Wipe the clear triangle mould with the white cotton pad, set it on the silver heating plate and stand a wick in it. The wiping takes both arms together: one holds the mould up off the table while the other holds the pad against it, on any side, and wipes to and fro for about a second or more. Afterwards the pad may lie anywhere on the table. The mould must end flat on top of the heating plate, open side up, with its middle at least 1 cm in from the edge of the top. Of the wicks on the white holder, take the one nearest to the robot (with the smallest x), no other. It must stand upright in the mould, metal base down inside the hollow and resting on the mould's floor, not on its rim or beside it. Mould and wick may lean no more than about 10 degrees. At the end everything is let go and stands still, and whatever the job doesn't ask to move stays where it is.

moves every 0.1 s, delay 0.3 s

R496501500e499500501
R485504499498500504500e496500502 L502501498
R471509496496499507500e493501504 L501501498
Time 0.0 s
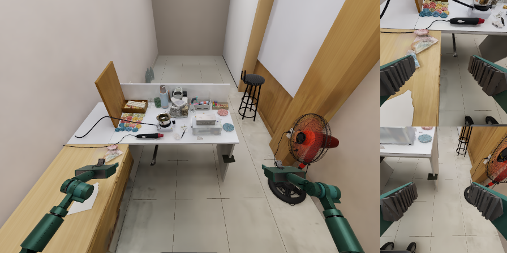C542 R616692377500566575600497502080e620644249 L385691379501566575600497501080e382644252 E500543

R457514493494499510500e491501505
R443517489492499512500e488501507
R433517484490499513500e485501508
R421518479488499515500e482500509
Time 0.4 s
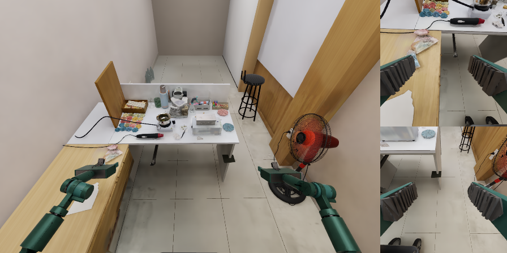C542 R608696375496569572600504503080e618644250 L385691379501566575600497501080e382644252 E500543

R414517473486498515500e480500511
R410513466485498514500e479499512
R406509459483498513500e478498513
R407505452482497511500e477497514
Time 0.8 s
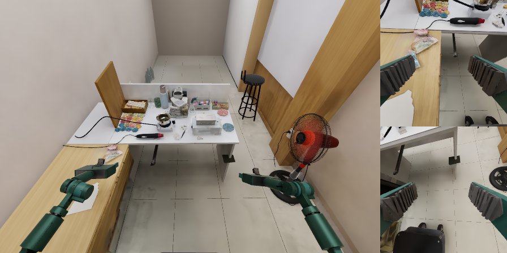C542 R578705366480578559597524501080e612644254 L384691379501566575600497501080e382644252 E500543

R410501446482497509500e475496514
R415497440482497506500e475495514
R424494437483496503500e475494515
R434491436485496500500e475493516
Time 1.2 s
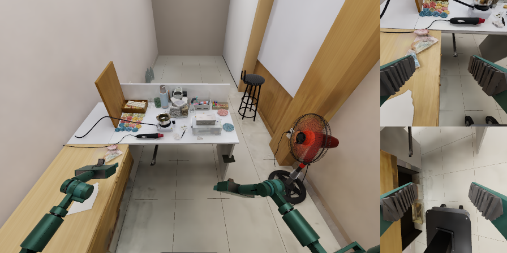C542 R539710347464586536591541494080e602643259 L384692379501566575600497501080e382644252 E500543

R446490436487497496500e476491516
R458490440489498493500e475490517
R470491446492499491500e476490515
R481492451496499490500e477489515
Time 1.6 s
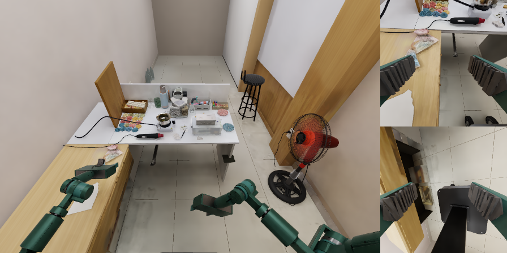C542 R509709319461591512591540487080e592641265 L384692379501566575600497501080e382644252 E500543

R490492460499500489500e480489514
R497493469502501487500e478487515
R503493478505502488500e480487514
R507493486507502489500e482488513
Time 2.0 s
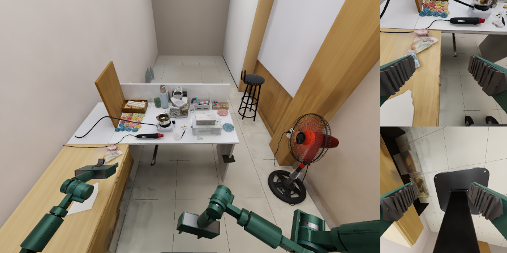C542 R499706296476597502596524484080e583636272 L384692379501566575600497501080e382644252 E500543

R509492494509503490500e483488511
R510492500511504491500e484488511
R510492504511504493500e486489509
R508491507510503495500e488490508
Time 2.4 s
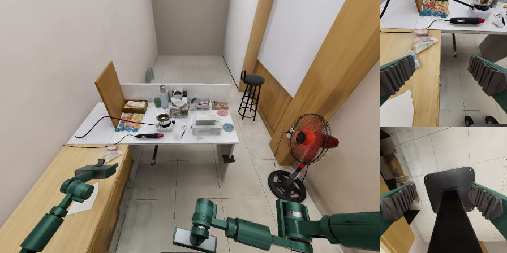C542 R502704288494599511598508481080e575632277 L384692379501566575600497501080e382644252 E500543

R507492508509503496500e490492506
R505493508508503497500e491493505
R503494506506502498500e493494504
R501496503503501499500e496496502
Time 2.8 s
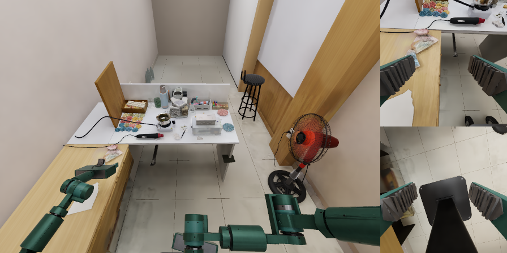C542 R507702290506596527597501475080e570628281 L384692379501566575600497501080e382644252 E500543

R499498500e498499501
R498498499
R498498499
hold
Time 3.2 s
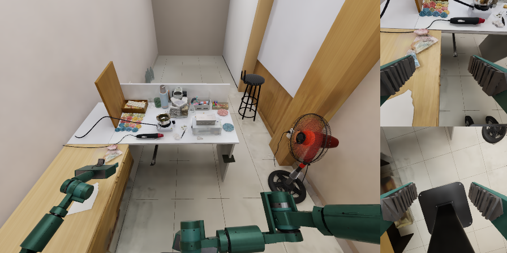C542 R509700292510594534596500473080e568626283 L384692379501566575600497501080e382644252 E500543

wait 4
L505502498499500499500e502500500
L516508493496499496500e505500500
L531515485492498493500e508501501
L546521477488497491500e512501501
L557525468485496489500e516501501
L564525459482495489500e519501501
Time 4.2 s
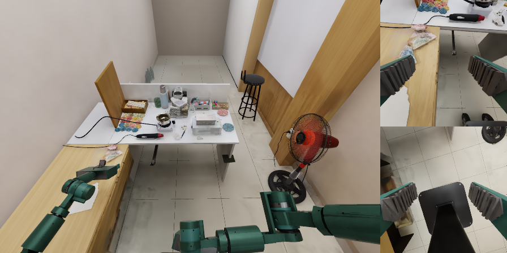C542 R508700292510594534596500473080e568625283 L388694376503570572600493503080e383644252 E500543

L568522451480494490500e522500501
L570518445479494491500e524500501
L567513440479493493500e524499501
L560507438480492496500e524498501
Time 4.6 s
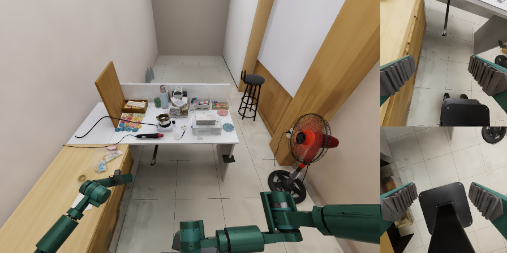C542 R508700292510594534596500473080e568625283 L413705361510584554597480514080e390644252 E500543

L555501435480492499500e525497501
L545496438482492502500e524497501
L538492442484493504500e523496501
L530489449487494505500e521496500
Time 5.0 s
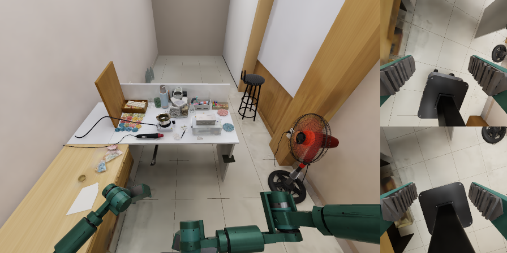C542 R508700292510594534596500473080e568625283 L440710335512596527592479533080e400643252 E500543

L523487456490495505500e518496499
L516488465493496505500e514497498
L510491475495497504500e511497499
L505494485497498503500e506498500
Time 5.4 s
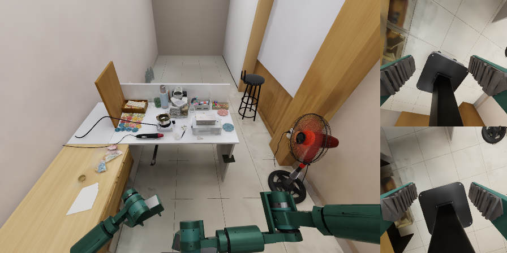C542 R508700292510594534596500473080e568625283 L455706311505600506589493546080e409642252 E500543

L502498495e502499500
hold
hold
hold
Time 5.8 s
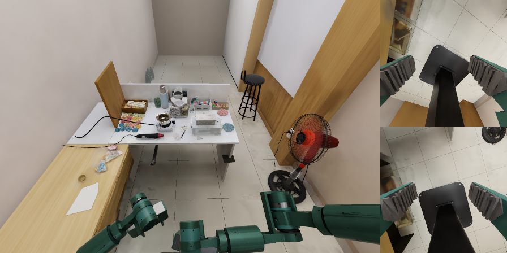C542 R508700292510594534596500473080e568625283 L458703302499600500587501550080e413641252 E500543

hold
B505499500
B510499500
B515499500
B518498500
B519498500
B519498500
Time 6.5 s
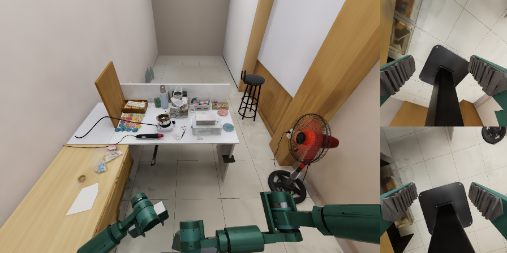C542 R508700292510594534596500473080e568625283 L458703302499600500587501550080e413641253 E500543

B519498500
B519498500
B519497500
B519497500
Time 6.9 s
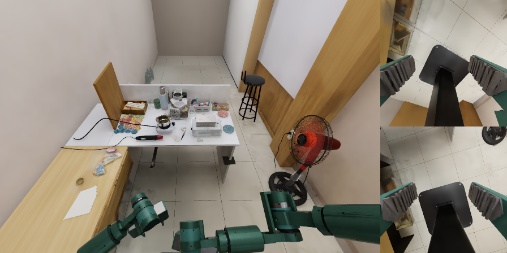C543 R508700291509594534596500474080e568626282 L459703300499600500586501551080e414641250 E500543

B519497500
B519498500
B519498500
B519498500
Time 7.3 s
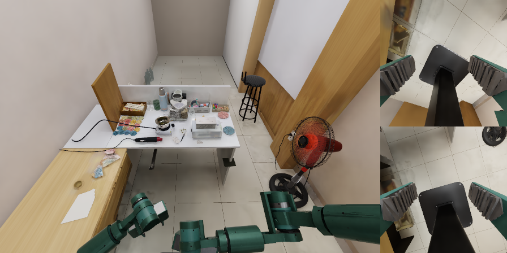C542 R507699290510594534596500471080e566624280 L457702301499600500587501549080e411640252 E500543

B519498500
B519498500
B519498500
B519498500
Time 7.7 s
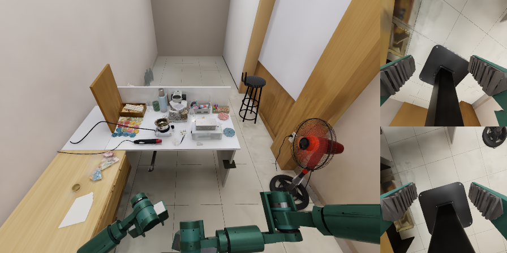C543 R509702294510594534596500473080e568628285 L459706304499600500587501550080e413644254 E500543

B519497500
B519497500
B520497500
B520498500
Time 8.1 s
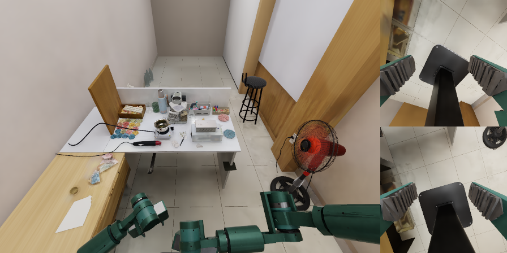C543 R509706289509594534596500474080e569632280 L459709298499600500586501551080e415647248 E500543

B520498500
B519498500
B519498500
B519498500
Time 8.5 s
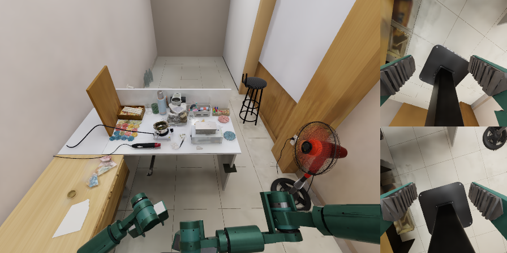C542 R509698294510594534596500473080e569624284 L459701304499600500587501550080e414640254 E500543

B519498500
B519498500
B519497500
B519497500
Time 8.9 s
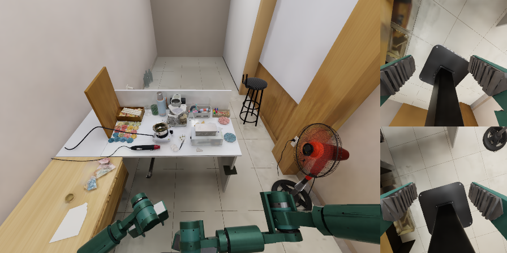C543 R509698295510594534596500472080e568624285 L459701305499600500587501549080e413640256 E500543

B519497500
B519498500
B519498500
B519498500
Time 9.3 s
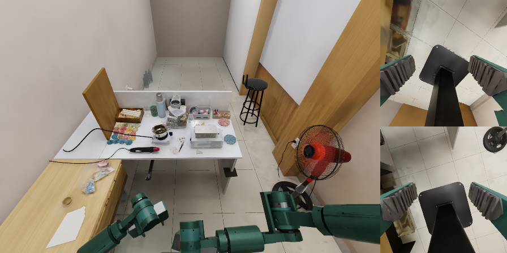C542 R507700292510594534596500473080e567625282 L458703302499600500587501550080e412641252 E500543

B519498500
B519498500
B519498500
B519498500
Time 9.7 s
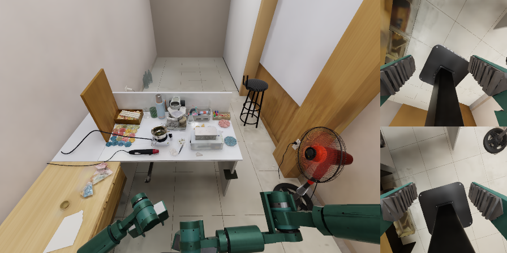C543 R510702290510594534596500473080e570628281 L461705300499600500586501550080e416643250 E500543

B519497500
B520497500
B520497500
B520498500
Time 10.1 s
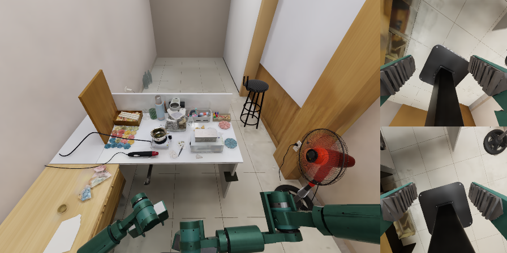C543 R510700292509594534597500474080e570626284 L460703301499600500586501551080e416642251 E500543

B519498500
B519498500
B519498500
B519498500
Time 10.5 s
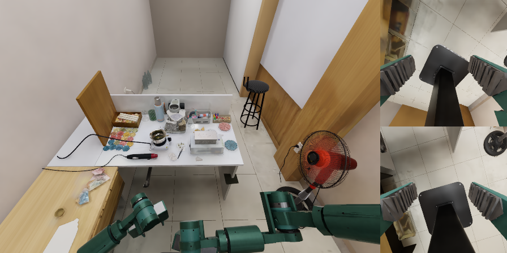C542 R510701291510594534596500473080e570627282 L460705301499600500587501550080e415643252 E500543

B519498500
B519498500
B519498500
B519497500
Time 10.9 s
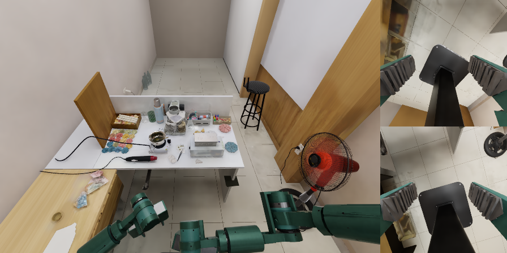C542 R513698294510594534596500473080e572624285 L463702303499600500587501550080e418640254 E500543

B519497500
B519497500
B519498500
B519498500
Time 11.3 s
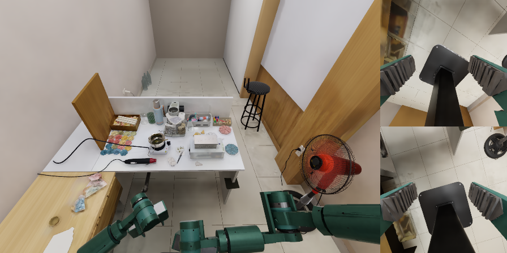C542 R508697291509594534597500475080e567622283 L457700300499600500586501552080e413638249 E500543

B519498500
B519498500
B519498500
B519498500
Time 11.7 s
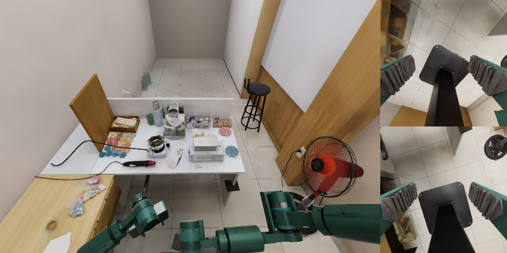C542 R513699292509594534596500474080e573624283 L463702301499600500586501551080e418640252 E500543

B519498500
B519497500
B519497500
B520497500
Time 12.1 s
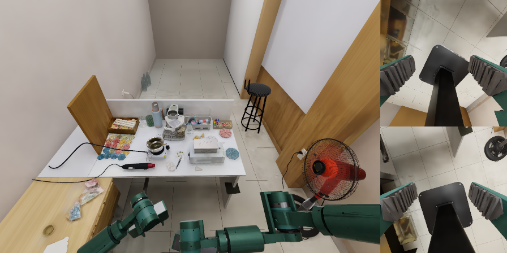C543 R503704290510594534596500472080e563630281 L453707300499600500587501549080e408646251 E500543

B520498500
B520498500
B519498500
B519498500
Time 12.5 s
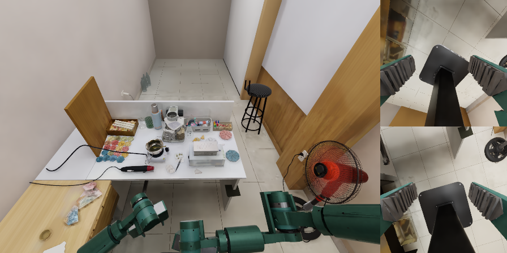C543 R508703293510594534596500472080e567629283 L458707303499600500587501549080e412645254 E500543

B519498500
B519498500
B519498500
B519497500
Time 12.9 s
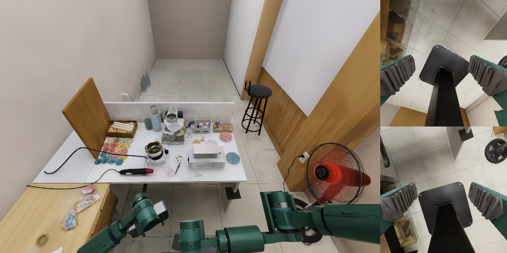C543 R511702292509594534596500473080e571628283 L461705301499600500586501550080e416644252 E500543

B519497500
B519497500
B519498500
B519498500
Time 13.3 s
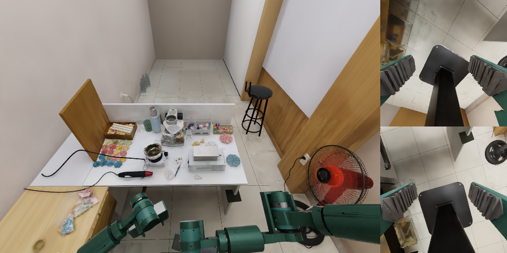C543 R508700291510594534596500473080e568626281 L459704300499600500587501550080e413642251 E500543

B519498500
B519498500
B519498500
B519498500
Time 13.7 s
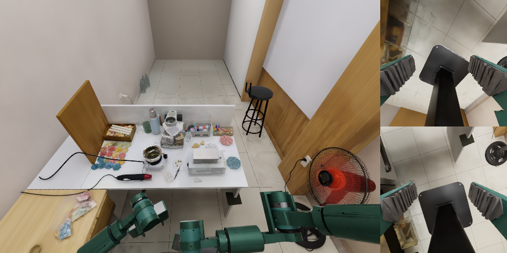C542 R508702290510594534596500473080e568628281 L458705300499600500586501550080e413643250 E500543

B520498500
B520497500
B520497500
B519497500
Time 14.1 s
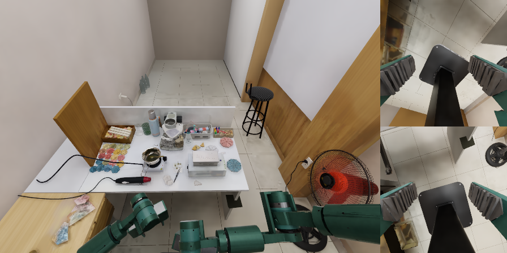C543 R509703290510594534596500473080e569629281 L459706300499600500587501550080e414644251 E500543

B519498500
B519498500
B519498500
B519498500
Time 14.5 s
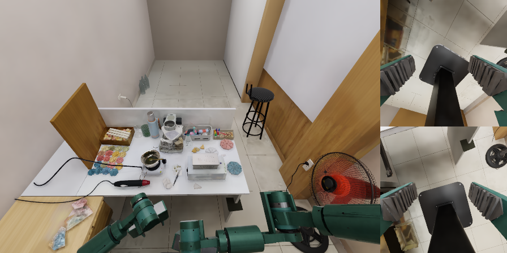C542 R514700294509594534597500475080e574626286 L464703302499600500586501552080e420641252 E500543

B519498500
B519498500
B519498500
B519497500
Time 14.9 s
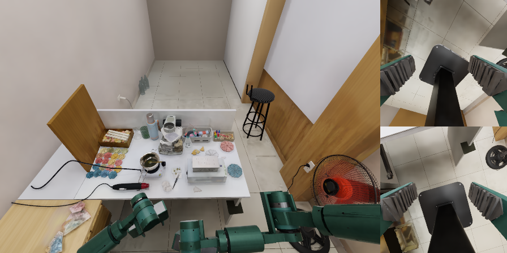C543 R509701291510594534596500473080e569627282 L459705301499600500587501550080e414643251 E500543

B519497500
B519497500
B519498500
B519498500
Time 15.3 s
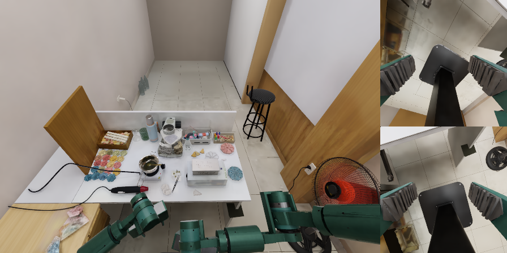C543 R510700288510594534596500472080e569626279 L460703298499600500587501549080e414642249 E500543

B519498500
B520498500
B520498500
B520498500
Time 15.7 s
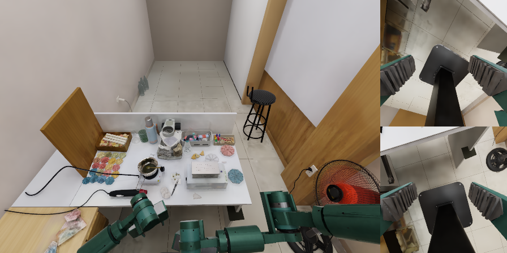C543 R509701290510594534596500473080e568626281 L459704300499600500587501550080e414642251 E500543

B519498500
B519497500
B519497500
B519497500
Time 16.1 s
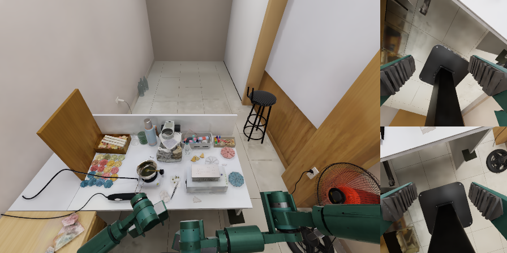C543 R513700291509594534596500474080e572625282 L463703301499600500586501551080e418641250 E500543

B519498500
B519498500
B519498500
B519498500
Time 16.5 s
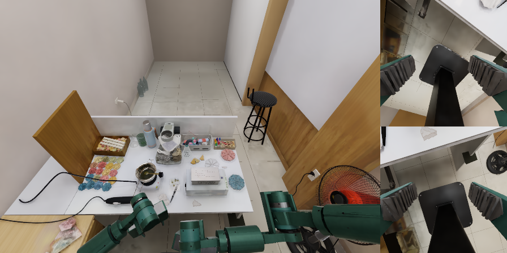C542 R510699290510594534596500472080e570625281 L460702301499600500587501549080e415640252 E500543

B519498500
B519498500
B519498500
B519497500
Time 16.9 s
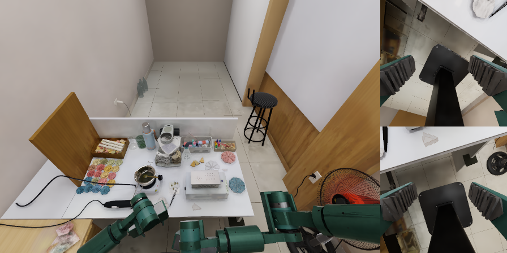C543 R507702290510594534596500473080e566628281 L457705300499600500587501550080e412644250 E500543

B519497500
B519497500
B519498500
B519498500
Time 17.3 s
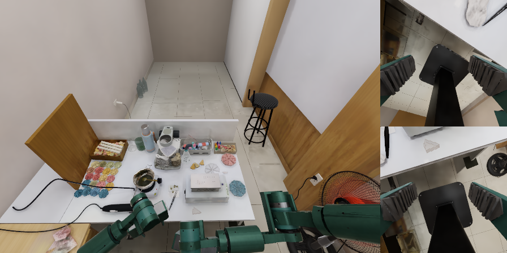C542 R512700291510594534596500472080e572626281 L463703302499600500587501549080e417641253 E500543

B519498500
B519498500
B520498500
B519498500
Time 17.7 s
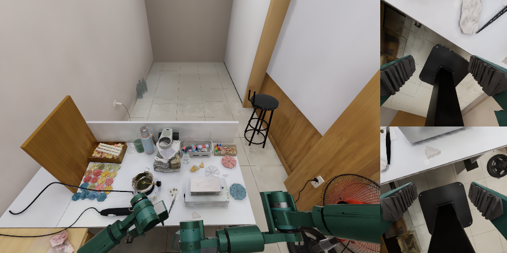C542 R509702291509594534597500474080e569627282 L459705300499600500586501551080e414643250 E500543

B520498500
B519497500
B519497500
B519497500
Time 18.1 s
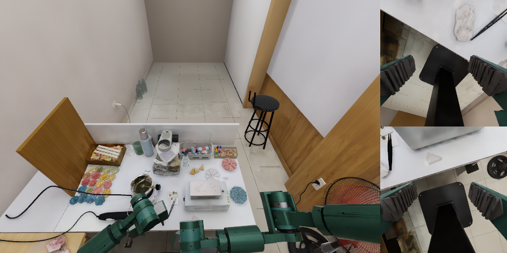C542 R508699293510594534596500472080e567625284 L458702303499600500587501549080e412641254 E500543

B519498500
B519498500
B519498500
B519498500
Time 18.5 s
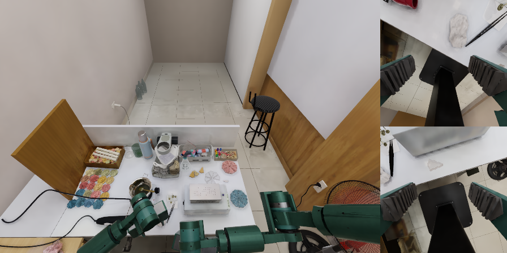C542 R507698294510594534596500472080e567624284 L458701304499600500587501549080e412640255 E500543

B519498500
B519498500
B520498500
B520497500
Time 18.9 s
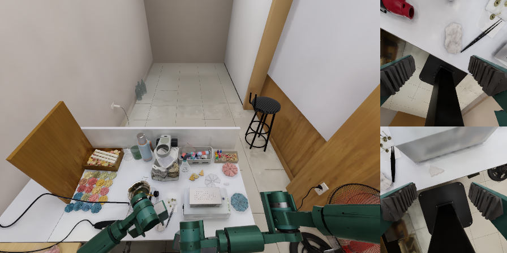C543 R509701291510594534596500473080e568627281 L459704300499600500587501550080e414643251 E500543

B515498500
B509498500
hold
hold
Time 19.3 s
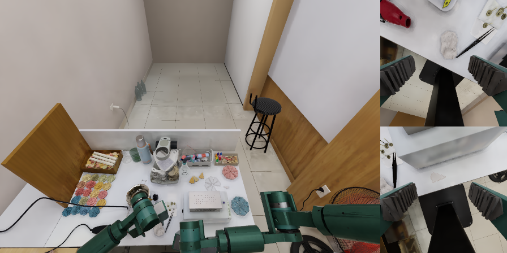C542 R508696293510594534596500472080e567622283 L458699304499600500587501549080e412637254 E500543

hold
hold
R500506502500499500484 L500504501500500500482
R500512504500499500484 L500509502500500500482
R500513505500500500491 L500511503500500500490e487502511
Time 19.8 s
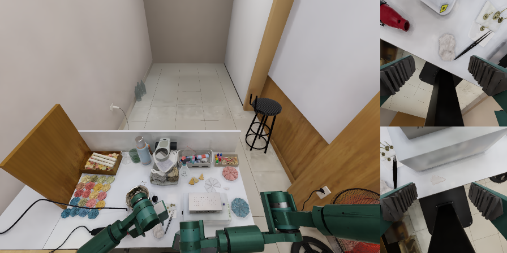C541 R505698291510594534596500473080e565623282 L455701300499600500586501550080e410639251 E500543

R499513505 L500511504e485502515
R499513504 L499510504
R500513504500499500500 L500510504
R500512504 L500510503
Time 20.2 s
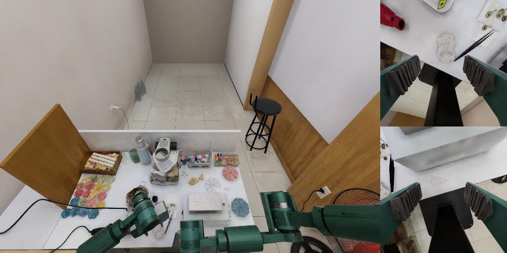C541 R505702292509594534597500474066e565623282 L456704301500600499586501550063e408639253 E500543

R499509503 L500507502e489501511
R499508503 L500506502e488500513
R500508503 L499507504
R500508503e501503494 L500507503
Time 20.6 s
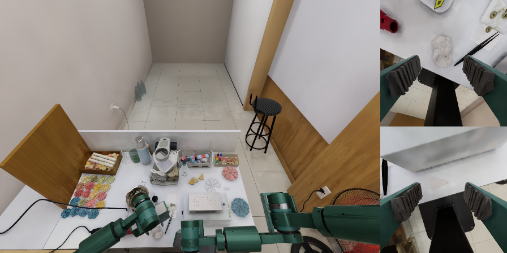C541 R505707294509594534597500475065e565624281 L456708302499600499586501550063e406639256 E500543

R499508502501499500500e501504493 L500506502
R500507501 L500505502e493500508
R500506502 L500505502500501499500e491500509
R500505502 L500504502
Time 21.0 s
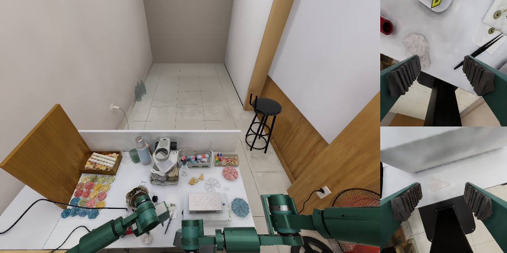C541 R505710296509593534597500475065e565624280 L456711304499600500586501550063e403639259 E500543

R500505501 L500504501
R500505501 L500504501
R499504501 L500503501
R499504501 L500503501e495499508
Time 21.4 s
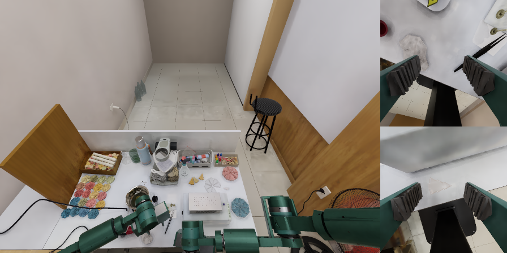C541 R505713296509593535597500475065e564625279 L456713304500600500587500550063e401639261 E500543

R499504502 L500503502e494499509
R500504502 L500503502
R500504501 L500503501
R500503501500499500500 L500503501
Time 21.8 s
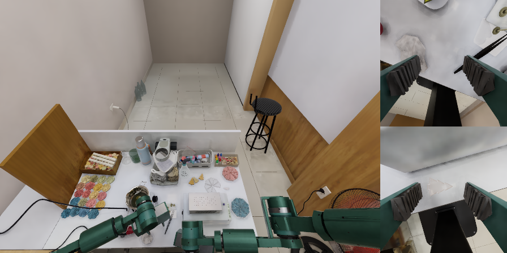C541 R505715297509593535597500475065e564624278 L456715305500600500587500550063e401639263 E500543

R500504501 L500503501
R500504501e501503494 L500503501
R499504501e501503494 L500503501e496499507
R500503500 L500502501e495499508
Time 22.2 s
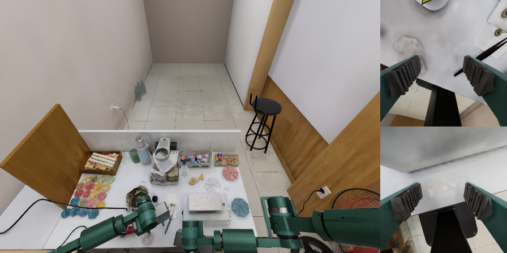C541 R505716298509593535597500476065e564624278 L456716305500600500587500550063e400639264 E500543

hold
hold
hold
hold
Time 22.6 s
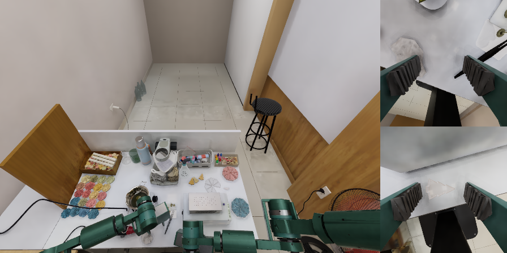C541 R505718298509593535597500476065e564625276 L455717305500600500587500550063e399639265 E500543

L497498496500497500500
L494496491500495500500
L492496489500495501500
L492496490500495501500
L493496491500495500500
L494497493500496500500
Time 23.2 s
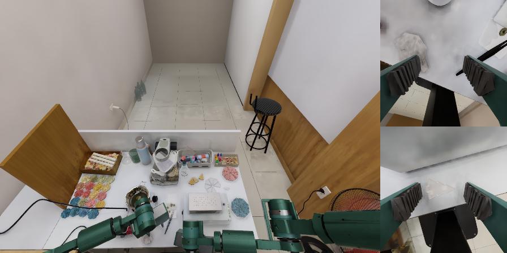C541 R505718298509593535597500476065e564625276 L454716303500600500585500553063e398639264 E500543

L494499495
L493500496
L493501496500499500500e490500499
L493501496
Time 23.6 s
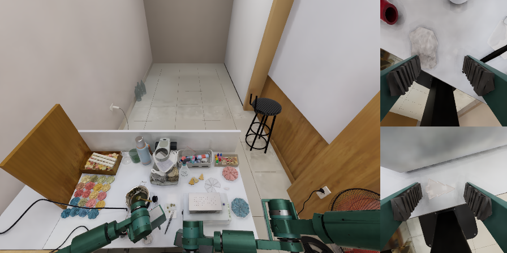C541 R505718298509593535597500476065e564625276 L452714300500600500581500558063e395640260 E500543

L494501496
L495501497500499500500
L495500498
L496500497
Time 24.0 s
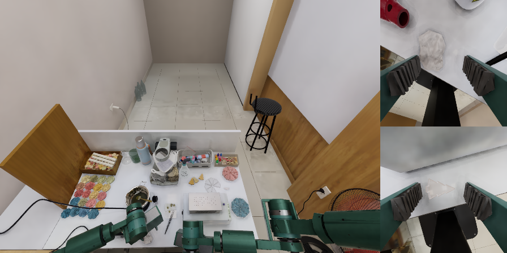C541 R505718298509593535597500476065e564625276 L448715299500600500580500560063e392640259 E500543

L496501497
L496501498500499500500
L496500498
L497500498
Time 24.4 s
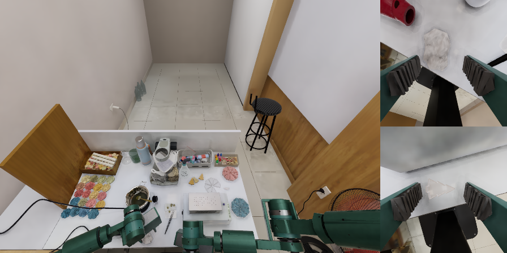C541 R505718298509593535597500476065e564625276 L447715297500600500580500560063e390640258 E500543

L498500499
L499502499
L499504500
L500504500
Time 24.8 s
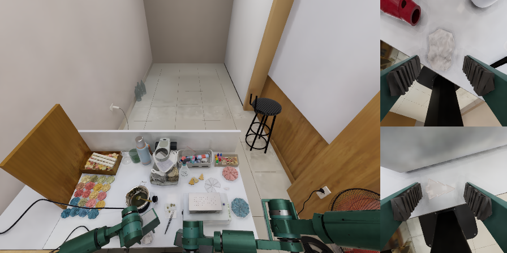C541 R505718298509593535597500476065e564625276 L446715296500600500579500561063e389641257 E500543

L500504500
L500504500
L500502500
hold
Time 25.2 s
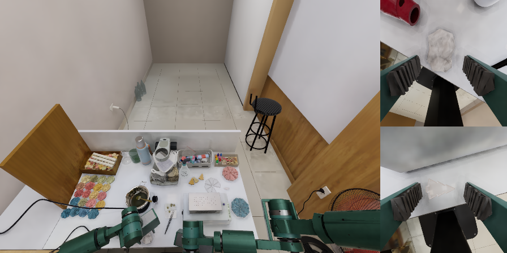C541 R505718298509593535597500476065e564625276 L445716297500600500579500561063e389641257 E500543

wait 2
R499503500 L499504499
R499506500499499500500 L498507499
R500507500 L498508498
R500507501 L498508498
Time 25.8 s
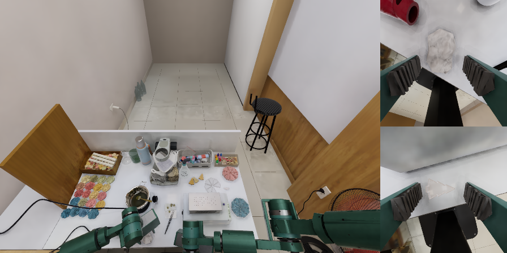C541 R505718298509593535597500476065e564625276 L445717297500600500579500561063e389641256 E500543

R500504501500500500495 L499505499500500500495
R500501500500500500495 L500501500500499500495
R500500500500500500490 L500500500500500500490
R500500500500500500490 L500500500500500500490
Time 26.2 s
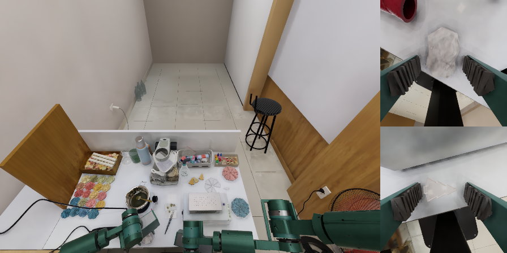C541 R504721298508594534597500477064e563625276 L445720296500600500579500562062e388641256 E500543

R500499500500500500490 L500500500500500501490
R500499500500500500490 L500500500500500501490
R500500500500500500490 L500500500500500500490
R500500500500500500490 L500500500500500500490
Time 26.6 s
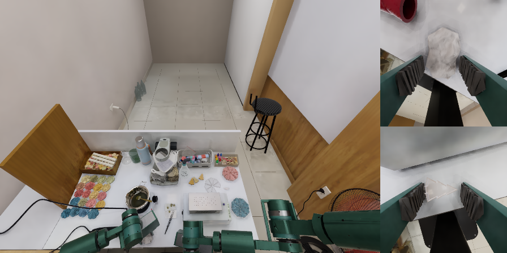C541 R504721298508594534597500477052e563625276 L444721296500600500579500562050e388641256 E500543

R500500500500500500490 L500500500500500500490
R500500500500500500495 L500500500500500500490
R500500500500500500495 L500500500500500500495
R500500500500500500495 L500500500500500500495
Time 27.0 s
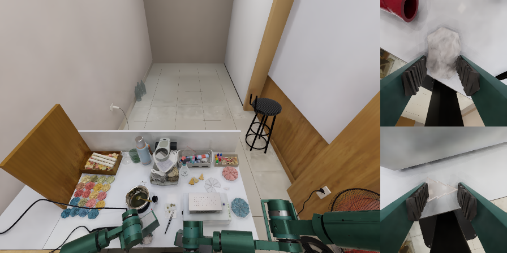C541 R504721298508594534597500477044e563625276 L444721296499600500579501562043e388641256 E500543

R498483500499500502505 L511484501501500499495
R497467500498500504500 L523468500502501498505
R497474500496500509500 L519474501506503493500
R496484501495500514500 L512484501510505489500
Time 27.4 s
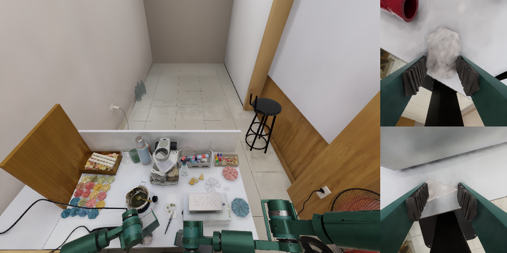C541 R504719298508594534597500477044e564625277 L445720296499600500579501562043e388641255 E500543

R494487501495500515500 L507489500511506488500
R496488502494500515500 L506490500510506488500
R495487500494500516500 L506489500511506488500
R495488501494500515500 L506489500511506488500
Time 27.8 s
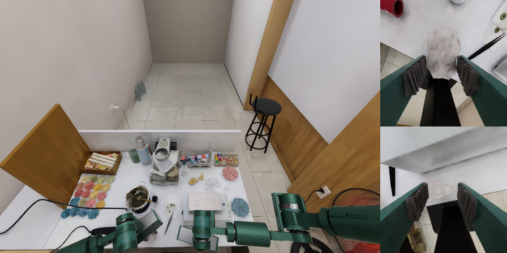C541 R502709298493596528596514477044e576628282 L452710297512599511581484557043e385641252 E500543

R494487501496501515500 L507488500510506488500
R494486501498502516500 L507488501510506487500
R494487500498502516500 L507488500509507487500
R494486501498502517500 L507487499509508488500
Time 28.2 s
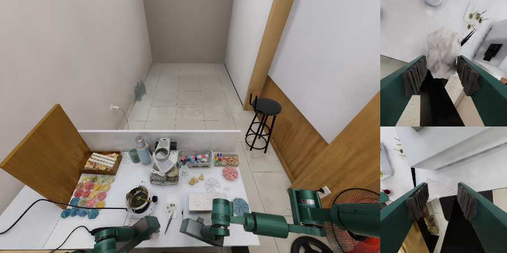C541 R498704298470593520590534475044e591630286 L456705297531592524580461545043e372639244 E500543

R494486500498502517500 L508486500509508487500
R494486500499503516500 L508487500508509487500
R493486501501502516500 L509486500508509487500
R494487501503502516500 L508486500508508487500
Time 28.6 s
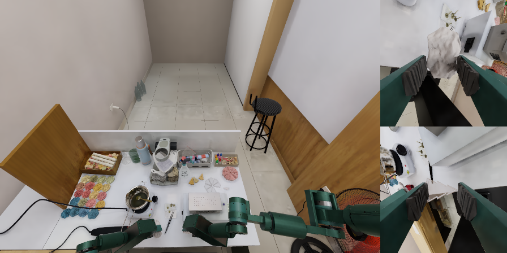C541 R495697298448583519578555472044e604632285 L460699298552579532574440529043e360635239 E500543

R495487501505502515500 L508486500505508487500
R494486500505502515500 L509485500503509486500
R494486500505502515500 L510484501502510485500
R494486499505502516500 L509485501502510485500
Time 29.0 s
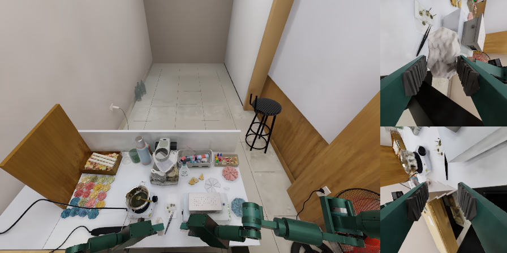C541 R491691298430568522562573471044e614634280 L464693298570563533563423512043e351631241 E500543

R494487499505502515500 L509485501503509486500
R495488500506501515500 L509484501503509486500
R495488500508500515500 L509484501500508485500
R495487500509500514500 L509484502498508484500
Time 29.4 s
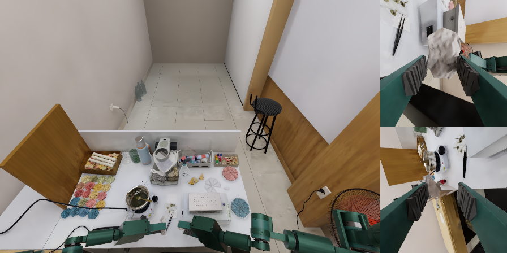C541 R488684298417547529541588476044e620636270 L469686298587544523545411501043e344627252 E500543

R494487499508500514500 L509483502498508484500
R494486499508500514500 L510482500497507484500
R494487500509500514500 L510483501497507484500
R494487500509500514500 L510483500498507484500
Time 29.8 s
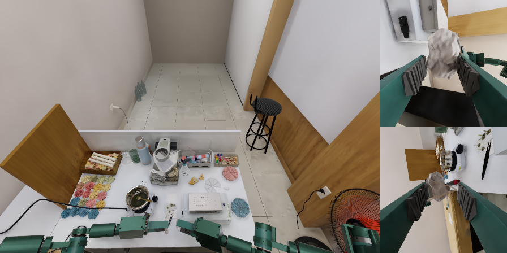C541 R486678298409524533520597487044e621638261 L473679298597523512523403497043e345626265 E500543

R496492500505500508500 L506490501499504491500
R498497499 L503497500
R500500500
hold
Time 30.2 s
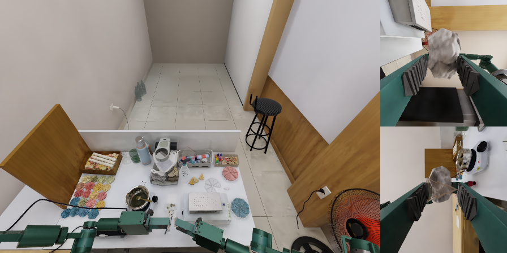C541 R483673298406502535501600499044e615640255 L476673298600502502502400499044e351627273 E500543

hold
L501500500
L503500500
L504499500
L504499500
L504500500
L503500500
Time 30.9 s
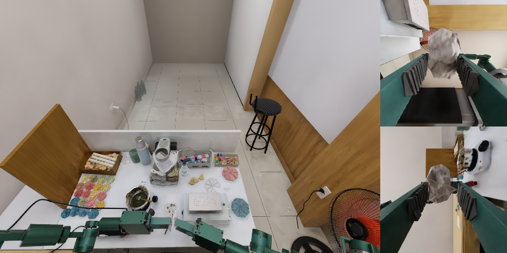C541 R483673298406501535501600499044e615640254 L477673298600501501501400499043e353628274 E500543

L503500500
L504500500
L504500500
L503500501
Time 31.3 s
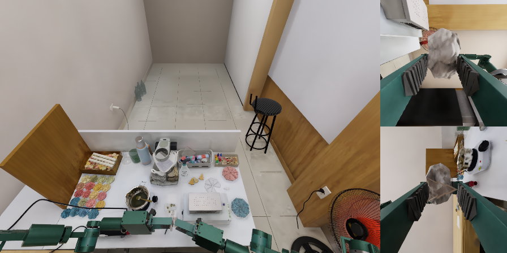C541 R483673298406501535501600499044e615640254 L479672298600501501501400499043e353628274 E500543

L500500500
L500500500
hold
hold
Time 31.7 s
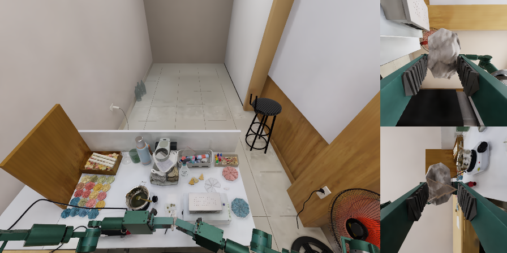C541 R483674298406501535501600499044e615640254 L480673299600501502501400499043e354628274 E500543

L501500506
L501500512
L501499510
L501499498
L501500489
L500500486
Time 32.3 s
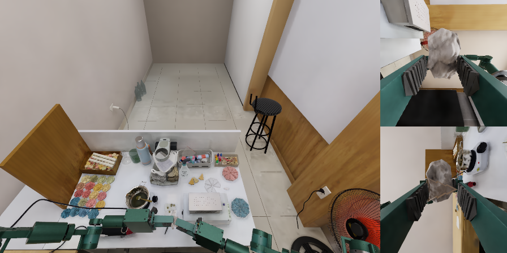C541 R483674299406501535501600499044e615640254 L480674301600502501502400499043e355628275 E500543

L500499485
L501499487
L501500498
L500500507
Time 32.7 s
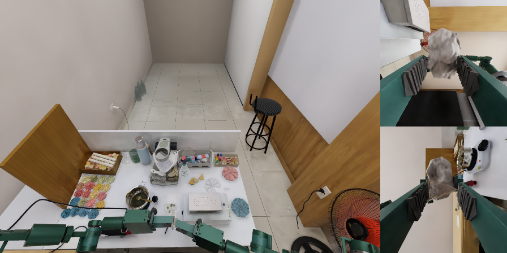C541 R483674297406501534501600499044e615640254 L480673299600501503501400500043e354628274 E500543

L500499509
L501499509
L501499509
L500500508
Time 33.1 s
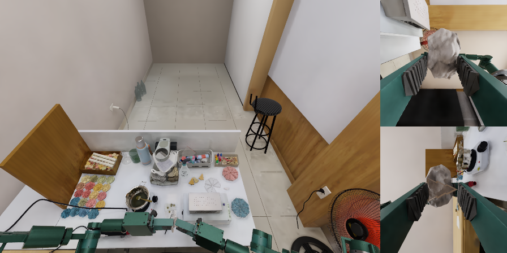C541 R483674298406501535501600499044e615640254 L480673298600501502501400500043e354629273 E500543

L500500507
L500500505
L500500501
L501500497
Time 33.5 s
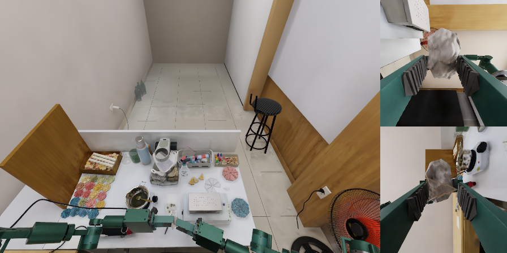C541 R484674298406501535501600499044e615640254 L480673300600501501501400499043e355628275 E500543

L501499496
L500499495
L500499495
L500500495
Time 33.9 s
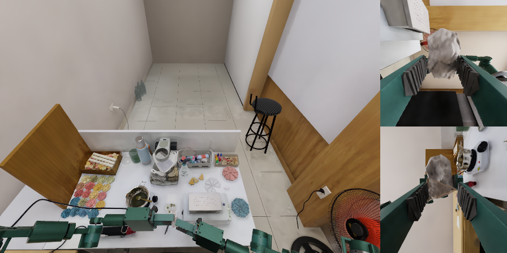C541 R483674298406501535501600499044e615640254 L480673302600501502501400500043e355628276 E500543

L500500495
L501500495
L501500495
L501499494
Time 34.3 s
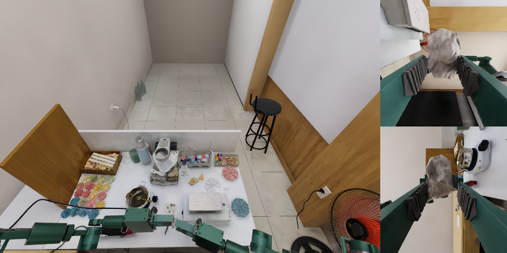C541 R483673297406501534501600499044e615640254 L480673301600501503501400500043e355628274 E500543

L501499494
L500500494
L500500497
hold
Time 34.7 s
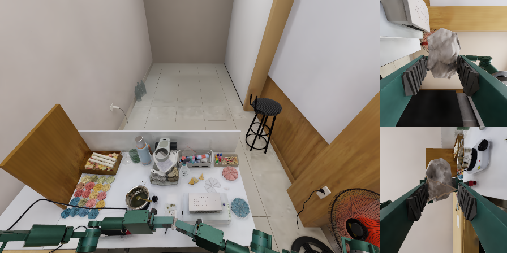C541 R483674297406501534501600500044e615640254 L480673299600501503501400500043e354628273 E500543

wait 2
R504499503496501497500 L496504500499499504500
R508499505493502493500 L492508501498498508500
R506499503495501494500 L493507501498499507500
R505502504494501492500 L494509502498498508500
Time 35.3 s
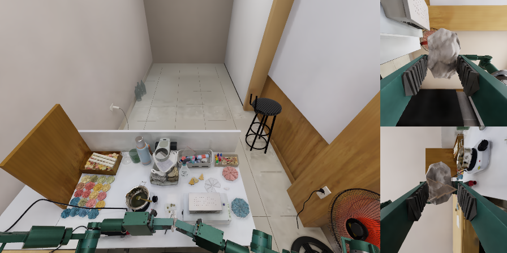C541 R483673298406502535502600498044e615640254 L480673298600502502502400500043e353628273 E500543

R505503507492502489500 L493511502497497511500
R504502506494502492500 L494509503498497510500
R504502505493502492500 L494510502498498510500
R505503506491502489500 L493512502497497512500
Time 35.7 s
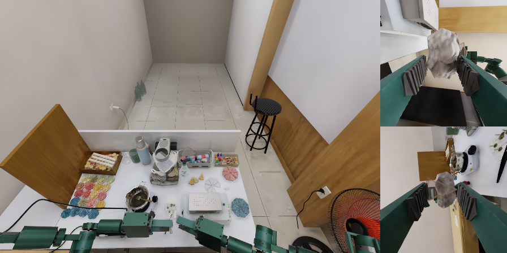C541 R486673300408516536513599489044e620639257 L477677297599514504514401504043e349626272 E500543

R504501506493501491500 L494510502498497510500
R504502506493502491500 L494510502497498509500
R505503507491503489500 L493512503496497511500
R504502505493502491500 L494509503498497510500
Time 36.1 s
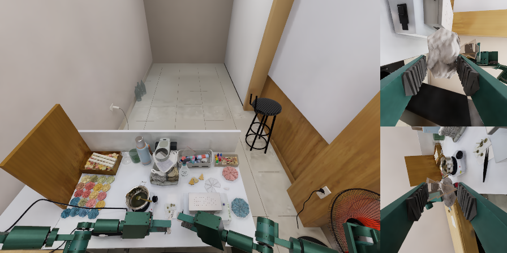C541 R487674302413533536526594478044e622638263 L475681298595530508530405508043e345624272 E500543

R504501506494501490500 L495510502498498510500
R506502507493500487500 L493512503497497512500
R504500507495500490500 L494509503498498509500
R504502507495501490500 L495509502498498509500
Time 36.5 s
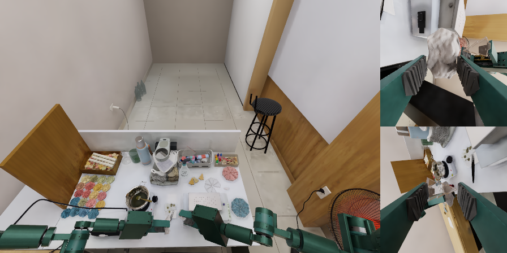C541 R490676305420549534539586467044e620636269 L472686299589544509543411513043e343623272 E500543

R505502507494501487500 L493512503497497512500
R503500506495501490500 L494509502497497510500
R504501506495501490500 L495509503498497510500
R505502507494500488500 L494511503497497512500
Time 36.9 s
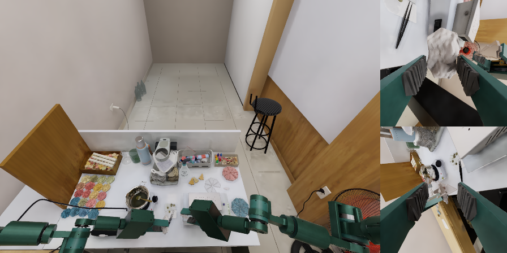C541 R492677307430565530553574459044e614635278 L469690300580558511556419519043e344622275 E500543

R504500507495500490500 L495509502497498509500
R504501507497501489500 L495509502498498509500
R506502508498501486500 L493512502497497512500
R504500507499501489500 L496508502498498509500
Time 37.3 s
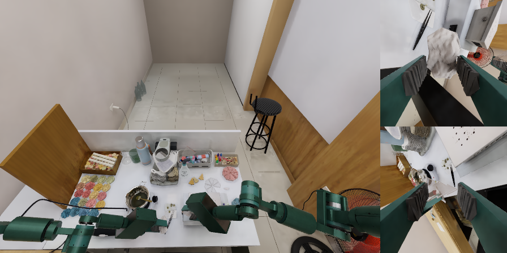C541 R494677310442578524563562453044e605632285 L466695301570571512567430525043e347622279 E500543

R504500507499501489500 L495508502498498509500
R506501508499501486500 L493511502497497512500
R504501506499501489500 L495509502498497510500
R504500506499501489500 L496508502497497509500
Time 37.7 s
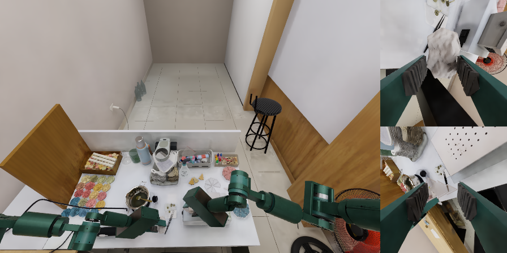C541 R496678313457587523572548451044e596629291 L464699302558581511576442530043e352623283 E500543

R507502508499501486500 L493511503497497512500
R503500507499500489500 L495509503498498510500
R504500507501501489500 L496509502497498509500
R506501508503503486500 L493511502497497511500
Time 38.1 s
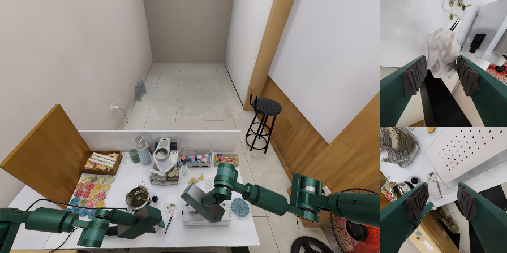C541 R499679316475594522579533449044e585624295 L461703302544589509582456536043e359624287 E500543

R504500506502503489500 L495508502498498510500
R504500506502502489500 L495509502498498510500
R506501508503503486500 L494511503497497512500
R503500506503502490500 L496508502497497509500
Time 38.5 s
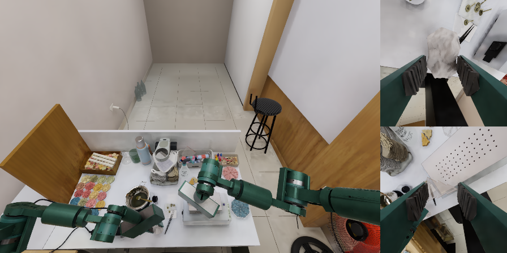C541 R501679319493597524583519447044e574619297 L458707303529595507587470540043e368625291 E500543

R503502505502502491500 L496508502497497509500
R504505506502502489500e477483500 L493511502497497512500
R502502504502501492500e481484501 L496508501498498509500
R501505502501501497500 L497508501499499506500
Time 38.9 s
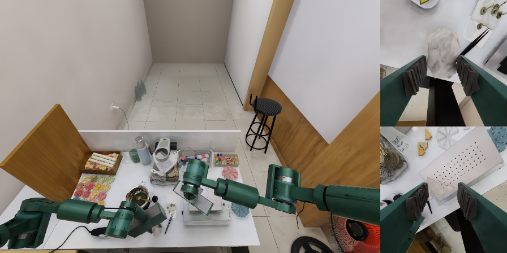C541 R503680322510596527583507445044e564613296 L456711304514599504588486545043e377625294 E500543

R501511501 L497511501499499506500
R501513501 L499512500499499503500
R500513500 L500511500
R500508499 L500506501
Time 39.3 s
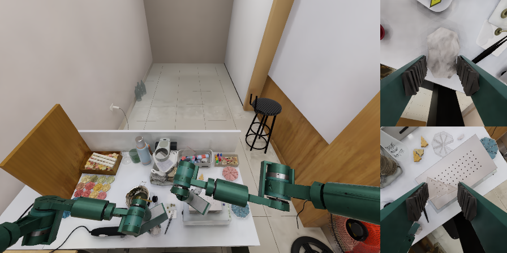C541 R504682324519594529582500443044e558609296 L454716304502600501588498548043e384625296 E500543

R501504499 L500504500
R500502500 L500503500
R500502500 L500502500
R501502500500500500518 L500501500500500500517
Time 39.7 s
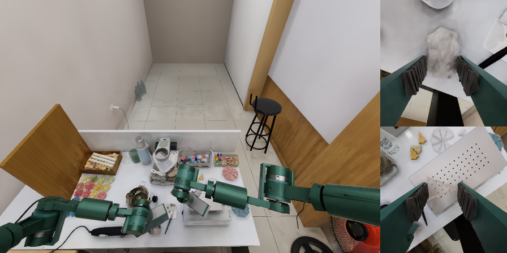C541 R505686324520594529582500443044e558610295 L453719305500600500587500549043e387626295 E500543

R501501500500500500518 L500500500500500500517
R500500500500500499511 L500500500500500500510
hold
hold
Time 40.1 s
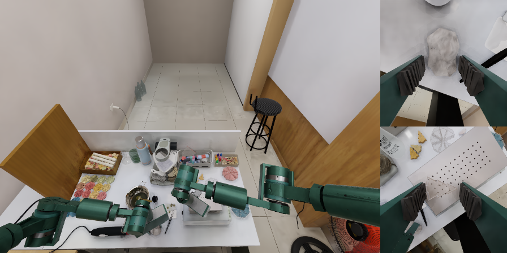C541 R505687324519594529582500443056e558610295 L454720305500600500587500549055e387626295 E500543

hold
R501488500 L500493500
R500476500 L500485500
R516474496 L511479513500496500495
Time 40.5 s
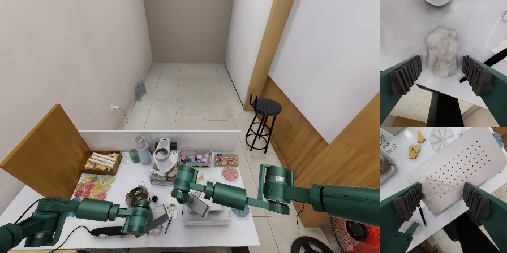C541 R505687323520594529582500443062e558610295 L454720305500600500587500549060e387626295 E500543

R532476491 L522477527500491500495
R540478490e535507518 L528475532500489500490
R538477490e533503517 L527475531500489500490
R538476491 L528475530500489500490
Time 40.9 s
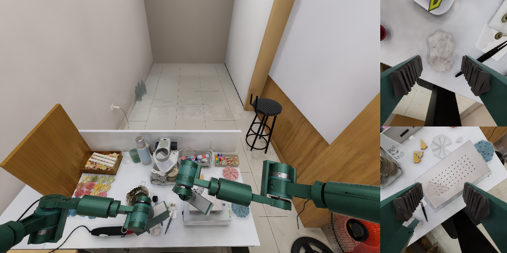C541 R509678322520594529582501443062e562610298 L456714307499600500585501552057e389624297 E500543

R538477490 L528475530500489500490
R522487494 L517485517500494500490
R507497499 L505495504500499499490
L500500500500500500490
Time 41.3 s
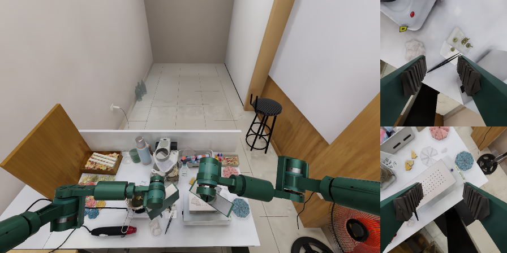C541 R525668318520594529582500443062e575613304 L467703321499600500576501566043e401619303 E500543

L499500500500500500490
L500500500500500500490
L500500500500500500490
L500500500500500500492
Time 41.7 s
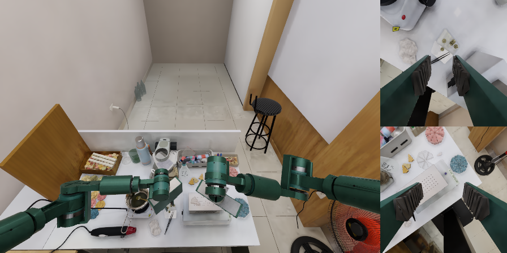C541 R529666317520593529582500443062e578613305 L470701324500600500573500568029e404617305 E500543

L500500500500500500495
hold
hold
hold
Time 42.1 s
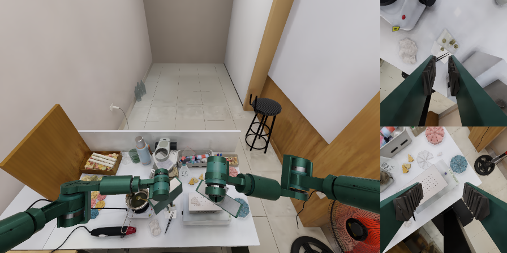C541 R529666317520593529582500443062e578613305 L470701324500600500573500568017e404617305 E500543

R505500499 L500505500
R511500497 L500511500
R514500496 L500513499
R514500497 L500513499
R513500498 L500512500
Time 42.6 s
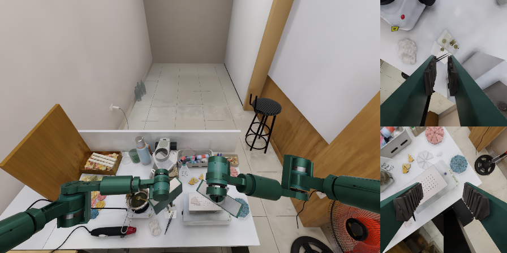C541 R530666316520594529582500443062e579613306 L470702324500600500573500568016e405618304 E500543

R511499497 L500510500
R510499497 L501509499
R509500498 L501509499500499500500
R508500498 L500508499
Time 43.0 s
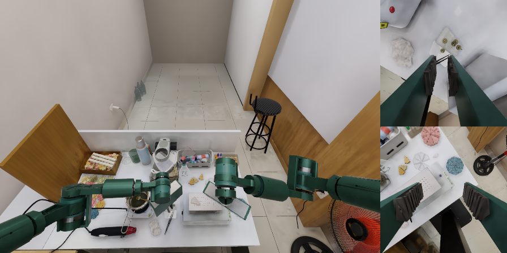C541 R535665315520594529582500443062e584615306 L470707324500600500573500568016e406619302 E500543

R507500498 L500506500
R507500499 L500506500
R506500499 L500506500
R505500499 L500505500
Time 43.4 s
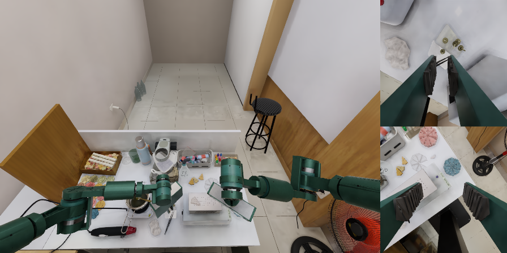C541 R538665314520594529582500443062e587615306 L470711324500600500572500569016e407620301 E500543

R505500499 L500504500
R505500499 L501504500
R504500499 L500505500
R504500499 L500504499
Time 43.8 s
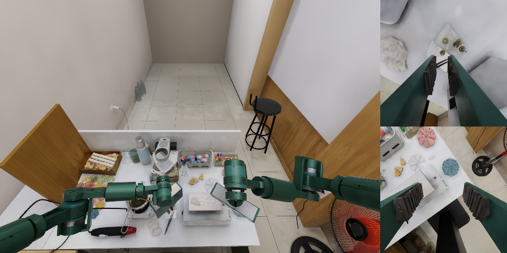C541 R541665314520594529582500443062e589616306 L470713324500600500572500569016e407620300 E500543

R505500499 L500504499
R505500499 L500504500
R504500498 L500504500
R504500498 L500505500
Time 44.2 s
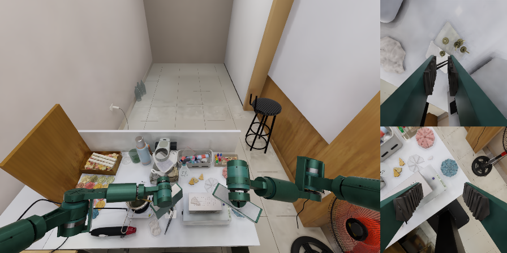C541 R543665313520594529582500443062e590616306 L470715324500600500572500569016e408621300 E500543

R504500499 L500504500
R504500499 L500504500
R504500499 L500503500
hold
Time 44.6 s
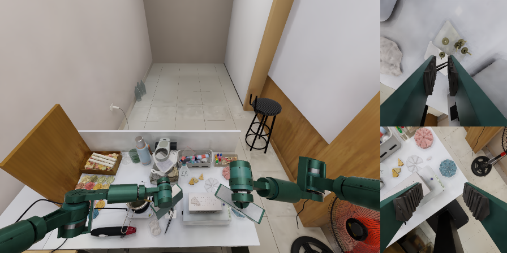C541 R544665313520594529582500443062e592616306 L470717324500600500572500569016e409621299 E500543

hold
hold
hold
L500500500500500500495
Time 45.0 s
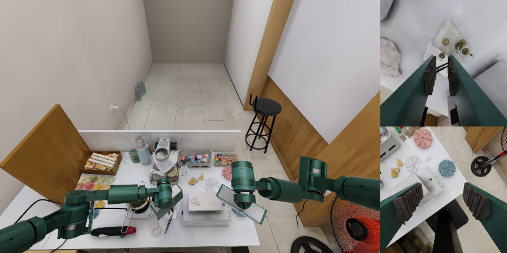C541 R545665312520594529582500443062e593616306 L470718324500600500572500569016e409621299 E500543

L500500500500500500495
L500500500500500500495
L500500500500500500495
L500500500500500500495
L501500500500500500495
hold
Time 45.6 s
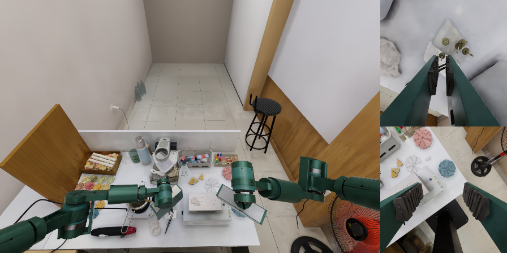C541 R545665312520594529582500443062e593617306 L470718324500600500572500569009e409621299 E500543

hold
hold
hold
L500493500
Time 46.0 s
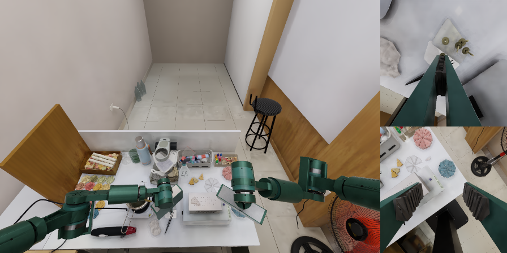C541 R546665312520594529582500443062e593617306 L470718324500600500572500569001e409621299 E500543

L500486500
L500468499
L499452501
L506448502501499500500
L513451502501498500500
L529459502500495500500
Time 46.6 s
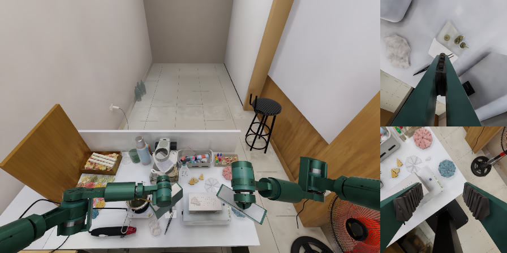C541 R546665312520594529582500443062e593617306 L471708322500600499573501569001e407619301 E500543

L541468502500492500500
L547470500500492499500
L546471501500492500500
L547471501500492500500
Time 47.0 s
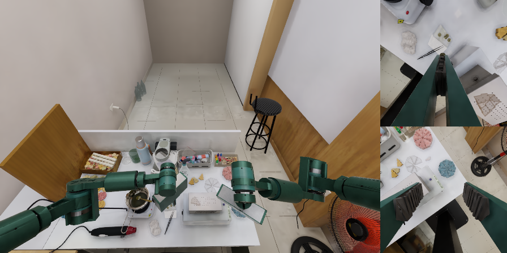C541 R546665312520594529582500443062e593617306 L479689324499600500568500573001e413614305 E500543

L548470500500492500500
L528482500500495500500
L507495500e504492503
Le497497504
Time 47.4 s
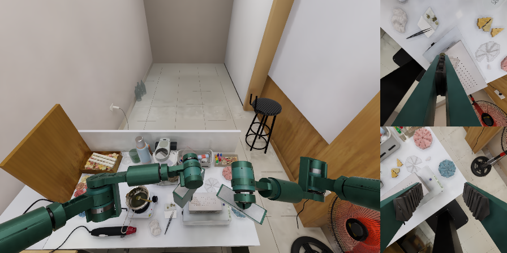C541 R546665312520594529582500443062e593617306 L498677324499600500559500581001e431604304 E500543

hold
hold
hold
L502502499
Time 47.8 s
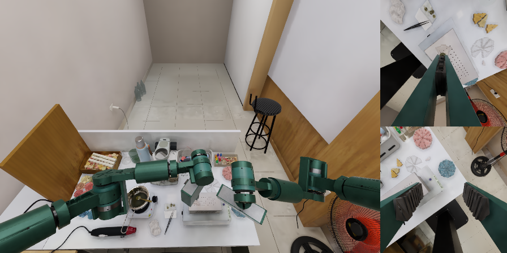C541 R546665312520594529582500443062e593617306 L503674324499600500556500583001e438599303 E500543

L503504499
L504504499
L503503500
L502503500e499494506
L500504500e497494507
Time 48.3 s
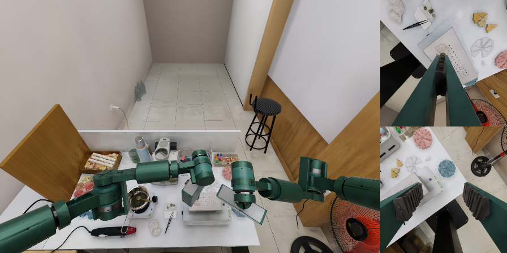C541 R546665312520594529582500443062e593617306 L504675324500600500556500583001e438599303 E500543

L499504501
L500504500
L500504500
L500504500
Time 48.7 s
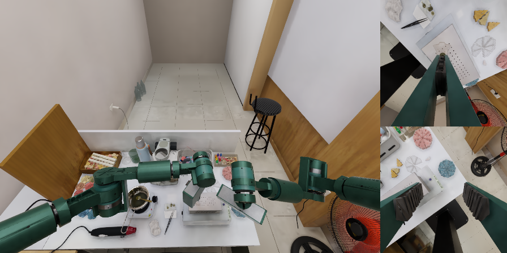C541 R546665312520594529582500443062e593617306 L504676324500600500556500583001e439598304 E500543

L500504500e498496505
L500504500e498494506
L499504501
L500504500
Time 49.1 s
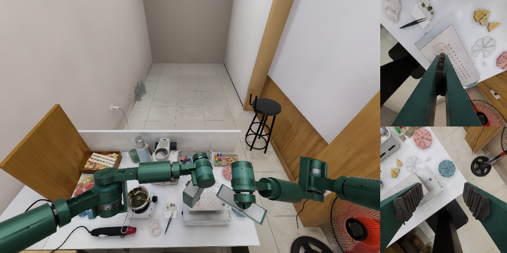C541 R546665312520594529582500443062e593617306 L504678324500600500556500583001e439598304 E500543

L500503500
hold
hold
hold
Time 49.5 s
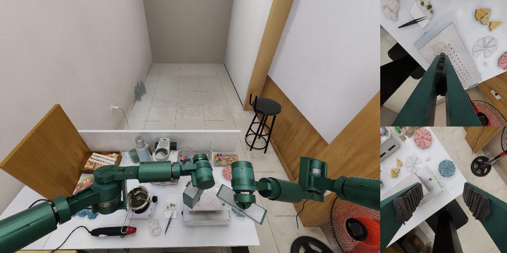C541 R546665312520594529582500443062e593617306 L504680324500600500556500583001e439596305 E500543

hold
L499501499
L498503498
L498502499
L499503500
L500504500
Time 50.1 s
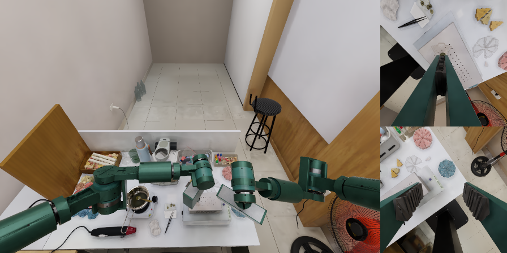C541 R546665312520594529582500443062e593617306 L504680324500600500556500583001e439597304 E500543

L500504500e499495504
L500503500e499494505
L500503501
L500504501
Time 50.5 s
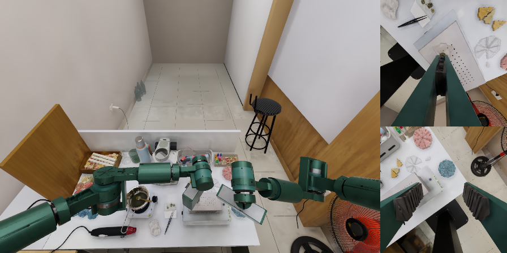C541 R546665312520594529582500443062e593617306 L504682323500600500556501583001e438597304 E500543

L500504500
L500503500
hold
hold
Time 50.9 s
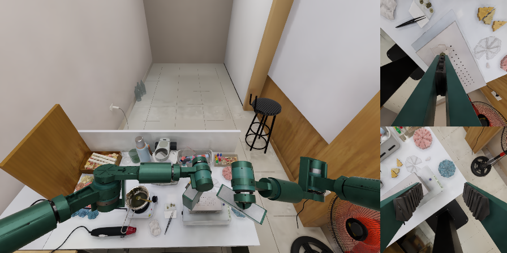C541 R546665312520594529582500443062e593617306 L504683324500600500556500583001e439596305 E500543

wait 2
L500500500500500500510
L500500500500500500510
L500500500500500500506
hold
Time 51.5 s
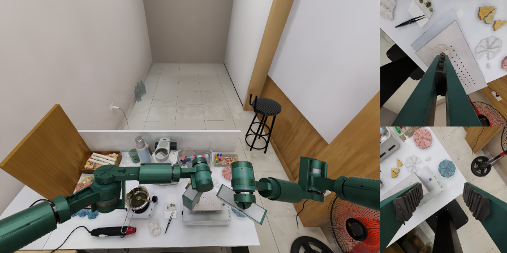C541 R546665312520594529582500443062e593617306 L504684324500600500556500583003e439596305 E500543

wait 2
L500492500
L500484500
L497471495500500500515
L494460488500500500515
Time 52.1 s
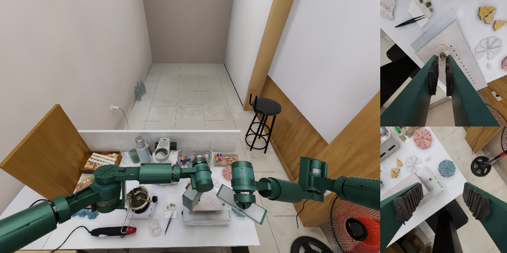C541 R546665312520594529582500443062e593617306 L504683324499600500556500583010e438596305 E500543

L494457486501501500521
L493457487501500500514
L496475494500500500507
L499494500
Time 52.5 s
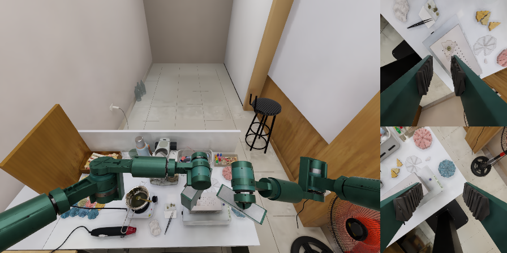C541 R546665312520594529582500443062e593617306 L503670320499600500556500583029e435593310 E500543

hold
hold
hold
hold
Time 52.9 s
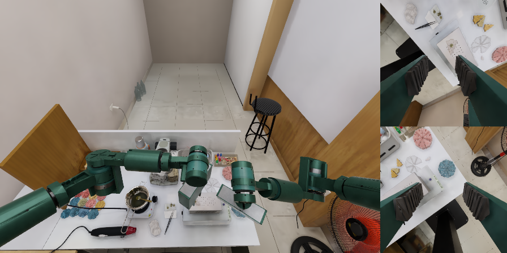C541 R546665312520594529582500443062e593617306 L502661317500600500556500583039e433590313 E500543

hold
hold
hold
hold
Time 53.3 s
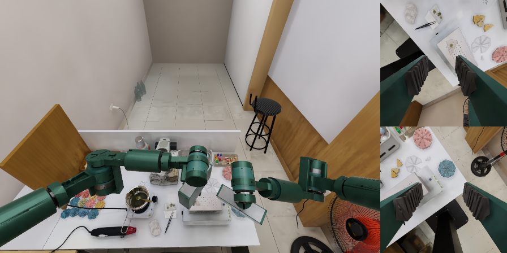C541 R546665312520594529582500443062e593617306 L502661318500600500556500583039e433590313 E500543

hold
hold
hold
hold
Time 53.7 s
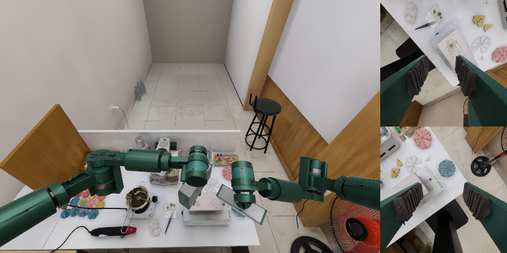C541 R546665312520594529582500443062e593617306 L502661318500600500556500583039e433590313 E500543

hold
hold
hold
hold
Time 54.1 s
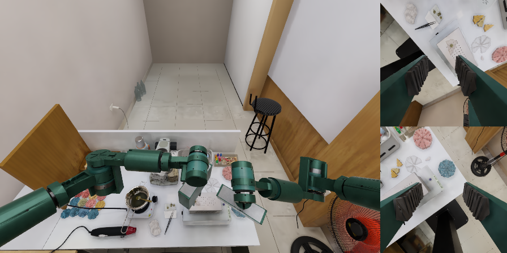C541 R546665312520594529582500443062e593617306 L502661318500600500556500583039e433590313 E500543

done
